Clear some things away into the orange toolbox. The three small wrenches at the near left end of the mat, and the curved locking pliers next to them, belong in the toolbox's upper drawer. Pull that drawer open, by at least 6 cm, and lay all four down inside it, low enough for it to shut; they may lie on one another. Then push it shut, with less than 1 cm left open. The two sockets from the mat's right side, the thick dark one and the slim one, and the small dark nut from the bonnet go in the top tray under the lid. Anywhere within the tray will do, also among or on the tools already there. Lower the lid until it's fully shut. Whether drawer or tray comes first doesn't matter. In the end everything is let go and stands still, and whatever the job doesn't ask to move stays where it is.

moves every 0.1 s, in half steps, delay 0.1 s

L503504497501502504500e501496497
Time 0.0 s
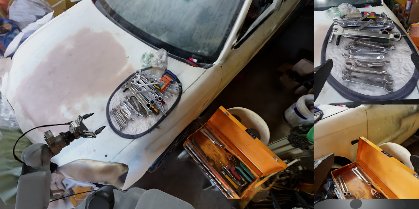C561 R634692249497524597600500503101e573711123 L428695336569530566570500428101e380702199

L508518486504506518500e501486491
L517536472508512533500e502474482
L526552456511520547500e505460474
L527572441509528559500e506448470
L520590424506536568500e508440469
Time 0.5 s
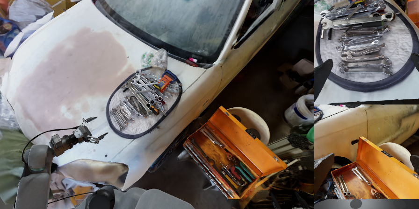C561 R634692249497524597600500503101e573711123 L431704329565545561557524422101e380696196

L507600412504542573500e510434469
L492604405498544575500e513432472
L474600403493546573500e512432476
L460586406489544566500e511438483
L452568418488536558500e512446487
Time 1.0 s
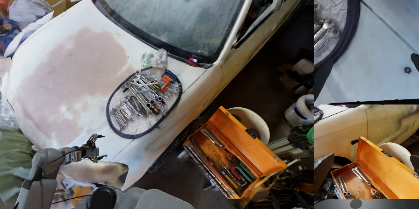C561 R634692249497524597600500503101e573711123 L428729307542582539498544410101e383681189

L455546438489528545500e511458489
L473524461493518526500e507474495
L490508485497508510500e503488497
L498502494
hold
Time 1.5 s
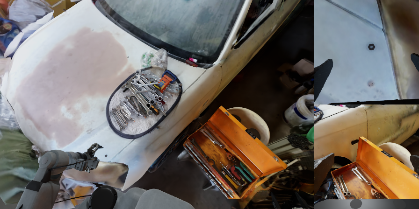C561 R634692249497524597600500503101e573711123 L421737296524593528471534411101e384673187

hold
hold
hold
L500504500501506502460
L503508501502514506460
L505510502502518506460
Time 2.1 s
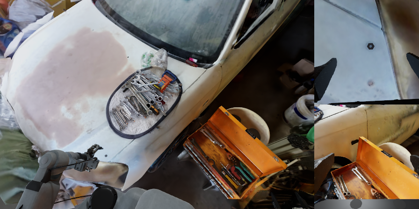C561 R634692249497524597600500503101e573711123 L421738296523593528468534412082e384673188

L507510502502518506460e490488514
L503508503501512504467e493486511
L503508501500512504479
L503510503501516504492
L505512502501518504500
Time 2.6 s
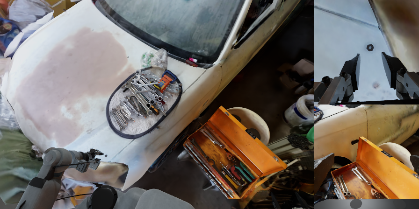C561 R634692249497524597600500503101e573711123 L422740297522594526454533418029e382671190

L504510505501518504500
L504506505501512504500
L501506504503510503500
L503510503504516505500
L508510503502518506500
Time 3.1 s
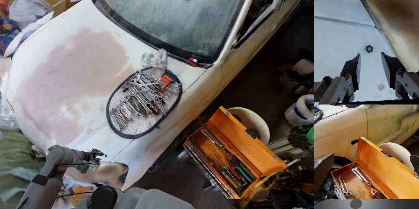C561 R634692249497524597600500503101e573711123 L422742297521595524442532426029e380672193

L508510503501518504500
L505508502501512502500
L503506503501510502500
L504506505501514504500
L504508505503508501500
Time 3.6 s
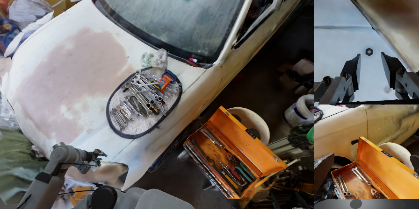C561 R634692249497524597600500503101e573711123 L423745297521595522431531435029e378673196

L504510505
L505512502
L505512502
L506510504
L506510504
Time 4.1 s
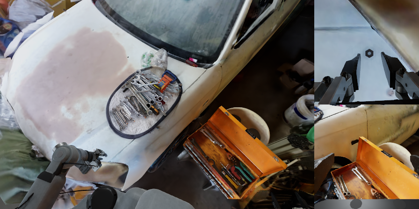C561 R634692249497524597600500503101e573711123 L423747298521595523429531436029e378674197

L505510502
L505510502
L506508504
L505506502
L505506502
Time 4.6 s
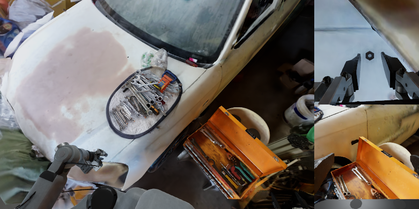C561 R634692249497524597600500503101e573711123 L424750299521595523429531436029e377675198

L505506502
L505504502
L503504503
L503504503
L503504503
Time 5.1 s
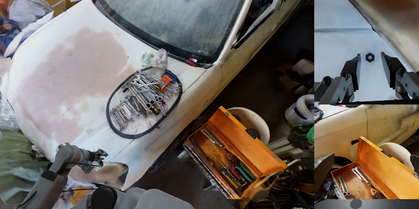C561 R634692249497524597600500503101e573711123 L424751299521595523429531436029e377675198

L503504503
L503506503
L503506503
L500500500
hold
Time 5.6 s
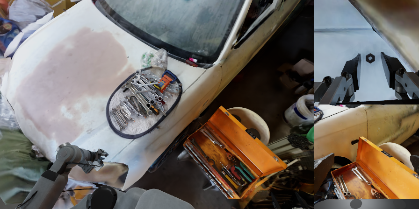C561 R634692249497524597600500503101e573711123 L425752299521595523429531436028e377675199

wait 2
L501500502500500500472
L501500502500500500472
L500500500500500500482
L500500500500500500488
L500500500500500500488
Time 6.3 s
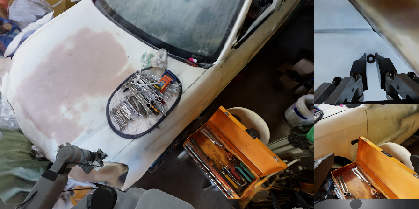C561 R634692249497524597600500503101e573711123 L425752299521595523429531436012e377675199

L500500500500500500488
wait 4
L504450500
L509402501
L501404508
L497426510
L498460505
L496486506e502482499
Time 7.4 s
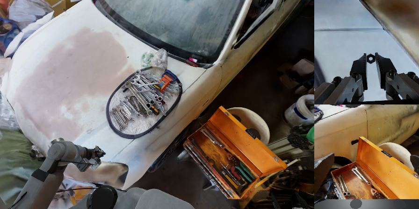C561 R634692249497524597600500503101e573711123 L427734299522595523430531436012e376671200

Le502486499
hold
hold
L503500501e499500503
L516500509500502496490e493504511
L535500519500504489490e485510527
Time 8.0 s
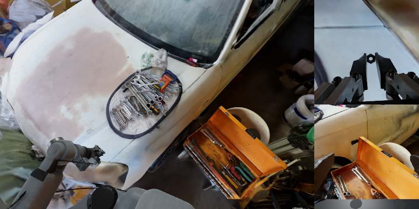C561 R634692249497524597600500503101e573711123 L427733300522595523429531437012e376670201

L554498529499504481490e476516545
L569496536500506477490e472520557
L584494541499506475490e470524573
L598492544498508471490e467526589
L609488546497510469490e470526603
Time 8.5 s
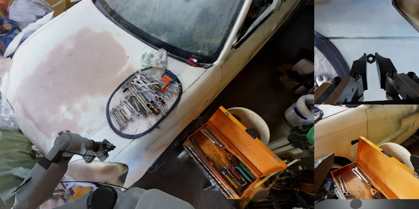C561 R634692249497524597600500503101e573711123 L444732308540589521434544440012e370674216

L618484545492510469490e476526618
L628482544491512469490e483522630
L635480541489512472490e495518639
L639480535488510475490e506514645
L644480529487510477490e520508649
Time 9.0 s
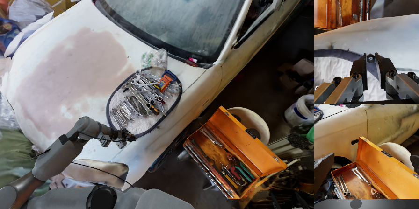C561 R634692249497524597600500503101e573711123 L477727319564576510442557441012e366679248

L645484522485512482490e534500654
L647488515486512486490e552490654
L647496509486510492490e567480648
L642504502487508499490e581472641
L638512497491506504490e594462631
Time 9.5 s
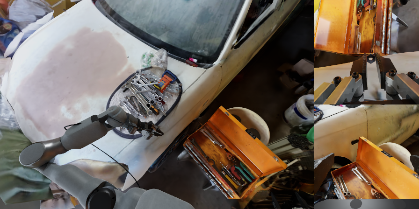C561 R634692249497524597600500503101e573711123 L515724324574567495445557439012e378677286

L632522493494506507490e605454619
L624532489498506511490e615448606
L614540489501504515490e624442590
L605544488506502517490e626440574
L592550493510500520490e628438556
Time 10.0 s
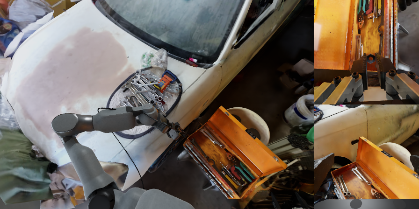C561 R634692249497524597600500503101e573711123 L547730322568573491438550440012e406665314

L581550495512500519490e627440542
L569552502515500518490e621442527
L559550503519500516490e614446515
L548544508519498516490e607450505
L540538510519498516490e597456497
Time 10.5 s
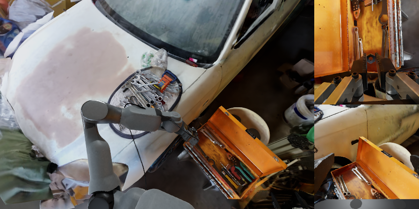C561 R634692249497524597600500503101e573711123 L566742321556583501431547445012e437651322

L533532513520500514490e587462493
L528526513517500511490e573470490
L519520512514500508490e556476490
L515514511510500505490e540482492
L507510506506500504490e523490493
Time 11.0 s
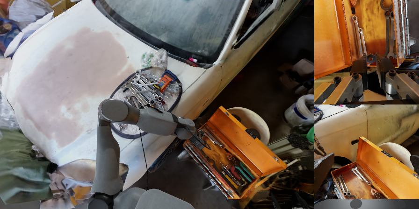C561 R634692249497524597600500503101e573711123 L574749323548587513427548452012e456642321

L501504504e510496498
hold
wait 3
L511528507
L521556511
L525572510
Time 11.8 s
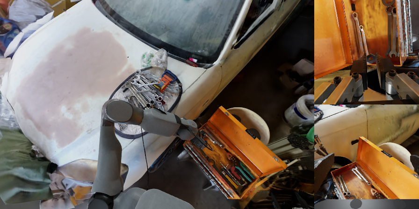C561 R634692249497524597600500503101e573711123 L576753325547587515426548453012e461643321

L526572512
L526570512
L526570512
L526570512e528564513
L526570514e524570512
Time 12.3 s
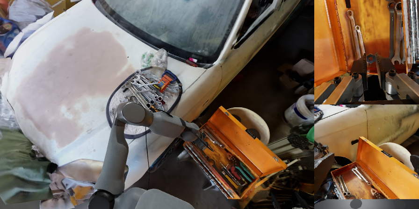C561 R634692249497524597600500503101e573711123 L583770328546587515426548453012e471655324

L528568511
L529566508
L526568514
L525572514e520576503
L522572513e513582501
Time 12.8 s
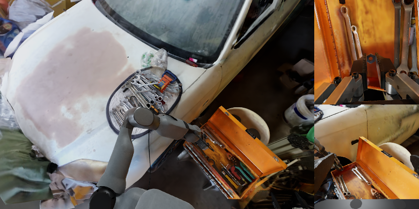C561 R634692249497524597600500503101e573711123 L589787332546587515426548453012e478670325

L521572509
L522570509
L517564511
L511556511
L506546511e506548493
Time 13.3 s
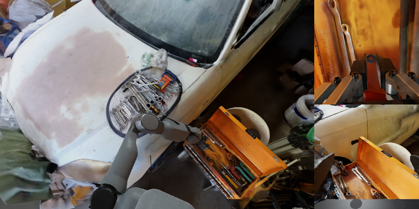C561 R634692249497524597600500503101e573711123 L594804334546587515426548453012e483686323

L507536506e502542495
L507530502
L507522502
L504514500
L502512499
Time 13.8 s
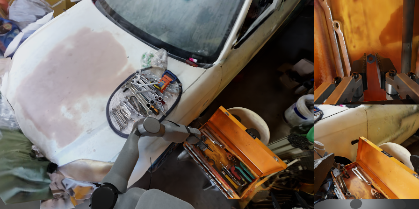C561 R634692249497524597600500503101e573711123 L595811336546587515426548453012e485693322

L502512499
L504514499
L504514500
L503512501
L503512501
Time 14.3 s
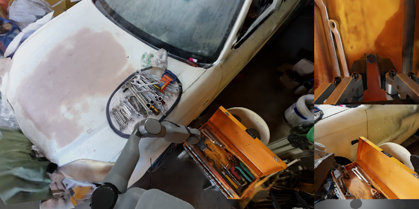C561 R634692249497524597600500503101e573711123 L596814337546587515426547452012e486695321

L502508499501500497514
L503504497499500498514
L499502496500500500512
L499502498500500500505
hold
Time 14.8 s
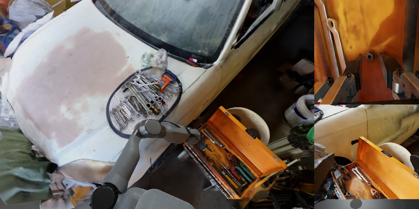C561 R634692249497524597600500503101e573711123 L596815337547587516426548453024e486696321

hold
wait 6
L493452492
L485404484
L483374483
L480376480500500500500
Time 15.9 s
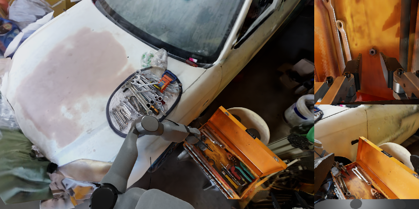C561 R634692249497524597600500503101e573711123 L594804335547587516426548452025e482688323

L468382484500496506500
L463382488500494511500
L459382492500494513500e463420503
L456382495502494512500e463420497
L457382493502494510500
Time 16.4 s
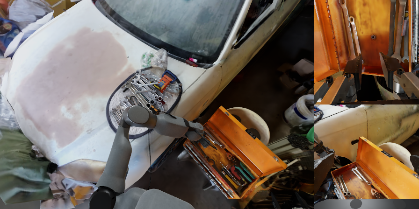C561 R634692249497524597600500503101e573711123 L583776333538591518425541448025e472667326

L455384494502494512500
L452386499502494512500
L453386501502494512500
L445388506502492512500e474396460
L440392510502492512500e472394453
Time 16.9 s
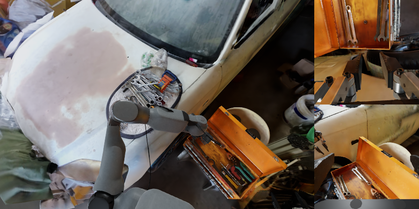C561 R634692249497524597600500503101e573711123 L570748331525595520424532444025e464646321

L427402523506490515500
L423412529504490516500
L418426531503492514500
L416434538502490512500e459438453
L424452535502492510500e469446456
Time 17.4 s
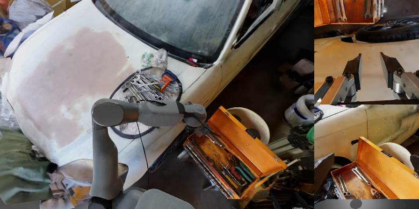C561 R634692249497524597600500503101e573711123 L551727336511597523425523438025e455627311

L432462536504494509500
L435472531502494510500
L437478532502494510500
L436480535501494508500
L437482537501492508500e482476475
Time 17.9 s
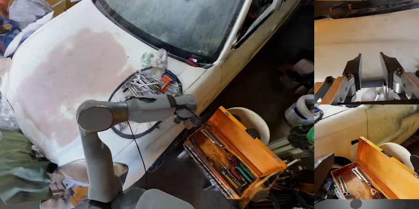C561 R634692249497524597600500503101e573711123 L534719344501597524426517435025e448619304

L464488522500494504500e497476475
L467490521501496504500
L464490522501498504500
L461490521500496504500
L468492516500496504500e498486484
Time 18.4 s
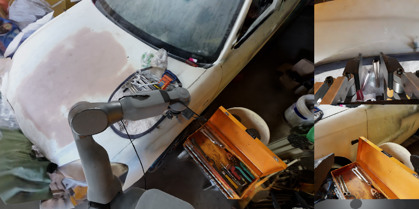C561 R634692249497524597600500503101e573711123 L523717350496597524427514433025e445615301

L476492515e502484482
L480492514503498503500
L485494510
L488496507
L489498504499498503500
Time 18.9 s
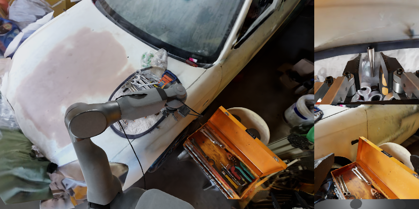C561 R634692249497524597600500503101e573711123 L518716353494597525428513432025e444613298

L489498504
L490496508
L489496506
L491496505e505490490
L497496503e508490488
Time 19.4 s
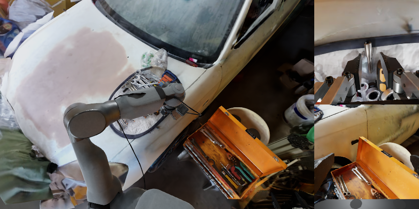C561 R634692249497524597600500503101e573711123 L515716355492597524428511431025e444613298

L499496503
hold
hold
L501502502
L500508504
L500510504
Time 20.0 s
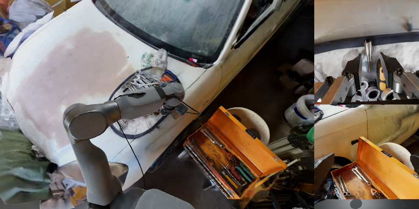C561 R634692249497524597600500503101e573711123 L515715355492597524428512431025e444612297

L499512503501498502500
L500512504
L500512504
L498512505
L500510504
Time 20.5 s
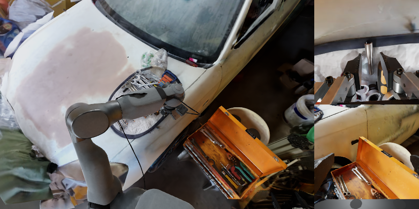C561 R634692249497524597600500503101e573711123 L515718356492597525429511431025e445613298

L500512504500498500500
L498512505
L498512505
L500510504
L500510504
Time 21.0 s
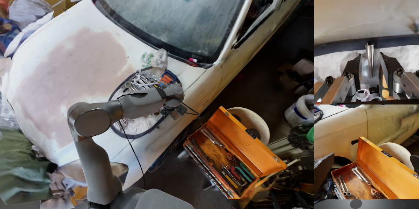C561 R634692249497524597600500503101e573711123 L515721357492597524429511430025e446614299

L500508504
L497510503
L497510503
L497512503
L498514501
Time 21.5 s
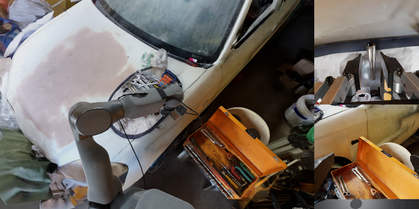C561 R634692249497524597600500503101e573711123 L515723358492597525429512430025e446615300

L498514501
L496512501
L497512503
L496514501
L496514501
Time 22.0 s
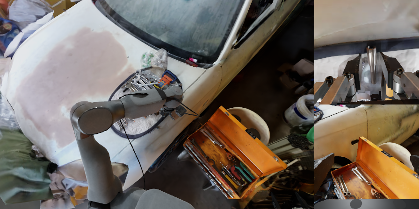C561 R634692249497524597600500503101e573711123 L514726358492597525429512430025e447616301

L496512501
L496512501
L498508501500498500475
L497504499500498500475
L499502498500498500484
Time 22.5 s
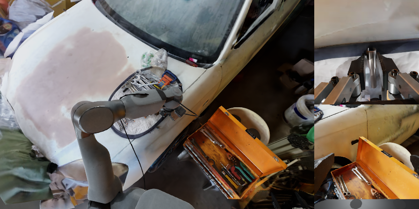C561 R634692249497524597600500503101e573711123 L514728359491596525430512430015e447617302

L499500498500500500487
L499500498500500500487
L499502498498500501487
hold
hold
hold
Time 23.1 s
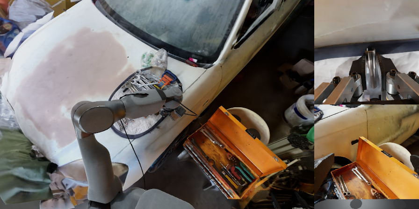C561 R634692249497524597600500503101e573711123 L514728359491597525430512430014e447617302

hold
L514502486
L528502472
L531500469
L524498478
L514492491
L509490495
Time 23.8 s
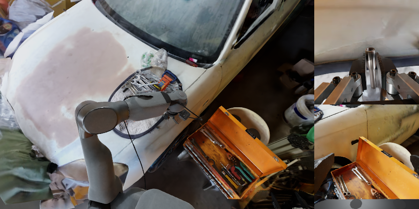C561 R634692249497524597600500503101e573711123 L519729354491597524430511429014e450616302

L505468496
L503450492
L512446493
L516456492
L525470488502502495490
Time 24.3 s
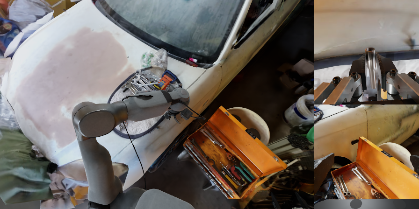C561 R634692249497524597600500503101e573711123 L520721351491597523430510429014e450613299

L533478485502504493490
L549492477501506491490
L563502470500506489490
L560506467501506491490
L559508469501506491490
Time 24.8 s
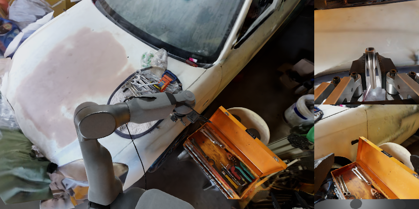C561 R634692249497524597600500503101e573711123 L531718346498597524429515432014e452613298

L565510467500508489490
L566512466500508487490
L565518469500508487490
L562526472500508487490
L560530473498508488490
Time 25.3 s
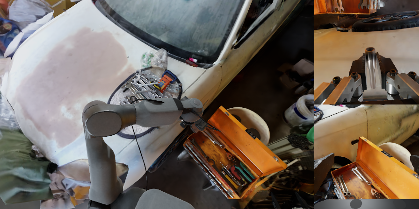C561 R634692249497524597600500503101e573711123 L547722338510597524427523436014e457615301

L557536476498508490490
L559542480500506489490
L558544483500506487490
L552548485498508490490
L548554486498508490490
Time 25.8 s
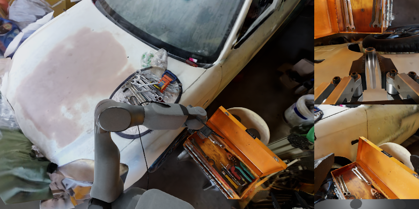C561 R634692249497524597600500503101e573711123 L562732333521595522425530441014e463622307

L548554491500506489490
L545556494498506490490
L545558494499506492490
L542558499499504492490
L540560500499506492490
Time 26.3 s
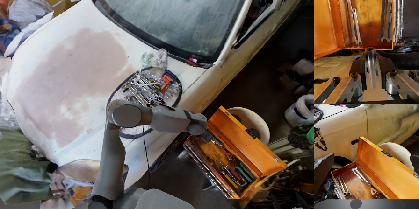C561 R634692249497524597600500503101e573711123 L573747331531593519425536444014e469633314

L537562503500504489490
L536562504500504489490e516564530
L534564500499506492490e513570529
L540562500496506491490
L541560502498506490490
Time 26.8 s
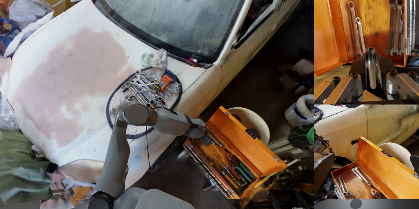C561 R634692249497524597600500503101e573711123 L583763331539590517425542448013e474647320

L538562505500504489490
L536564504500504489490e508580521
L536564504498504490490e505586519
L537562501496504489490
L536562506500504489490
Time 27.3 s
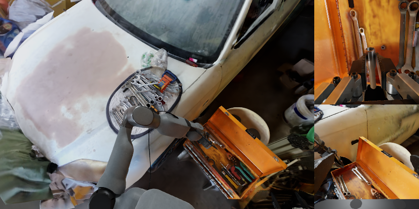C561 R634692249497524597600500503101e573711123 L592779331548586514427548452013e478665324

L533564507501504491490e508580505
L526568507500504494490e507584502
L523568510
L522566513
L514538510
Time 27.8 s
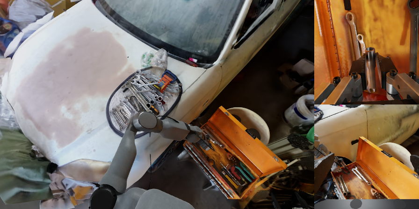C561 R634692249497524597600500503101e573711123 L599796332554584512428552454013e481682324

L509534512e502540495
L510536515e504544494
L507540508
L507530508
L508524510
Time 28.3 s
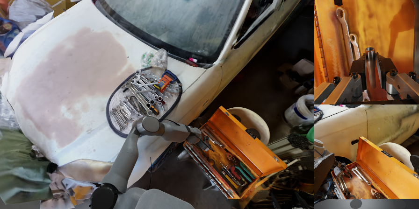C561 R634692249497524597600500503101e573711123 L601806333553584512428552454013e484692322

L505520509
L505514509
L505508507
L504506505
L504506505
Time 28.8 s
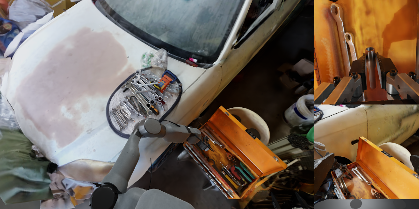C561 R634692249497524597600500503101e573711123 L602810334553584512428552454013e486695321

L505508507
L505508507
L504508505
L504502505501500497514
L503498503501500497508
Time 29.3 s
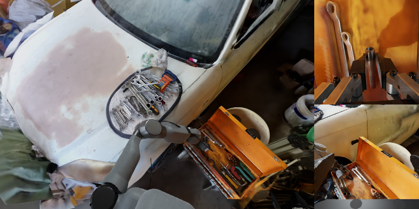C561 R634692249497524597600500503101e573711123 L602813334554584512428552454014e487697320

L502496506500500500506
L501496504
L504496505
L503496503
L503496503
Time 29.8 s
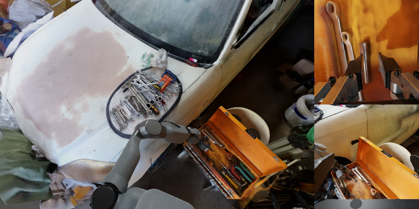C561 R634692249497524597600500503101e573711123 L602813335554584512428552454021e487697320

hold
hold
hold
hold
L493452492
L485404484
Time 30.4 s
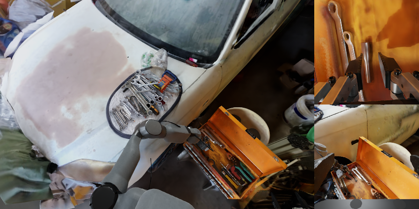C561 R634692249497524597600500503101e573711123 L602811335554584512429552454021e486695321

L479378484
L473380480
L459388483503502507500
L452390486506502515500
L447390490506502515500e457420505
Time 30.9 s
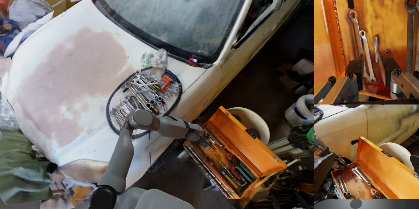C561 R634692249497524597600500503101e573711123 L594784332550586513427550454021e476675326

L443390496506502515500e453424501
L441392497506502515500
L445390497506502515500
L442392500506502515500
L439394504508500514500
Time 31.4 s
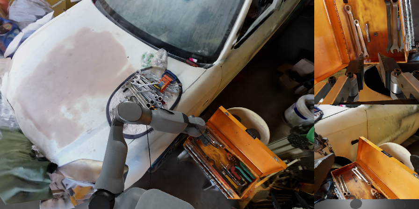C561 R634692249497524597600500503101e573711123 L579757331537592516419540457021e467654324

L433398508508500516500
L430402512506502517500
L427412523506500517500
L423422529508500516500
L417434535508500516500
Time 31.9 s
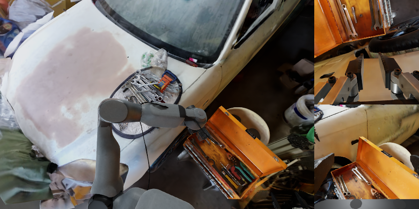C561 R634692249497524597600500503101e573711123 L561733334522595521413529460021e457635317

L413440541506500517500
L424456542505498513500
L436468541504498511500
L439476536504500511500e476474477
L438478540504500509500e476472477
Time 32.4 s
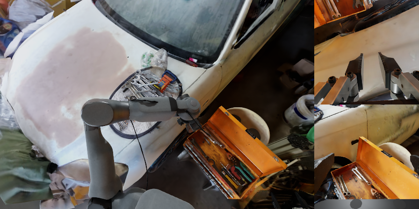C561 R634692249497524597600500503101e573711123 L543721343510596525410519462021e448627311

L435482542504498511500
L435486544504496511500
L439488542504498509500
L441490542503498507500
L449492534503498507500e490478478
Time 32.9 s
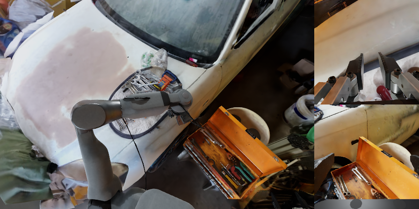C561 R634692249497524597600500503101e573711123 L528717353501596529408512462021e442622307

L460494526500500506500e500474477
L467492525502500506500
L470496522502498506500
L476498515
L482498513e503484484
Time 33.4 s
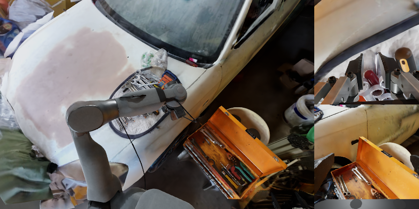C561 R634692249497524597600500503101e573711123 L519715358496595530408508463021e441619304

L483498511501498502500e507480480
L483496513
L488498509501500502500
L488500509
L486500509501500502500e506488487
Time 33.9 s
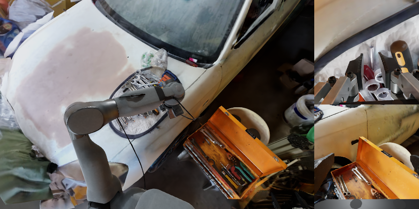C561 R634692249497524597600500503101e573711123 L516715360495595530407507463021e441616301

L488500507e510484486
L491498505
L495500504
hold
hold
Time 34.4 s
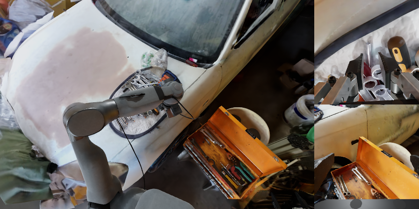C561 R634692249497524597600500503101e573711123 L514714362494595531407506463021e442615300

hold
L499506503
L499510503
L500512504
L498512505e512496498
L498512505e514494497
L496510506
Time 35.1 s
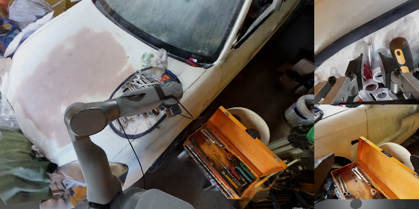C561 R634692249497524597600500503101e573711123 L514717362494595530407506463021e443615300

L498510505
L500512504501498502500
L498512505
L498512505
L498512507
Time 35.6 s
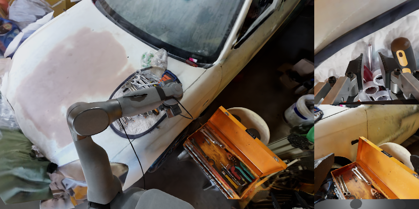C561 R634692249497524597600500503101e573711123 L514719364493595531408506462021e445615300

L498512507
L498512507
L498512505
L498512505
L498512505
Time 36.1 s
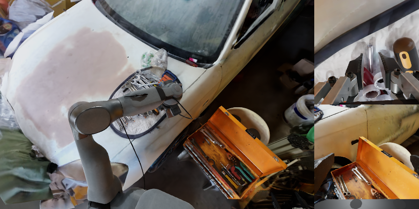C561 R634692249497524597600500503101e573711123 L514722365493595531408506462021e445616301

L497512503
L497512503
L499512503
L499514503
L497514503
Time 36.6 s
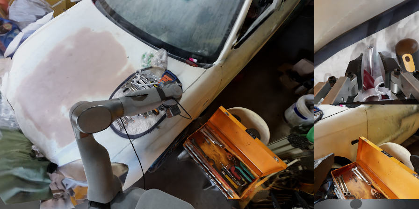C561 R634692249497524597600500503101e573711123 L514724366494595531408506462021e446617302

L497512503
L497510503
L497510503e493510511
L499510503e493510509
L500508500
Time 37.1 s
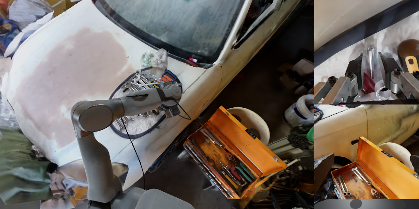C561 R634692249497524597600500503101e573711123 L513726367493595531408506462021e446618304

L500506500
L498508501
L498508501
L500500500
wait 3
L499502498500500500479
L499502498500500500479
L500500500500500500488
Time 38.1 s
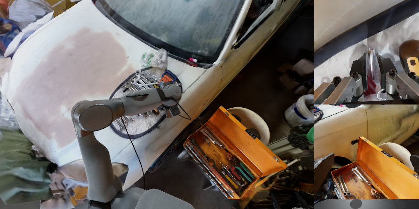C561 R634692249497524597600500503101e573711123 L514727367493595531408506462011e446619304

L500500500500500500491
L500500500500500500491
L500500500500500500491
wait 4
R509524514498504484460 L508502482
R518546525494508468460 L516504464
R513556534493508464470e482492492 L518504457
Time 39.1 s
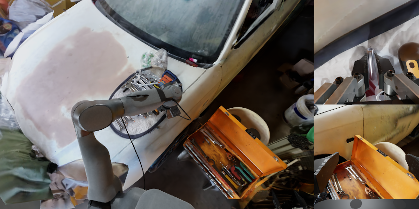C561 R636695251502525597600491501081e572712123 L514727365493595531408506461009e446619304

R511554534495508463489e484492491 L516502464
R510562533493508464500 L511496479
R511558534494508466500 L508494486
R510556537494508466500 L503480490
R510556537495508463500 L503468490
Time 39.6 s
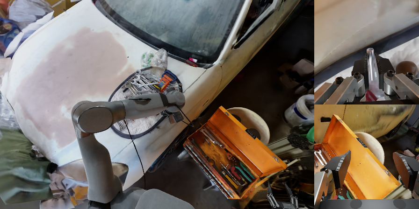C561 R642710258521528594590457493061e569712122 L517727359493595531408506462009e447617302

R507556536495506465500 L507454491
R507556536494506466500 L509448490e492486484
R512556536494508468500 L518458487501500497492
R508556540494506468500 L528474483500500496491
R510554539495506470500 L542490476500500494491
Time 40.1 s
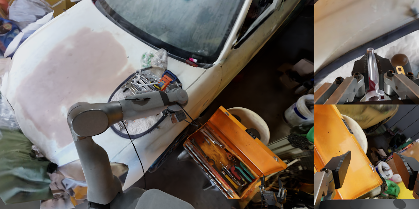C561 R648723267538523590569428489061e570714124 L519718355494595530408506462009e446614300

R513550536496506474500 L558498465498500490491
R510540526497504482500 L551502470499500492492
R513536523496504482500 L548508469498500494491
R518532525496506478500 L557510464497500493492
R519534527496506478500 L565510463496502491491
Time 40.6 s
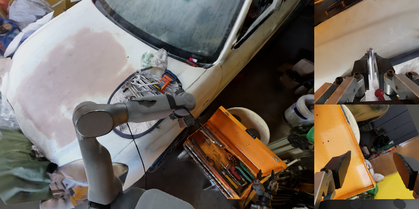C561 R651733274547516587549414489061e577717127 L532718347500596529409512460009e450614300

R518534525496506478500 L564512465498500490492
R520530525496506478500 L564518465498500488492e520524525
R519530527494506479500 L563520463496500489492e518528530
R517524523488500496500 L561530464496500489491
R514520520483494513500 L561534469496500489492
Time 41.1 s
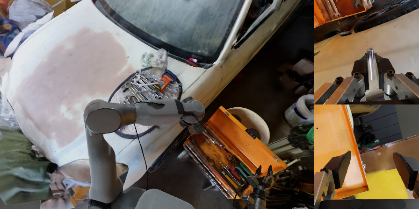C561 R656740281554511584532406492061e586720133 L547722339509596526411520459009e456618304

R519504516482494515500 L554538469496500491492
R521506516482494515500 L552544474496500491491
R521504516482494513500 L551550477496500491492e525544533
R521504516482494515500 L548554480496500491492e523548534
R522500518482494515500 L548556480496500489492
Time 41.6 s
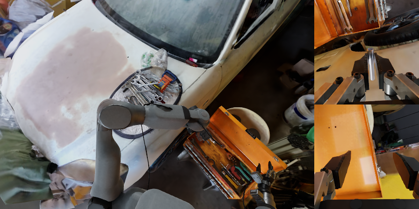C561 R659744285545533583546412510061e597715137 L561733333518595524413527458009e463626310

R525500516482494515500 L543558484496500491492
R523498517482494515500 L539560485497500493492
R527498515482494515500 L538562488497500493492
R529496519482494515500 L537564490497500493492
R531498520482494513500 L534566494497498493492
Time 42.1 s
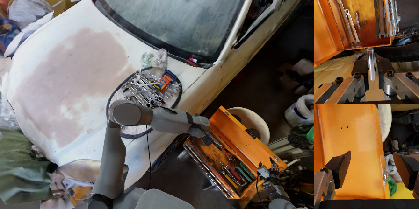C561 R663746290532553578558424528061e610706145 L572747329526594522416533457009e469637316

R529500521482494513500 L532568494497498493492
R529504519482496515500 L531568497497500493492
R529506519482494515500 L531568497497500493492
R526508518480494516500 L530568495496498491492e514568520
R528510517480496516500 L530568495496498491492e514572520
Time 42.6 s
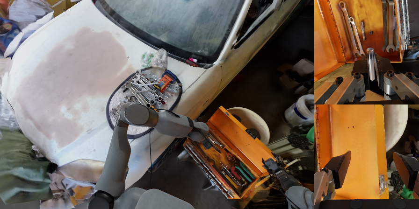C561 R668746296518569570566439544061e624692158 L581764328534592520419539456009e475650321

R525512516480494516500 L531568492495498491492
R528522524485496510500 L533566496496500491492
R533534530491500505500 L532568494497500493492
R526544529491500505500 L528570496497498493492
R523550526493500503500 L529570498497500493492e512574504
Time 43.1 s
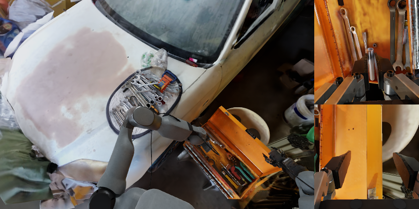C561 R672750304506578562570452553061e632674176 L589780327541589518423544453009e479666324

R518552530 L524572502498500494492e510578503
R512558527 L524570502495498493492
R508538514 L522570502
R504516500 L516566509
L512558508
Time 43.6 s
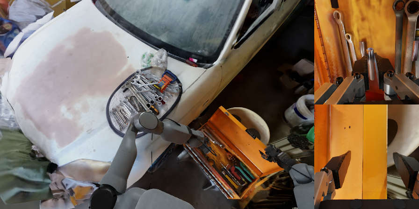C561 R675760310506580560570454555061e635667189 L595798327545588516426547452009e483683324

L508546510
L505538509
L505530509
L507524506
L506520504e500526496
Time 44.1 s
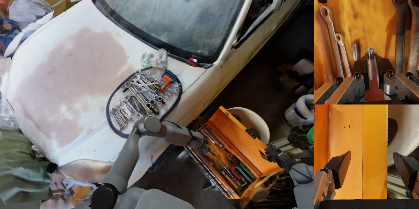C561 R675761310506580560570454555061e635667189 L596808329545588516426547452009e486690322

L503516503e499524496
L503512501
L502510506
L503510503
L504510500
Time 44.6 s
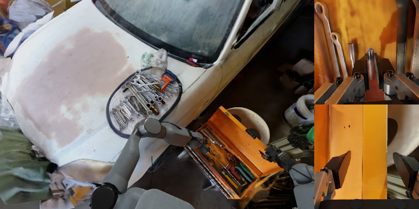C561 R675761310506580560570454555061e635667189 L597812330545588516426547452009e487694321

L504510500
L503506501502500499514
L502502499500500500514
L504498499500500500511
hold
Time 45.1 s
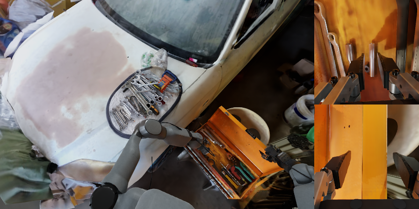C561 R675761310506580560570454555061e635667189 L597813330545588516426547452019e487696320

hold
hold
hold
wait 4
L494470496
L490442491
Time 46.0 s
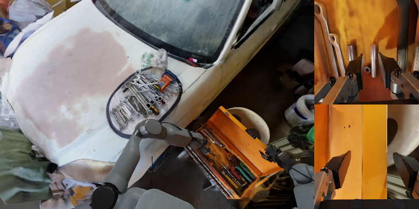C561 R675761310506580560570454555061e635667189 L597812330545588516426547452021e487695321

L493424488
L495446487
L489446487500502500509
L480438486500502500509
L482426487499500498506
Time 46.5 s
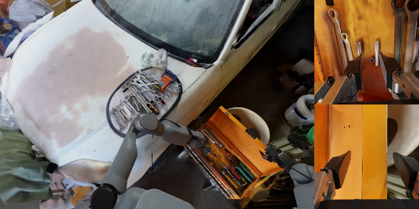C561 R675761310506580560570454555061e635667189 L594798328544588517426547452025e482685324

L487448488
R494500496 L481452488501502502500
R488502490501500497500 L468444489
R482504487 L466432489499500503500
R482504492 L475452490
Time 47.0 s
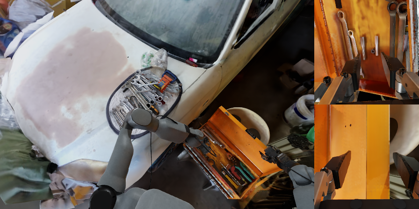C561 R675761309507579560570453554061e634669186 L588784325543589517425546452029e475675326

R478496487503500497500 L475454490
R471492479504500494500 L462448489499500503500
R457492476505498496500 L460436490
R463498482 L475452490
R461500481503498497500 L470456490501502502500
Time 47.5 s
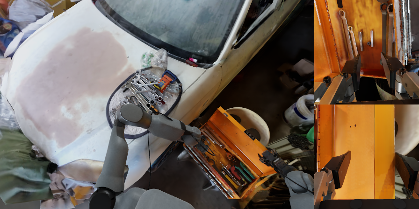C561 R670759305511576564568447552061e632674175 L580771324542589517424544452029e466664327

R457500476503498492500 L462448489
R451498472504498494500 L460434491501500502500e467434487
R460502479 L473454491e482442486
R460504479503498497500 L472454493501502504500
R456506474504498494500 L460450491
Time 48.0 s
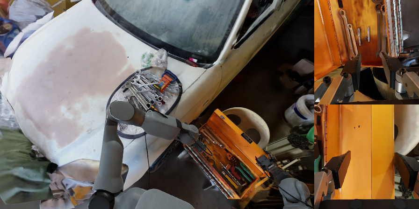C561 R663757300516573567564441549061e628684164 L572759321539591516423542452029e459653325

R451506472505498496500 L459438494
R461508481 L471456492501500502500e477446479
R460512479501498497500 L469456492e481438473
R458512473503498492500 L458450497501500504500
R453514471505500492500 L450442498
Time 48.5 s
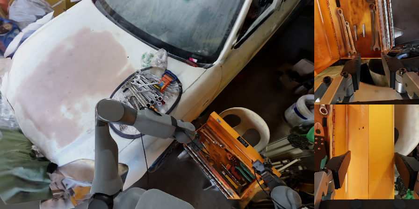C561 R656756294520568570560435546061e621694154 L563746320537592516422540452029e452640320

R464514479 L468460495
R463514480503498497500 L466462494501502502500e472448466
R463512475505498492500 L451458495e464440456
R455516470505500492500 L443448507501500504500
R468512482 L462472501
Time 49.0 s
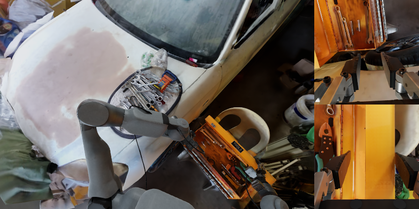C561 R648759288525563574555428543061e612700144 L552735319535592516421538452029e442629312

R468514484505498496500 L464476501501500502500
R469516480507498491500 L445472501e454470464
R455528472505498492500 L438462506501500502500e443468457
R457524476507500491500 L433468510500498506500
R457526478507500491500 L431474511
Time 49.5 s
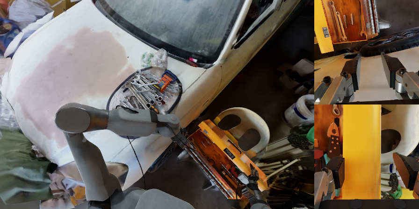C561 R641763282529557577550422539061e604703137 L539727320532593516420536452029e429623305

R457528478507498491500 L434476512
R460530479509498490500 L431482511499500503500
R463532480509498490500 L430486513
R463534480507498491500 L431486515501500504500
R468534482507500491500 L431492515
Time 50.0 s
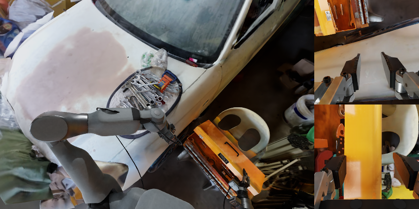C561 R632770276534547581541415532061e595704131 L521722324529594516419533451029e413625297

R471538481508500488500 L431496515499500503500
R472538483510500488500 L429498516
R477534485511502485500 L432498519499498503500
R482530487513504482500 L432498517
R485526489513506482500 L432498517499500503500
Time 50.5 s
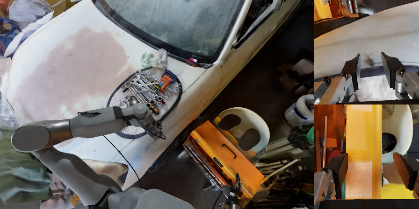C561 R626779271540535585530407524061e589709129 L503721329526595516418530451029e399631290

R487526488514508480500 L432498517
R489524489514508480500 L433498521501500502500
R489526489514506480500 L435498520501498502500e461530470
R493522492511504483500 L434496518499498503500e465526468
R496526495507504489500 L431496522
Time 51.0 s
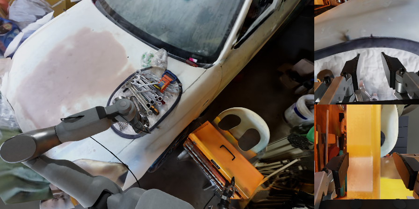C561 R622785268550516585514402511061e580720130 L485721333523596516417528451029e387640283

R497520497507504489500 L434496523501498502500
R500516500504502494500 L435498520
R501514502 L435498520498500501500e473524468
R501510504 L435498520498500501500e479514467
R486502492 L429496522
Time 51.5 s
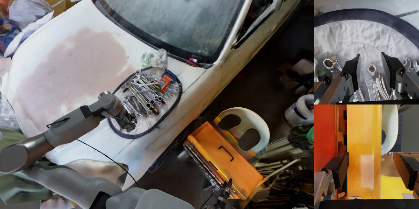C561 R621792267552512585510401508061e575726132 L468720339520597515416525451029e378649276

R471494481 L431496522501498502500
R460492474 L436496522e484518474
R460492479 L436496522501500502500e489500470
R463496480 L429498520
R464500477 L431498522499498503500
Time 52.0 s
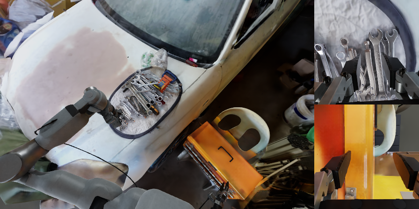C561 R615791261552511585509401507061e572725130 L449720344517597516416522451029e374654270

R471506481500500500479 L438498521e498474471
R478514487499502498479 L433498521501498502500e504448464
R484536491497504499486 L453498511
R488552496497504499500 L486500503
R494564500499504498500 Le515452490
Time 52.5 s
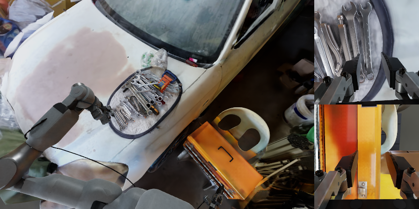C561 R609796257554511584508401508041e567726129 L435719348514598516416521450029e373651264

R496572500499506496500 Le522436485
R496570501 L495504498
R496546501 L499506498
R499536503499502498500 Le526444490
R497534503 Le533426485
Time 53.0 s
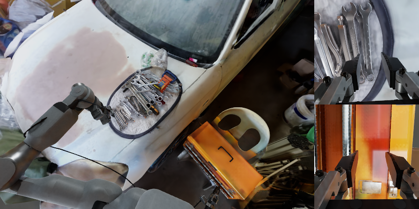C561 R608810257557510582507401508041e562735135 L436719348515598516416521451029e375644262

R495534504498502501500 L493502498
R499526503 L501504497
R497520503499502498500 Le523460493
R497516503 L504498500e525454493
R497514503
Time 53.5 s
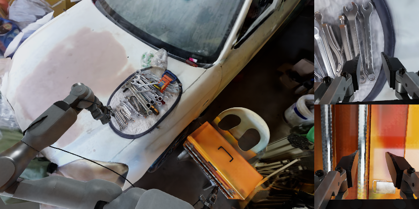C561 R608817257559511580506401509041e559740138 L436719348515598516416521450029e379636260

R499512503
R497510503
R495510504
R498510505500502500500 Le514480497
R498506505 Le512482498
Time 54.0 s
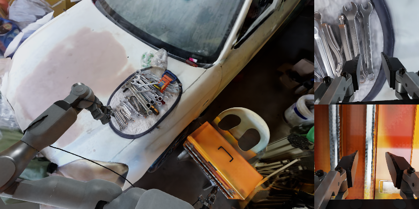C561 R608820257559511580506401509041e558742140 L436719348515598516416521450029e381633260

R498502505
hold
hold
hold
hold
hold
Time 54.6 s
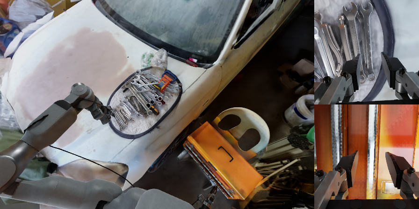C561 R607821257560511579507401509041e558742141 L436719348515598516416521450029e382631259

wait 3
R506500504 L501508502
R512500508 L503516503
R515500511 L503520503
R519500510 L505520502
R518500508 L503520503
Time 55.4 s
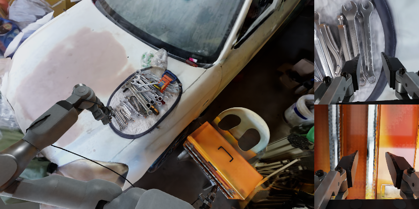C561 R609821259560511580506401509041e558743142 L436722349515598516416521451029e382632261

R518500508 L505520502499498498500
R517500511 L505520502
R517500511 L503520503
R515500507 L503520503
R513500506 L503520503
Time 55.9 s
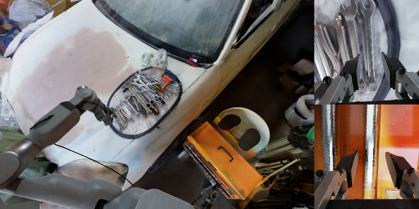C561 R612821261560511580506401509041e560744143 L437727350515598516416521450029e381634263

R510500505 L503518503
R510500505 L503516503
R510500503 L503512501
R510500503 L503510501
R508502503 L501510504
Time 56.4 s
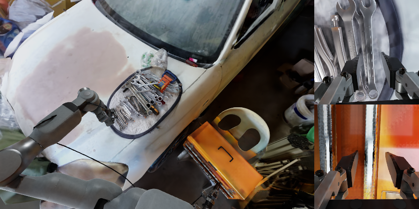C561 R614821263560511580506401509041e561745144 L438731350516598516416521450029e381635264

R508500503 L503512503
R507500502 L503510501e492516507
R506500500500500500460 L501504502500500500471e493514505
R504500500500500500460 L501500502500500500471
R504500499500500500472 L499498503501498502481
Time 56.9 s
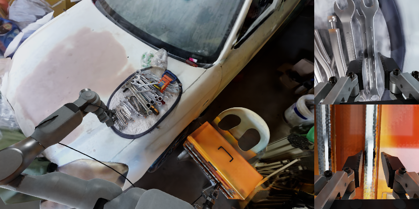C561 R615821263560511580506401509021e561745144 L438733350516598515416521450015e380637265

R504498499502500499487 L499498503500498500490
R504498499500500500487 L501498502500500500490
R504498499500500500487 L499498503500500500490
R502498499
R502498499
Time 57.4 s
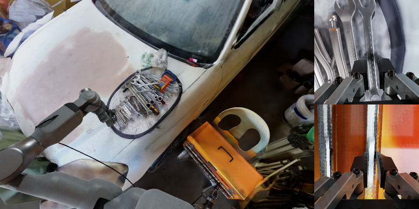C561 R615821263559511580506401509015e561745144 L438733350515598515416521449010e380637265

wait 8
R493498492 L497470493
R482498486 L495442487
R475498479 L490426491
R481500484 L493448494
R469500473 L496476500
R451498461 L497494499e508484493
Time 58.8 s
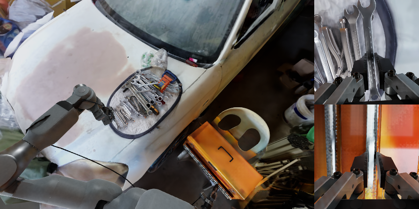C561 R610821260559511580507401509014e559743142 L437721348515598515416521449010e381633260

R442498454 Le509484495
R443498455
R443498455
R445498457
R463500469
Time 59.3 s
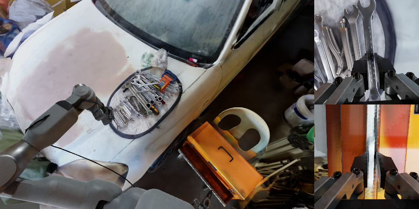C561 R597821250559511580507401509014e553739137 L437721348515598515416521449010e382631260

R469500475
R472498476e499492492
R472498476e501490491
R478500481
R481500484
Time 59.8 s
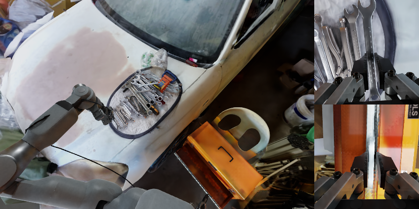C561 R590820244559511580507401509014e550737135 L437721348515598515416521449010e382631260

R484500487
R487500488
R487500488
R487500488
R488500490
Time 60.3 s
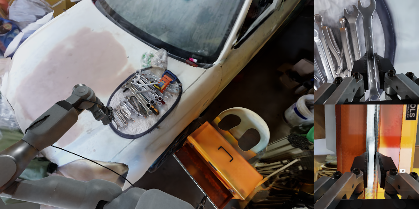C561 R587820242559511580507401508014e549736134 L437721348515598515416521449010e382631260

R489500489
R492500490e507498497
R493500494e508498499
hold
hold
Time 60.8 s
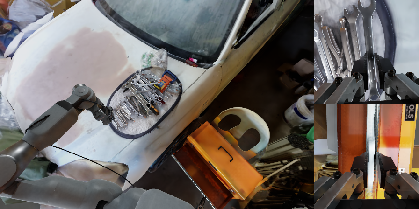C561 R585820241559511580507401509014e549736134 L437721348515598515416521449010e382630260

hold
L528500489
L557500481
L572500475
L569500474499502498490
L569502474
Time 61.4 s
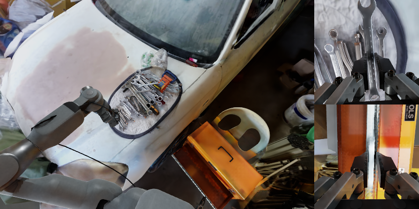C561 R585820241559511580507401509014e549736134 L448721344516598515417521449010e385628262

L567502475499500498490e526472512
L569502474e528470513
L567502475
L569502474499500498490
L567500475
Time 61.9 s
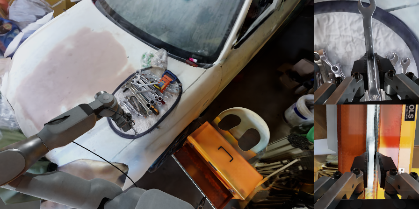C561 R585820241559511580507401509014e549736134 L465721338518597515418523448010e391622265

L567500475
L567502475
L567502475499502498490
L567502475
L567502475
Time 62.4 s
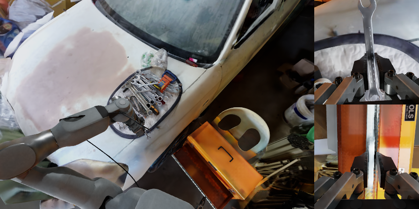C561 R585820241559511580507401509014e549736134 L483721331519597514418524447010e400616271

L567502475502500499490
L567500475
L567500475499502498490
L570502476
L568502476
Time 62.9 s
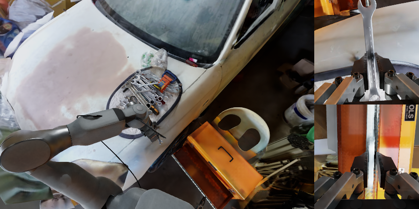C561 R585820241559511580507401509014e549736134 L500722325521597514419525447010e412610276

L569500478499500498490
L569502478
L569506478
L569508478
L568516481501500497490
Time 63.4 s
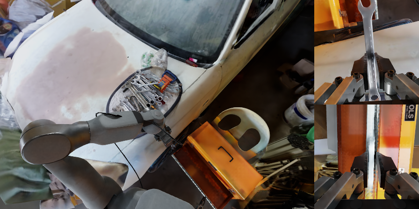C561 R585820241559511580507401509014e549736134 L517723318522597513420525446010e427606281

L568522481e552502532
L562526479499500498490
L562532479
L558538483499500498490
L555542481
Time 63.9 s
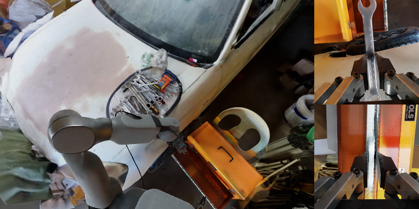C561 R585820241559511580507401509014e549736134 L534730313523596513420527446010e441606288

L550548485499500496490
L548552486e542540555
L542556486e541546557
L541560484499500496490
L534564489
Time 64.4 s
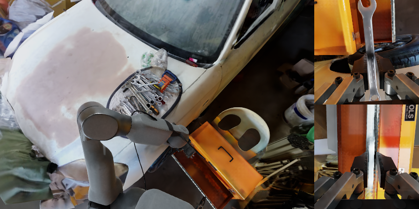C561 R585820241559511580507401509014e549736134 L546743310526596513421529445010e455614299

L529566491
L526566495497498499490e538554545
L523568498e531562548
L523570493
L523568493499500498490
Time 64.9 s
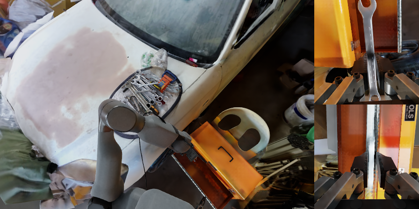C561 R585820241559511580507401509014e549736134 L552760308527595513422529445010e465626309

L522570496
L519570499e529568536
L521570499499498498490e522574536
L524568495
L522570496
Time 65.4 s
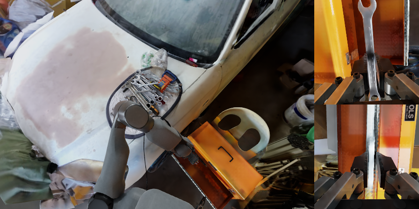C561 R585820241559511580507401509014e549736134 L558778306529595512423531444010e474641317

L521570499499500498490
L522570500e517578523
L520572501e513582523
L523570498497496499490
L524570502
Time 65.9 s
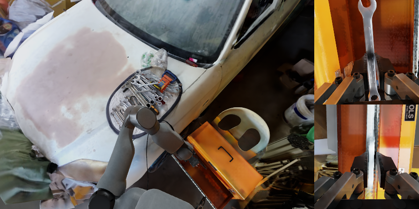C561 R585820241559511580507401509014e549736134 L563796305530595512423531444010e481659322

L523570504
L522570509e511578507
L524570512e505584507
L521568509
L514540508
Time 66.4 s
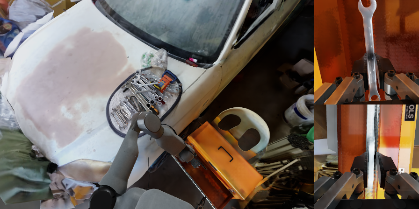C561 R585820241559511580507401509014e549736134 L569813306530595512424531444010e486676322

L511534507
L514538510e499546498
L513538506
L511530507
L511524507
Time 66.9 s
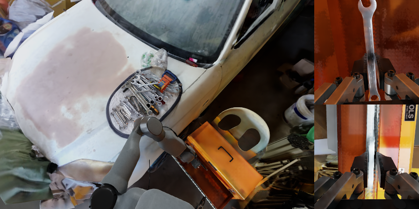C561 R585820241559511580507401509014e549736134 L572823307530595512424531444010e488687321

L510520503
L508514503
L504510505
L504506505
L503506503
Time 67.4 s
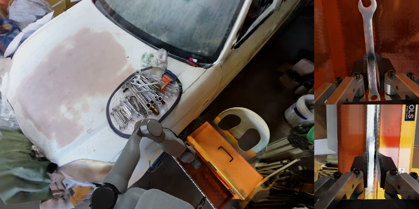C561 R585820241559511580507401509014e549736134 L574827308530595512424531443010e487693321

L504508505
L504510505
L504508505
L503504503499500498517
L503500503499500498517
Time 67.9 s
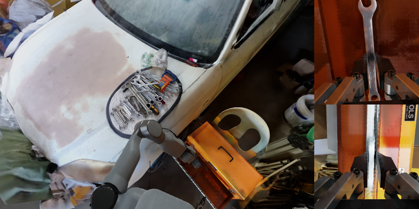C561 R585820241559511580507401509014e549736134 L574829308530595512424531444011e487695320

L501500504502498499513
L500500504
hold
hold
hold
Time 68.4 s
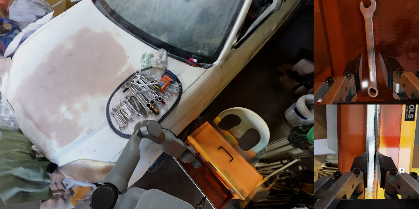C561 R585820241559511580507401509014e549736134 L574829308531594512424532443024e486694321

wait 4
L486452497
L470406490
L470382488
L468382484
L465382487
L467382491500504500500
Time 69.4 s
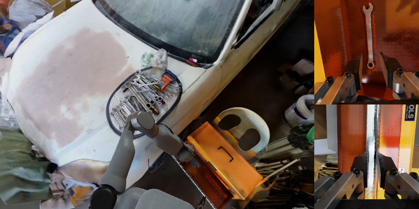C561 R585820241559511580507401509014e549736134 L567806306530594513425532443024e477678325

L467382497501504502500e464386494
L467380504e466378485
L466380511503502503500
L464384512
L469382508501502502500
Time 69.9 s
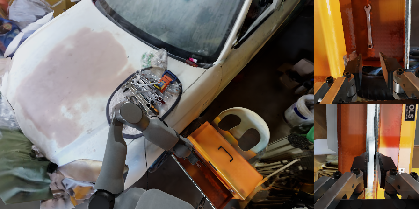C561 R585820241559511580507401509014e549736134 L557777307528595512423530444024e466652323

L467382508501502502500e456382450
L467382510503502501500e457378437
L460384519506502504500
L451390518
L448392520503500501500
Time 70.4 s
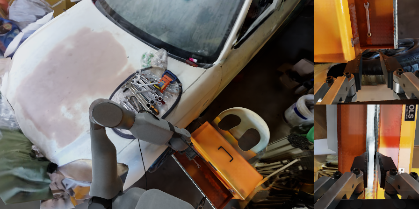C561 R585820241559511580507401509014e549736134 L548748309526596512421528445024e451627311

L436404522503502503500e424428424
L429414527e424436422
L426438530
L433458527503498503500
L435468520
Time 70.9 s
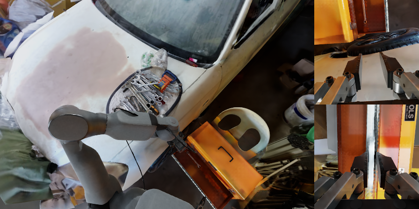C561 R585820241559511580507401509014e549736134 L531728314524596513420527446024e431615297

L436474522
L434480525501500502500
L432484524
L432488524
L430494524501500502500
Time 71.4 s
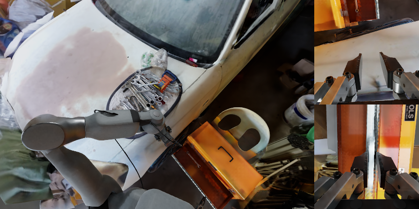C561 R585820241559511580507401509014e549736134 L514722320522597514420526447024e415617290

L431498522
L432498524
L429498522499500503500
L431498522
L433498525
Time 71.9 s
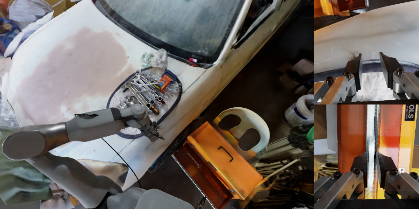C561 R585820241559511580507401509014e549736134 L497721326520597514418525448024e400624284

L431498528501498502500
L433496525
L433496525
L431496526501498502500
L433496525e469522469
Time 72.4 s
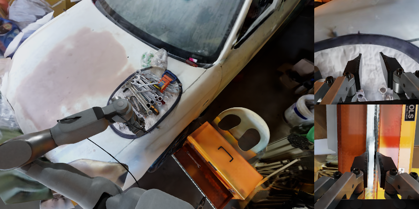C561 R585820241559511580507401509014e549736134 L479721332519597514418523448024e387634277

L433496527e472516466
L428498529501500502500
L429498527
L433496525e483504466
L431496526e494484462
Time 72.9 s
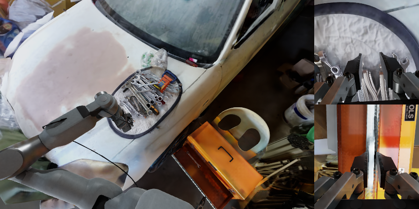C561 R585820241559511580507401509014e549736134 L462721338518597515417523449024e380640270

L425496528501496504500
L433498527
L446496520e508474476
L455498517e517458477
L456498514
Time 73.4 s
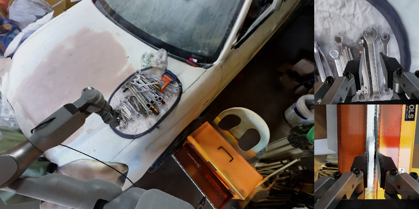C561 R585820241559511580507401509014e549736134 L447720344517597515417522449024e379637263

L467500510499500503500
L474498510e514474491
L483498506e518468491
L482500504
L484500504
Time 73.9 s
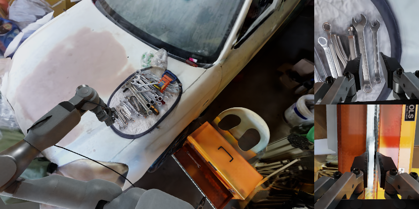C561 R585820241559511580507401509014e549736134 L441720346516598515417521449024e382631260

L485500506
L487498505e506488493
L487498505e509486495
L485498506
L491500504
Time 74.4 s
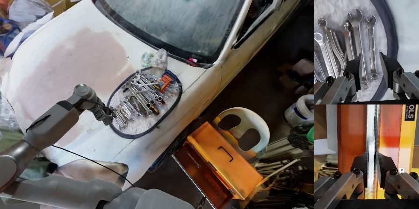C561 R585820241559511580507401509014e549736134 L439720347516598515417521449024e383630260

L494500502
L496500500
L496500500
hold
hold
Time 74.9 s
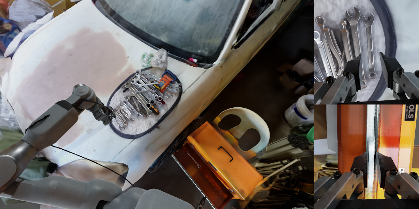C561 R585820241559511580507401509014e549736134 L438720347516598515417521449024e383630260

hold
L501504502
L501508502
L503512501
L502514499
L504514499
L504514499
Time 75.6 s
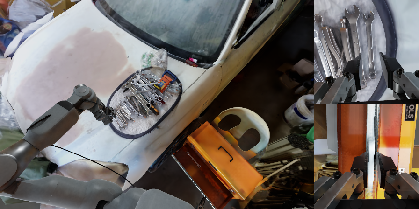C561 R585820241559511580507401509014e549736134 L438722348515598515417521449024e382631260

L504516499
L504514499
L503514497
L503514497
L504516499
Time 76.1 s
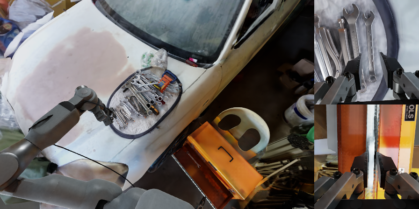C561 R585820241559511580507401509014e549736134 L438724348515598515417521449024e382632261

L504516499
L504514499
L504514499
L503512497
L505512496
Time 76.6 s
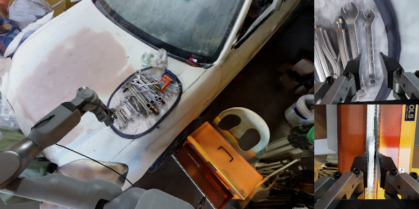C561 R585820241559511580507401509014e549736134 L438727348515598515417521449024e382633263

L504512499
L504514499e491516505
L504514499e491518505
L506512498
L504512500
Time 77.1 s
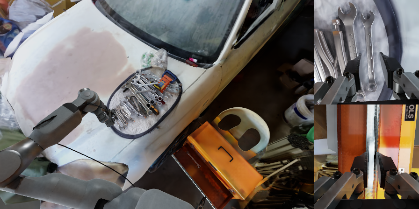C561 R585820241559511580507401509014e549736134 L438730349515598515417521449024e381635264

L506512500
L506512498
L506510498
L504510499
L504508499
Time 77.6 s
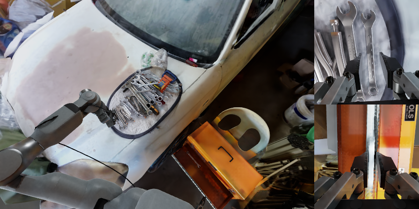C561 R585820241559511580507401509014e549736134 L439732349515598515417521449024e380636265

L504508499
L504508499
L504508499
L504506499
L500500500
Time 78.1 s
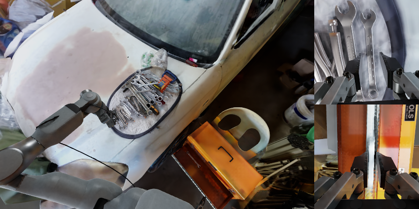C561 R585820241559511580507401509014e549736134 L439733349515598515417521449024e380637265

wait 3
L501502497500500500475
L502502499500500500475
L502500499500500500485
L500500500500500500491
L500500500500500500491
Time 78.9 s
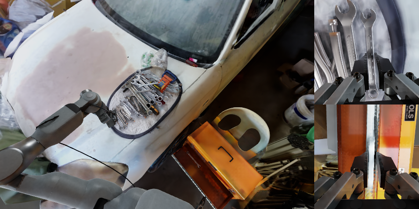C561 R585820241559511580507401509014e549736134 L439734349515598515417521449009e380636265

L500500500500500500491
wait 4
L501466491
L500432483
L506434487
L517458489
L542480480
L560488477
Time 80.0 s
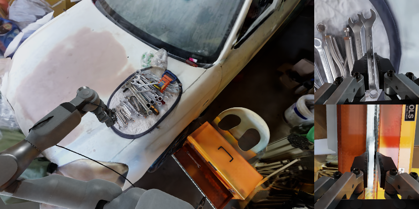C561 R585820241559511580507401509014e549736134 L442723345516598515417521448009e382631261

L542496482e520472503
L543498484499502498491e523472504
L556500479
L567502475
L569500474500500500491
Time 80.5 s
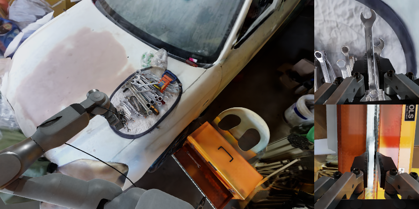C561 R585820241559511580507401509014e549736134 L456722340517597515418522448009e387625263

L569500474
L567500475
L567502475499502498491
L570502476
L568502476
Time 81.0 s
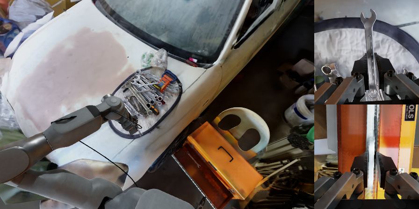C561 R585820241559511580507401509014e549736134 L474722334518597514419523447009e395619268

L567502475
L567502475498502501491
L569502474
L568502476499500498491
L568502476
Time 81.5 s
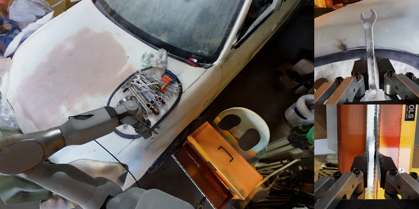C561 R585820241559511580507401509014e549736134 L491722328519597513419523446009e406613274

L567502475
L570502476
L570502476500502500491
L569500478
L569504478501500497491
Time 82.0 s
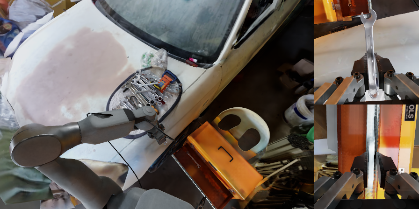C561 R585820241559511580507401509014e549736134 L508722321520597512419523446009e420608279

L571510478
L568512476
L567518479499502498491
L566526482e558504534
L562530479
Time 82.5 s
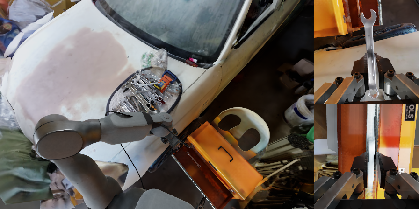C561 R585820241559511580507401509014e549736134 L525726316522597513420525445009e434605284

L562536477499500498491
L559542480
L553546482497500499491
L549552484e546536553
L544558486e542544559
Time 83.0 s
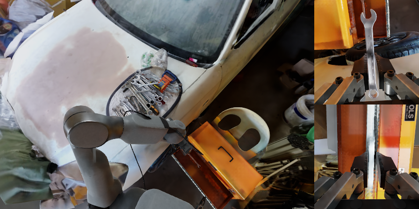C561 R585820241559511580507401509014e549736134 L540736311523597512421526445009e450608293

L542562480497500497491
L537564484
L530568489
L528568489
L524570491499500498491e535558547
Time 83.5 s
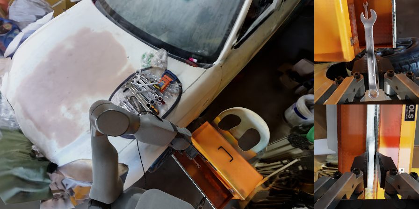C561 R585820241559511580507401509014e549736134 L549752308524596511421526444009e461619304

L521572492e527564550
L519572488
L522570490497500499491
L521572492
L518574496e530568534
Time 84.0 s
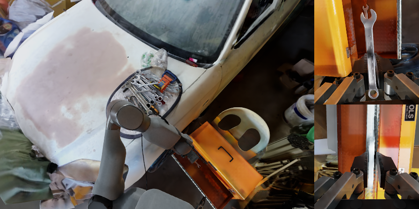C561 R585820241559511580507401509014e549736134 L554769306526596511422527444009e471633313

L519572495499500498491e525574533
L522572490
L520572490
L519572493499498498491
L520572497e520578520
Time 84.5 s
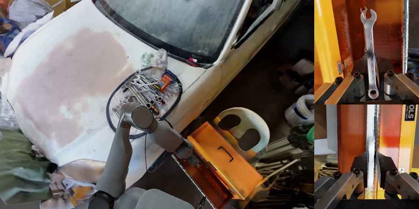C561 R585820241559511580507401509014e549736134 L559787305527596510423528443009e479649319

L518574497e516582520
L523572493
L525570497
L523572500
L521572505e512580504
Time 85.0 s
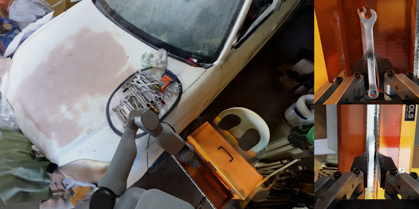C561 R585820241559511580507401509014e549736134 L564805304528596510423528443009e484667322

L522570507e504584505
L520564503
L516542503
L513534501
L512534504e499540498
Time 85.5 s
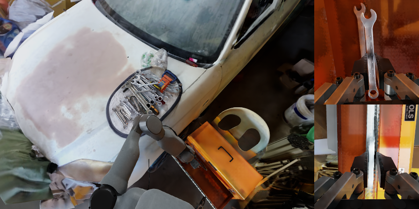C561 R585820241559511580507401509014e549736134 L568819305528596510423528443009e487682322

L512532498
L510524498
L509518501
L509514501
L508512499
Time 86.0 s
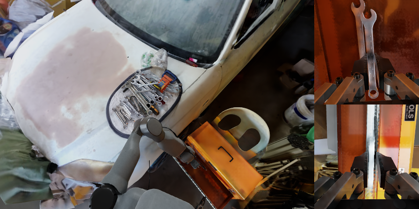C561 R585820241559511580507401509014e549736134 L570826306527596510423528443009e487689321

L508510499
L507510497
L508510499
L506510500
L506504498499500498515
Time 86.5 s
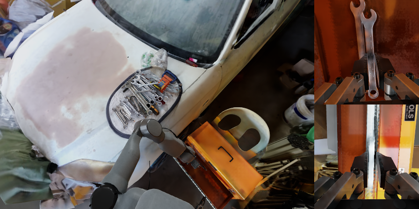C561 R585820241559511580507401509014e549736134 L571829306527596510423528443009e487693321

L505500496499500498515
L504500499500500500512
L502500499500500500505
hold
hold
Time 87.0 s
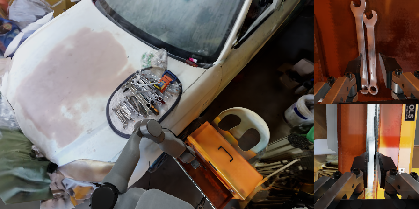C561 R585820241559511580507401509014e549736134 L571829306528596510423528442023e487693321

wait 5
L487454494
L473406491
L471380492
L468380489
L466382489
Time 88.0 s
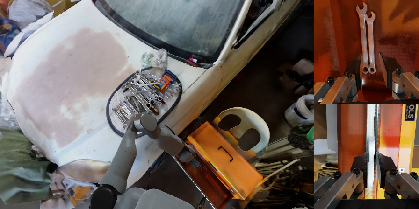C561 R585820241559511580507401509014e549736134 L566812305528596511424529442023e480680324

L466382496
L469380503501504502500e459388494
L468380506e464380484
L468380512503502503500
L464384513
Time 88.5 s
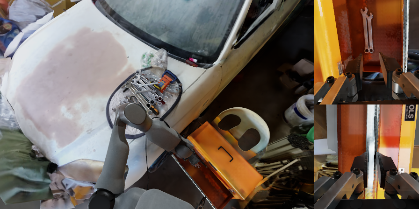C561 R585820241559511580507401509014e549736134 L558782305526596510423527443023e469655324

L470382511503502501500
L468380512e453386449
L468380512503502501500e453382437
L461382521506502504500
L451390523
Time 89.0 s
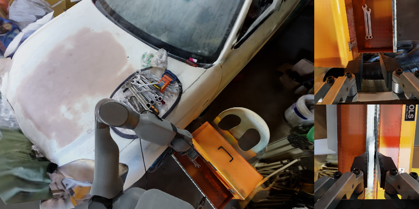C561 R585820241559511580507401509014e549736134 L549753307524597510421525444023e455630313

L446394522503502501500
L433406527e422434429
L426418530503500503500e421442427
L423440533504498505500
L434458529
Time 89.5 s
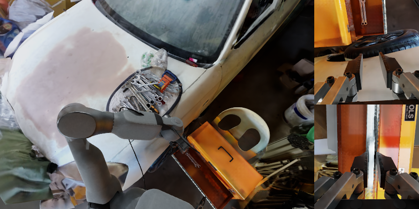C561 R585820241559511580507401509014e549736134 L534729313521597511420524446023e436615299

L436470524501500502500
L434476525
L433482525501500502500
L432486524
L432490524501500502500
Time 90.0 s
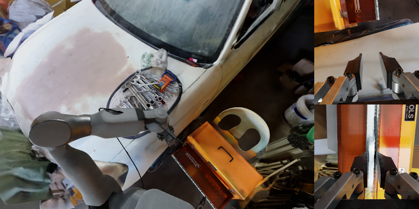C561 R585820241559511580507401509014e549736134 L517722320520597512419524446023e419616292

L430494524
L430498524501500502500
L430498524
L432498524
L432498524499500503500
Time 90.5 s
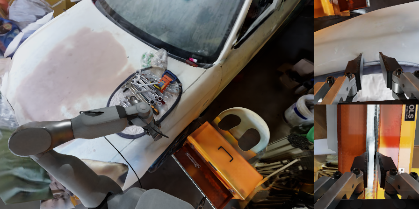C561 R585820241559511580507401509014e549736134 L500721327519597513418523447023e404622286

L432498524
L431498526
L433498525500498500500
L433498525
L433496527501500502500
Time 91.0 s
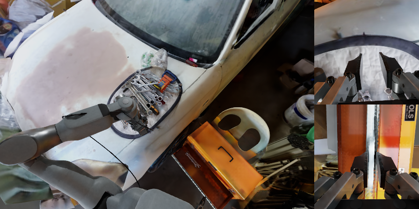C561 R585820241559511580507401509014e549736134 L482721333517598513417521448023e392630280

L433496527e471514468
L433496527e476508464
L428498529501498502500
L430498529
L433498527
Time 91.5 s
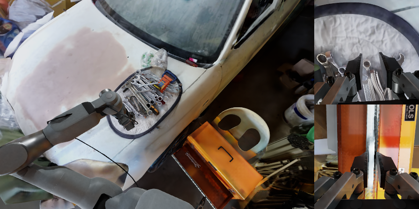C561 R585820241559511580507401509014e549736134 L465720340515598514417520449023e384635273

L435498527501500502500e492490467
L442498522e504468466
L453496516
L464498513
L468500512e510476481
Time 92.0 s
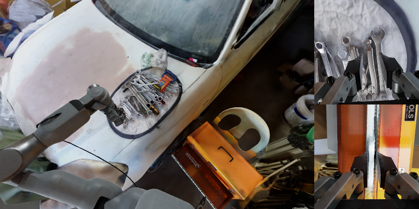C561 R585820241559511580507401509014e549736134 L452719345514598514416519449023e382635268

L472500511e516464481
L473500508
L481500505
L485500506e511480489
L487500505e515476490
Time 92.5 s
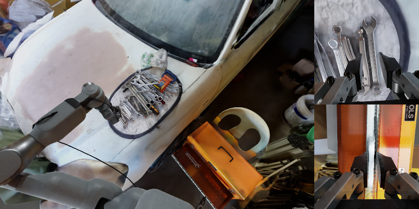C561 R585820241559511580507401509014e549736134 L446719347514598514416520449023e384631265

L484502504
L486502503
L487500505
L491500504e506490493
L496502500e507488495
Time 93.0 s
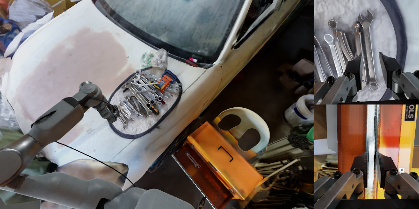C561 R585820241559511580507401509014e549736134 L444719349514598514416520449023e385628264

hold
hold
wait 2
L500506500
L500510500
L500512500501498502500
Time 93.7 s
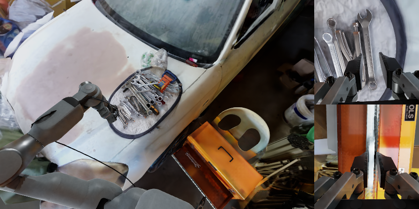C561 R585820241559511580507401509014e549736134 L443720349514598514416519449023e386627264

L502512499
L502512499
L503512501
L503514501
L502514499499498498500
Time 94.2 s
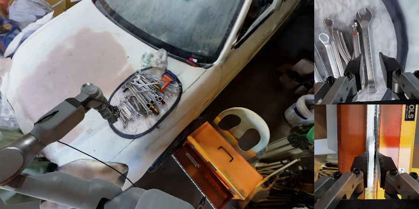C561 R585820241559511580507401509014e549736134 L443722349513598515417519448023e386627265

L502512499
L503512501
L503512501
L503512501500498500500
L503512501
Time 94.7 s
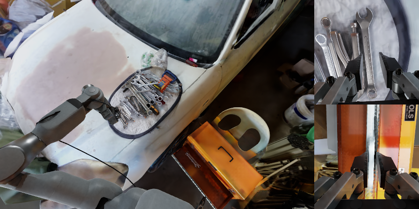C561 R585820241559511580507401509014e549736134 L444725350514598515417519447023e386628266

L502512499
L502508499
L502508499
L503510501
L503512501
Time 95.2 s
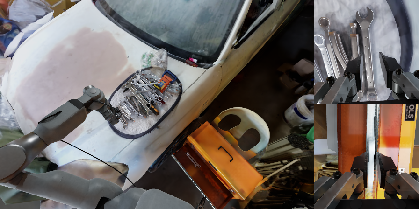C561 R585820241559511580507401509014e549736134 L444727350514598515418519446023e386629267

L503512501
L503512501
L503512501
L503512501
L503508501
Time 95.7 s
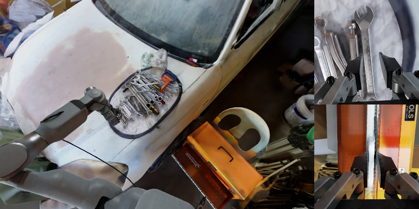C561 R585820241559511580507401509014e549736134 L444730350514598515418519446023e386630268

L504508500
L503508501
L502508499
L503506501
L502506499
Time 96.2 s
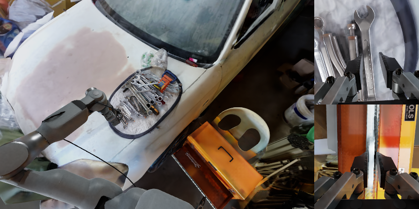C561 R585820241559511580507401509014e549736134 L445732350514598515418519447023e386630269

L503506501
L503506501
L502506499
L500500500
hold
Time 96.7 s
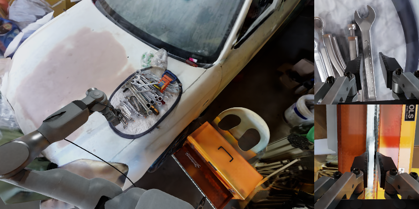C561 R585820241559511580507401509014e549736134 L445733351514598515418519447023e386630270

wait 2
L500500500500500500476
L500500500500500500476
L500500500500500500486
L500500500500500500489
L500500500500500500489
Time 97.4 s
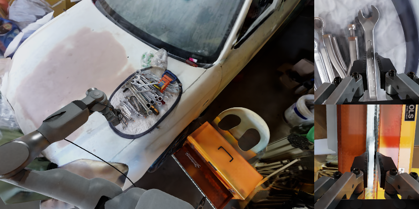C561 R585820241559511580507401509014e549736134 L445733350514598515418519447012e386630269

L500500500500500500489
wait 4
L499466492
L500432483
L510434486
L519458488
L542480480
L561488475
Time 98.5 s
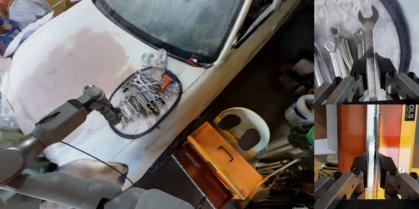C561 R585820241559511580507401509014e549736134 L448722346514598514418520446012e387626265

L544496481
L542500482499502498490
L558500478
L569500472e533470513
L569500472
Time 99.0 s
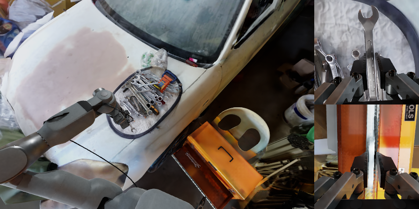C561 R585820241559511580507401509014e549736134 L462721341515598514419521445012e392622267

L568502470498502501490
L569502472
L567502473500502500490
L569502472
L569502472499502498490
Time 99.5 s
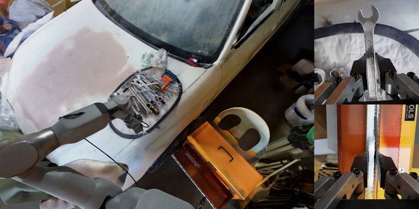C561 R585820241559511580507401509014e549736134 L479721334516598514419521445012e401615271

L569502472
L567502473
L569502472500502500490
L569502472
L569504472500500500490
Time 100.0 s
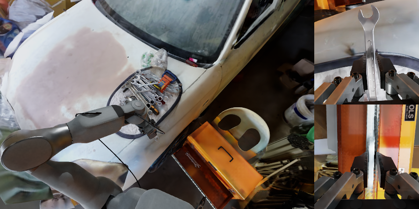C561 R585820241559511580507401509014e549736134 L496721328517598513419522445012e412610276

L567504473
L567504473499502498490
L569504474
L568504476
L567512475
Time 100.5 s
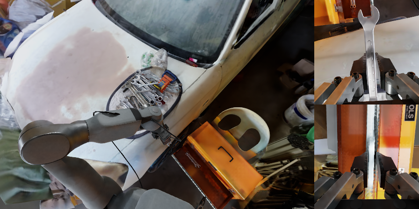C561 R585820241559511580507401509014e549736134 L513723320518598512420522444012e426606280

L567518475499502498490
L567520473
L564526476
L562534477499500498490e555514539
L559538476e549522546
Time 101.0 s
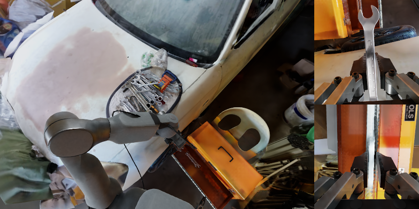C561 R585820241559511580507401509014e549736134 L530728314520597512420523444012e441605286

L555544475
L553550476497502499490
L547554478
L542558482499500498490e545540551
L537562484e538548556
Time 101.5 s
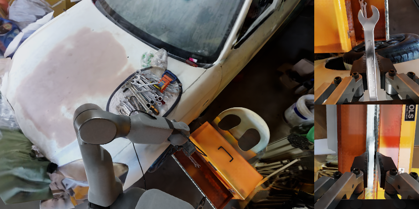C561 R585820241559511580507401509014e549736134 L543740309521597511421523444012e454611296

L535564478
L530566482497500499490
L524570485
L521570488497500499490e535556542
L518572487e533560543
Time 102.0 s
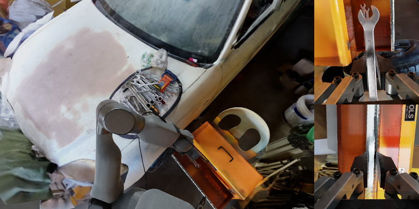C561 R585820241559511580507401509014e549736134 L550756306522597510421524443012e465622306

L520572486
L520572486
L519572488497500499490
L520572490e527568532
L518572491e525574531
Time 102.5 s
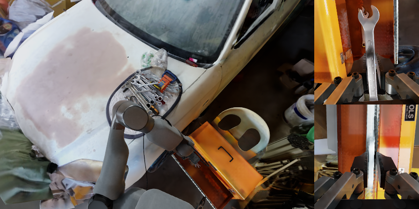C561 R585820241559511580507401509014e549736134 L555774304523597509422524443012e475636314

L522572485497500499490
L522570485
L519572488499500498490
L521572492e522576518
L519574493e517580517
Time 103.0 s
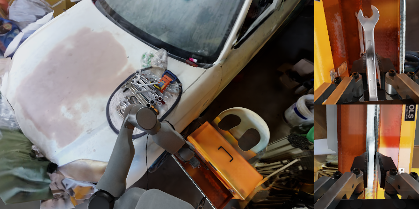C561 R585820241559511580507401509014e549736134 L560792301524597509422525443012e482653320

L522572490
L521570494
L519572499e515574505
L520572503e508580505
L519568499
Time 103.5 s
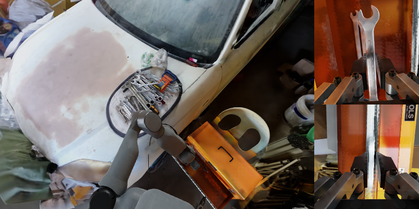C561 R585820241559511580507401509014e549736134 L564810301525597509422525443012e487671322

L520558501
L517548500
L515538499
L512530498
L510518498
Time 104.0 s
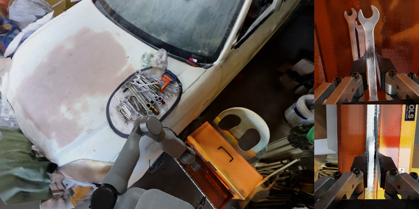C561 R585820241559511580507401509014e549736134 L568823302524597508422525443012e487686322

L507514497
L508512499
L507514497
L507510497
L507510497
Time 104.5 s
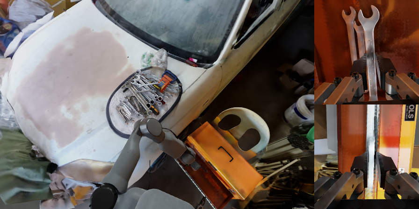C561 R585820241559511580507401509014e549736134 L569827302524597508422525442012e487691321

L507510497
L507510497
L506506498
L506502498499500498514
L506500498499500498514
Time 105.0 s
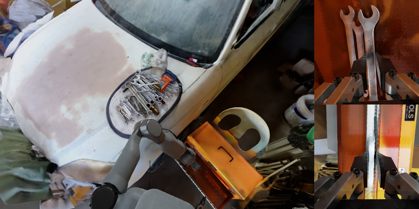C561 R585820241559511580507401509014e549736134 L569829302524597508422525442012e487694321

L506500498499500498511
L504498499
hold
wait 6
L488454496
L476406494
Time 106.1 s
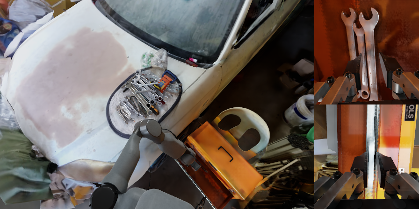C561 R585820241559511580507401509014e549736134 L569827301525597508422525442023e486693321

L474380495
L470380490
L469382492
L470382499e464392501
L471382507501502502500e467382491
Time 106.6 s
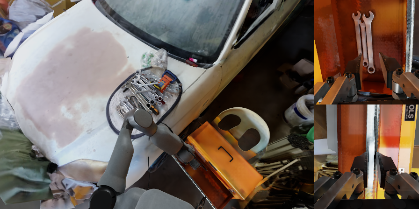C561 R585820241559511580507401509014e549736134 L562799300525596507423525441023e475672325

L467384515
L468384516503504501500
L470384516e454388468
L471382515501502502500e456384457
L467384521
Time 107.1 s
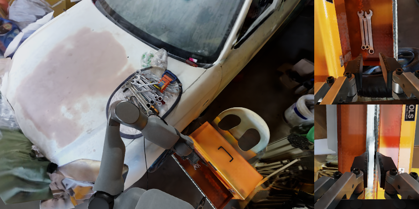C561 R585820241559511580507401509014e549736134 L554770303524597507421523443023e464645321

L466384523503502501500
L465386520e440408442
L456390525503502501500e437412434
L442396533506502504500
L433408538
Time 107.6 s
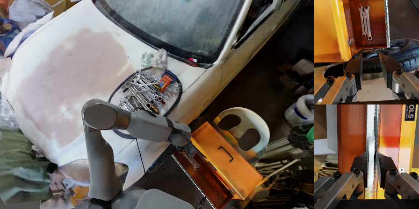C561 R585820241559511580507401509014e549736134 L544741308522597507419522445023e448623308

L428420536503502501500
L430444535
L437460530e437488464
L439470525499500503500e445492467
L436476528
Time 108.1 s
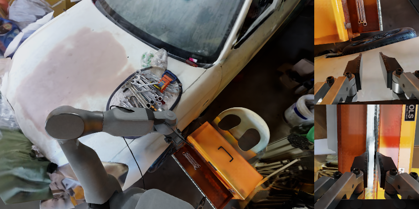C561 R585820241559511580507401509014e549736134 L527725316521597508418522447023e427617298

L435482531
L434484529501500502500
L433490527
L431494528
L431496526
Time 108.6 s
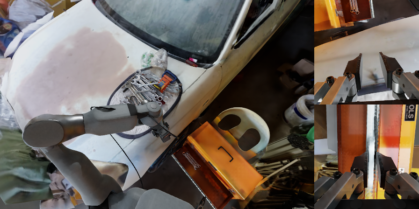C561 R585820241559511580507401509014e549736134 L511721323520598508417521449023e413620292

L433496527499500503500
L431498528
L432498530
L432496530
L432496530501500502500
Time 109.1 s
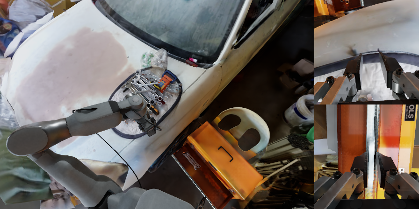C561 R585820241559511580507401509014e549736134 L493720330519598508416520450023e399627287

L435496531
L434496529
L432496530e472512470
L432496530e478502470
L431496532501498502500
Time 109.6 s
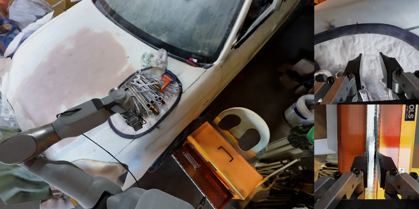C561 R585820241559511580507401509014e549736134 L477719337518598508415520451023e389634281

L429496533
L432496530498500501500
L438496528e495488474
L446496527e505470473
L448496522
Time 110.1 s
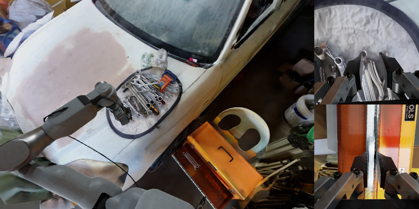C561 R585820241559511580507401509014e549736134 L461719344518598507414519452023e385636275

L461498517501498502500
L469500514e513472484
L478500510e522458483
L476498509
L481500507
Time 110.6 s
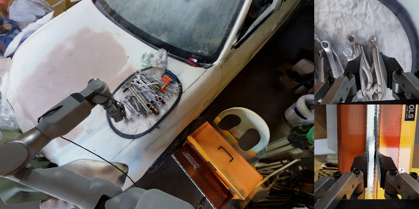C561 R585820241559511580507401509014e549736134 L453718348517598508414519452023e387630271

L483500506e512478491
L485500506e515474490
L482498504
L485500506
L487500505
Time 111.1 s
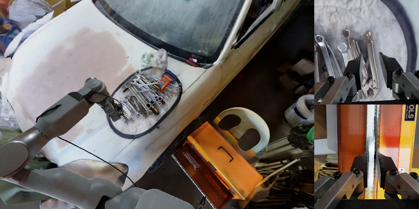C561 R585820241559511580507401509014e549736134 L450718349517598508414518452023e388627270

L491500504e509488496
L494500502e510486498
L496500501
hold
hold
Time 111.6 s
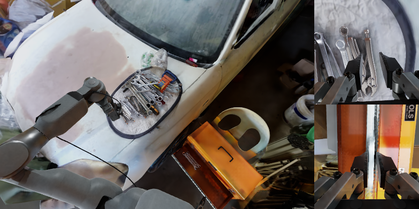C561 R585820241559511580507401509014e549736134 L449718349517598508415518451023e389626270

hold
L498504501
L501508502
L501512502
L503512501
L504512500
L504514500
L504512500
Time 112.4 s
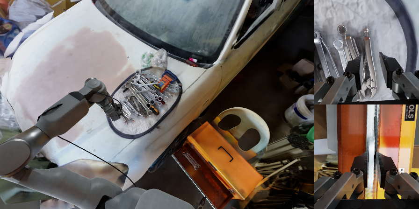C561 R585820241559511580507401509014e549736134 L449721350516598508415518451023e389626271

L504512499
L504512500
L504512500
L504512500
L504512500
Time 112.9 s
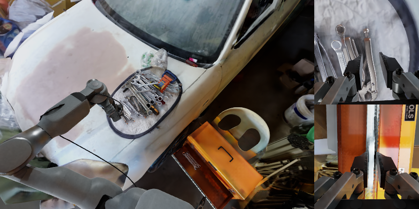C561 R585820241559511580507401509014e549736134 L449723350516598508415518451023e389627272

L504512499500498500500
L504510499
L504510499
L504512499
L504514499
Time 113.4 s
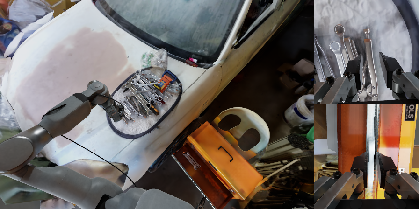C561 R585820241559511580507401509014e549736134 L450726351516598508415518450023e389628273

L504514499
L504512499
L504512499
L504512500
L504512500
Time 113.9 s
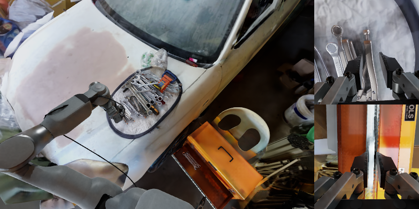C561 R585820241559511580507401509014e549736134 L450729351516598508415518450023e389628274

L504512499e491516505
L504512499e489516506
L506510498
L504504499500502500476
L504502499500502500476
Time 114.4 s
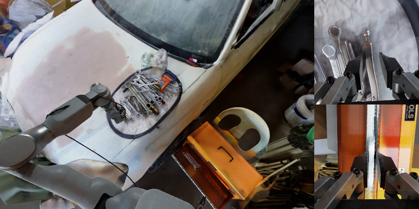C561 R585820241559511580507401509014e549736134 L450731351516598508415518450019e388630275

L504500499500500500485
L504500499500500500490
L502500499500500500490
L502500499500502500490
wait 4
L494502489
L486502480
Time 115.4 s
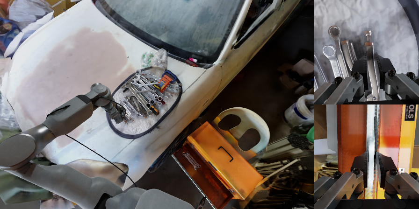C561 R585820241559511580507401509014e549736134 L450731351516598508415518450011e388631275

L487498482
L491494488
L495476493
L496462491
L501452491
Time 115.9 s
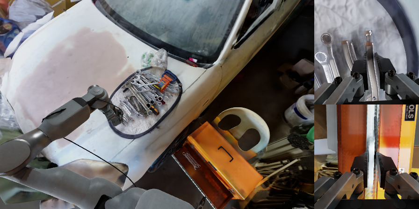C561 R585820241559511580507401509014e549736134 L448729347516598507415517451011e386631271

L503452492
L515462490
L527470488502498499490
L548484480e528462494
L562494477e537458501
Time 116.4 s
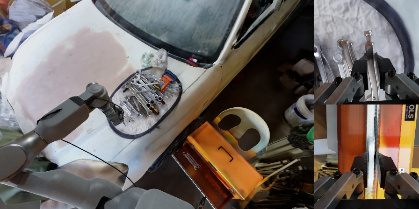C561 R585820241559511580507401509014e549736134 L453721343517598508416518449011e388627268

L555498477
L557500476499500498490
L564500476
L567502475
L567502475
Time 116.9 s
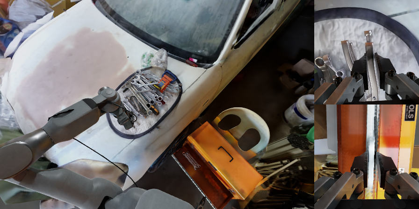C561 R585820241559511580507401509014e549736134 L468721337518598508416519448011e396619270

L569500474498500501490
L569500474
L568500476
L567502475499502498490
L567502475
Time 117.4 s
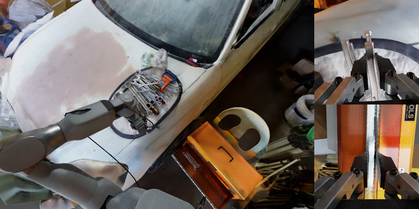C561 R585820241559511580507401509014e549736134 L486721331518598507417519448011e406613274

L567502475
L569500474500500500490
L567500475
L568502476
L570502476501500497490
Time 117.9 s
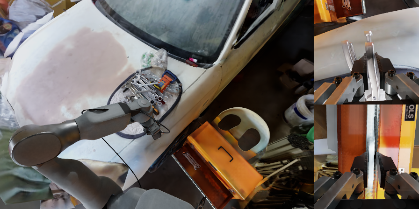C561 R585820241559511580507401509014e549736134 L503722324519598506417519447011e418608279

L568500476
L566506475
L568512476500500500490
L568512476
L564518478499500498490
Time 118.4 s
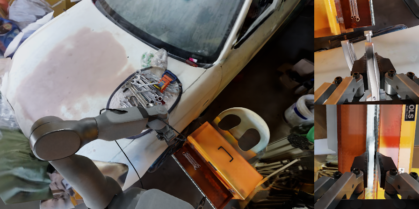C561 R585820241559511580507401509014e549736134 L520724317519598505418519446011e432605283

L564526476
L559530476499498498490
L555536475e545518539
L551544477e541526547
L550548473
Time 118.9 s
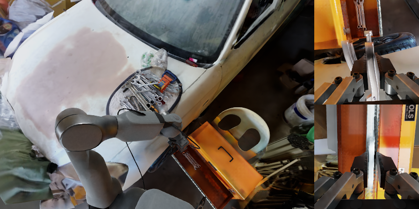C561 R585820241559511580507401509014e549736134 L534732311521598506419520445011e445607290

L544552475497500499490
L537556480e538538550
L533560481499498498490e532548556
L532562477
L522566479
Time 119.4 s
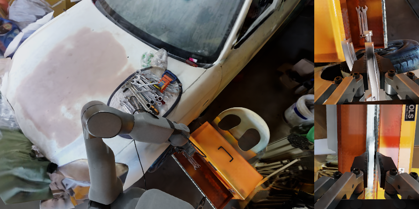C561 R585820241559511580507401509014e549736134 L544747306522597505420521444011e456616301

L518568478497500499490e532552546
L514570482e527560550
L516570481
L517568483497498499490
L514568486
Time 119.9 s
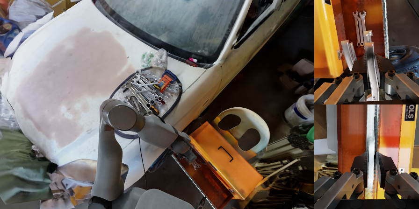C561 R585820241559511580507401509014e549736134 L549764301523597504420521444011e465628311

L512570487
L512570487e528570534
L512570487e522576535
L517570483497496497490
L517568483
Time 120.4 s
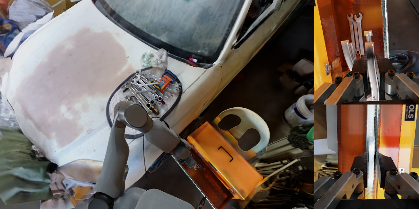C561 R585820241559511580507401509014e549736134 L552782297524597503421521443011e474644319

L513570489
L514572492
L517572494e519578516
L518572496e515582516
L519570495
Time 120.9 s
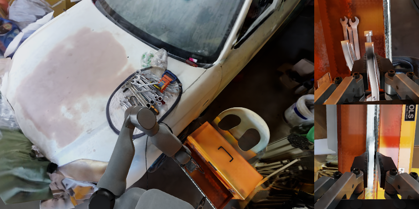C561 R585820241559511580507401509014e549736134 L556800294524597503421521442011e481661322

L520568501
L518568502
L517562504e505570502
L515550505e497564503
L511540502
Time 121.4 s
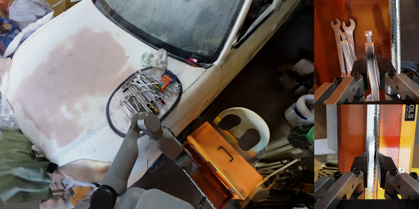C561 R585820241559511580507401509014e549736134 L560816293524597503421521443011e486677323

L512528504
L510522503
L506520504e496526500
L506518504e494526500
L505512502
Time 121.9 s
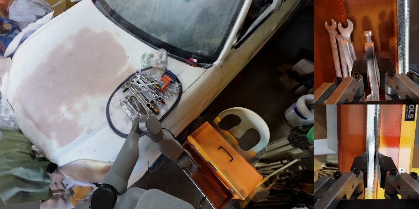C561 R585820241559511580507401509014e549736134 L562823293524597503421521442011e486685322

L506508504
L506508504
L507510502
L505512502
L503508503
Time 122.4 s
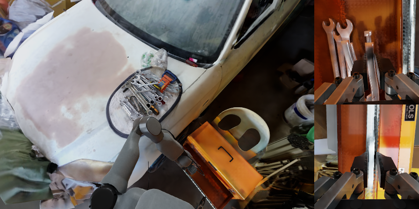C561 R585820241559511580507401509014e549736134 L563826294524597503422521442011e486688322

L501502504500500500514
L503498503500500500514
L503498501500500500511
L503498501e494504502
L501498502
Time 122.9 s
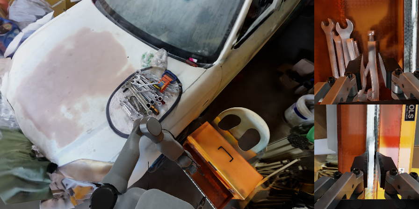C561 R585820241559511580507401509014e549736134 L563827294524597503422521442022e487689322

hold
hold
hold
hold
hold
hold
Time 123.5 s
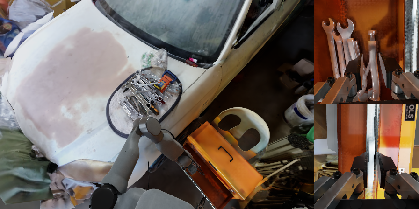C561 R585820241559511580507401509014e549736134 L563827294524597503422521442022e486688322

hold
L494472500
L487442499
L485426499
L490446495
L488448496
L483436496
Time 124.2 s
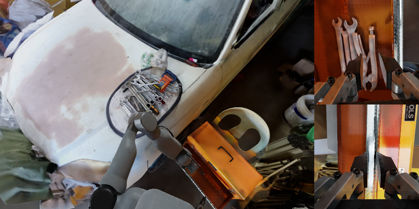C561 R585820241559511580507401509014e549736134 L560814294524597503422521441022e481679324

L485426499
L490446497
R510500505 L492446501499500498540
R520500514 L488436502500500500540
R529500519 L490426508502500499540e480428493
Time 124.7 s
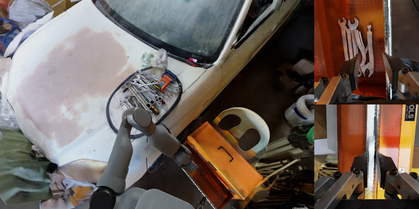C561 R586820241559511580507401509014e550736134 L556800294524597503422521441042e475668325

R523500517 L495446504501502497540e494440489
R532500522 L497446510502502499537
R546502532 L492438514501500502524
R556502541 L498426518502500499511
R541500529 L500446513
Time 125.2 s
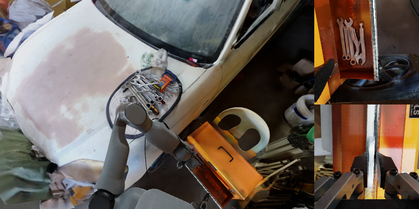C561 R594821247559511580506401509014e554738136 L554784296524597503422521441098e470654323

R541500529 L500448511e490442480
R549502535 L496438512e486430473
R556502541 L499430520
R542500531 L499448513
R535500525 L501464508
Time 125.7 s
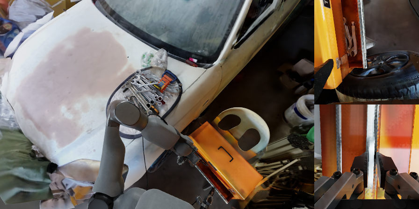C561 R604821255559511580506401509014e559741140 L554769300524597503422521441099e466640319

R534502523 L500476504
R533502524 L501480504e500470483
R527500520 L501484502e502470482
R523500515 L498488507
R518500513 L499490503
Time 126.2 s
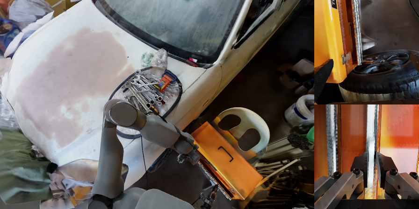C561 R611821260559511580506401509014e563743143 L554763301524597503422522441099e464635316

R517500511 L498492501
R514500510 L500494500
R514500510 L500494500
R514500510 L500492500
R514500510 L500492500e501484491
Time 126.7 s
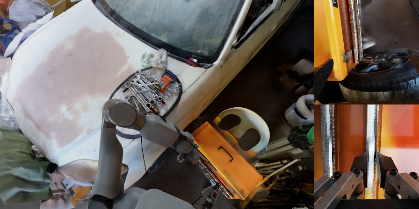C561 R613821262559511580507401509014e564744144 L553762301524597504422522441099e464633315

R511500507 L502494499e503486490
R508500503
R505500502
R505500502
R503500503
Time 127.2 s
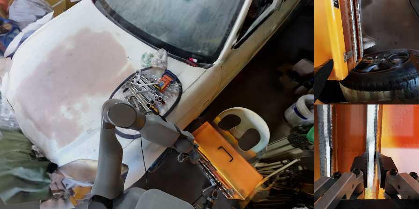C561 R615821263559511580506401509014e565745144 L554761301524597503422522441099e464632314

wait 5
R500500500500500500519
R497500497500500500519
R489500493500500500515
R475506490498498501505
R451508473
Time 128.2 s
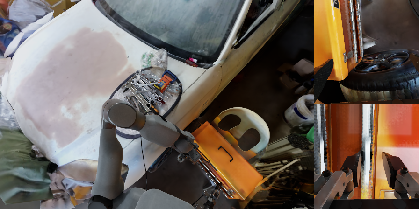C561 R616820262560509579505400508031e564744144 L554761301524597503422522442099e464632314

R432506461
R430508462
R443494468500498504540
R450480474499498503540
R444448472499498503540
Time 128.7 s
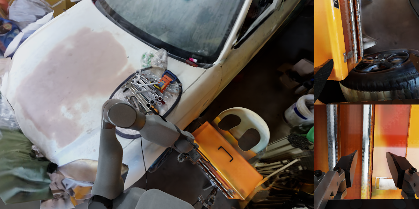C561 R606818254560509579505400508053e560739138 L554761301524597503422522442099e464632314

R439418469500498504538
R450430476500498504527e473440450
R465452486499498503514e466460468
R482480492
R486498497
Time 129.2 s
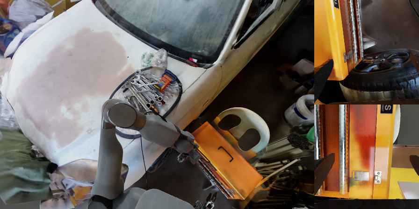C561 R597803249560510580505400508100e555728129 L554761301524597503422522442099e464632314

R489506500
R487506500
R487506500
R487506500
R491506499
R494504500
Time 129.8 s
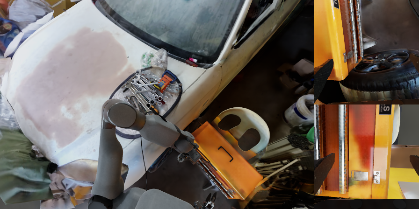C561 R596802248559510580505401509100e555728128 L554761301524597503422522442099e464632314

R496502500
hold
hold
hold
hold
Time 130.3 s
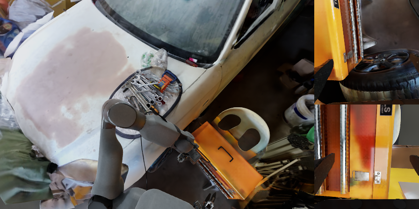C561 R596803248559511580506401509100e555728128 L554761301524597503422522442099e464632314

hold
hold
hold
hold
hold
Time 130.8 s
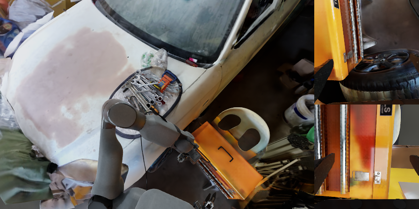C561 R596803248559511580506401509100e555728128 L554761301524597503422522442099e464632314

hold
hold
hold
hold
hold
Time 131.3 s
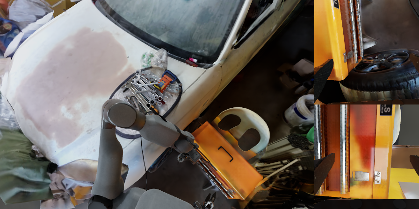C561 R596803248559511580506401509100e555728128 L554761301524597503422522442099e464632314

done
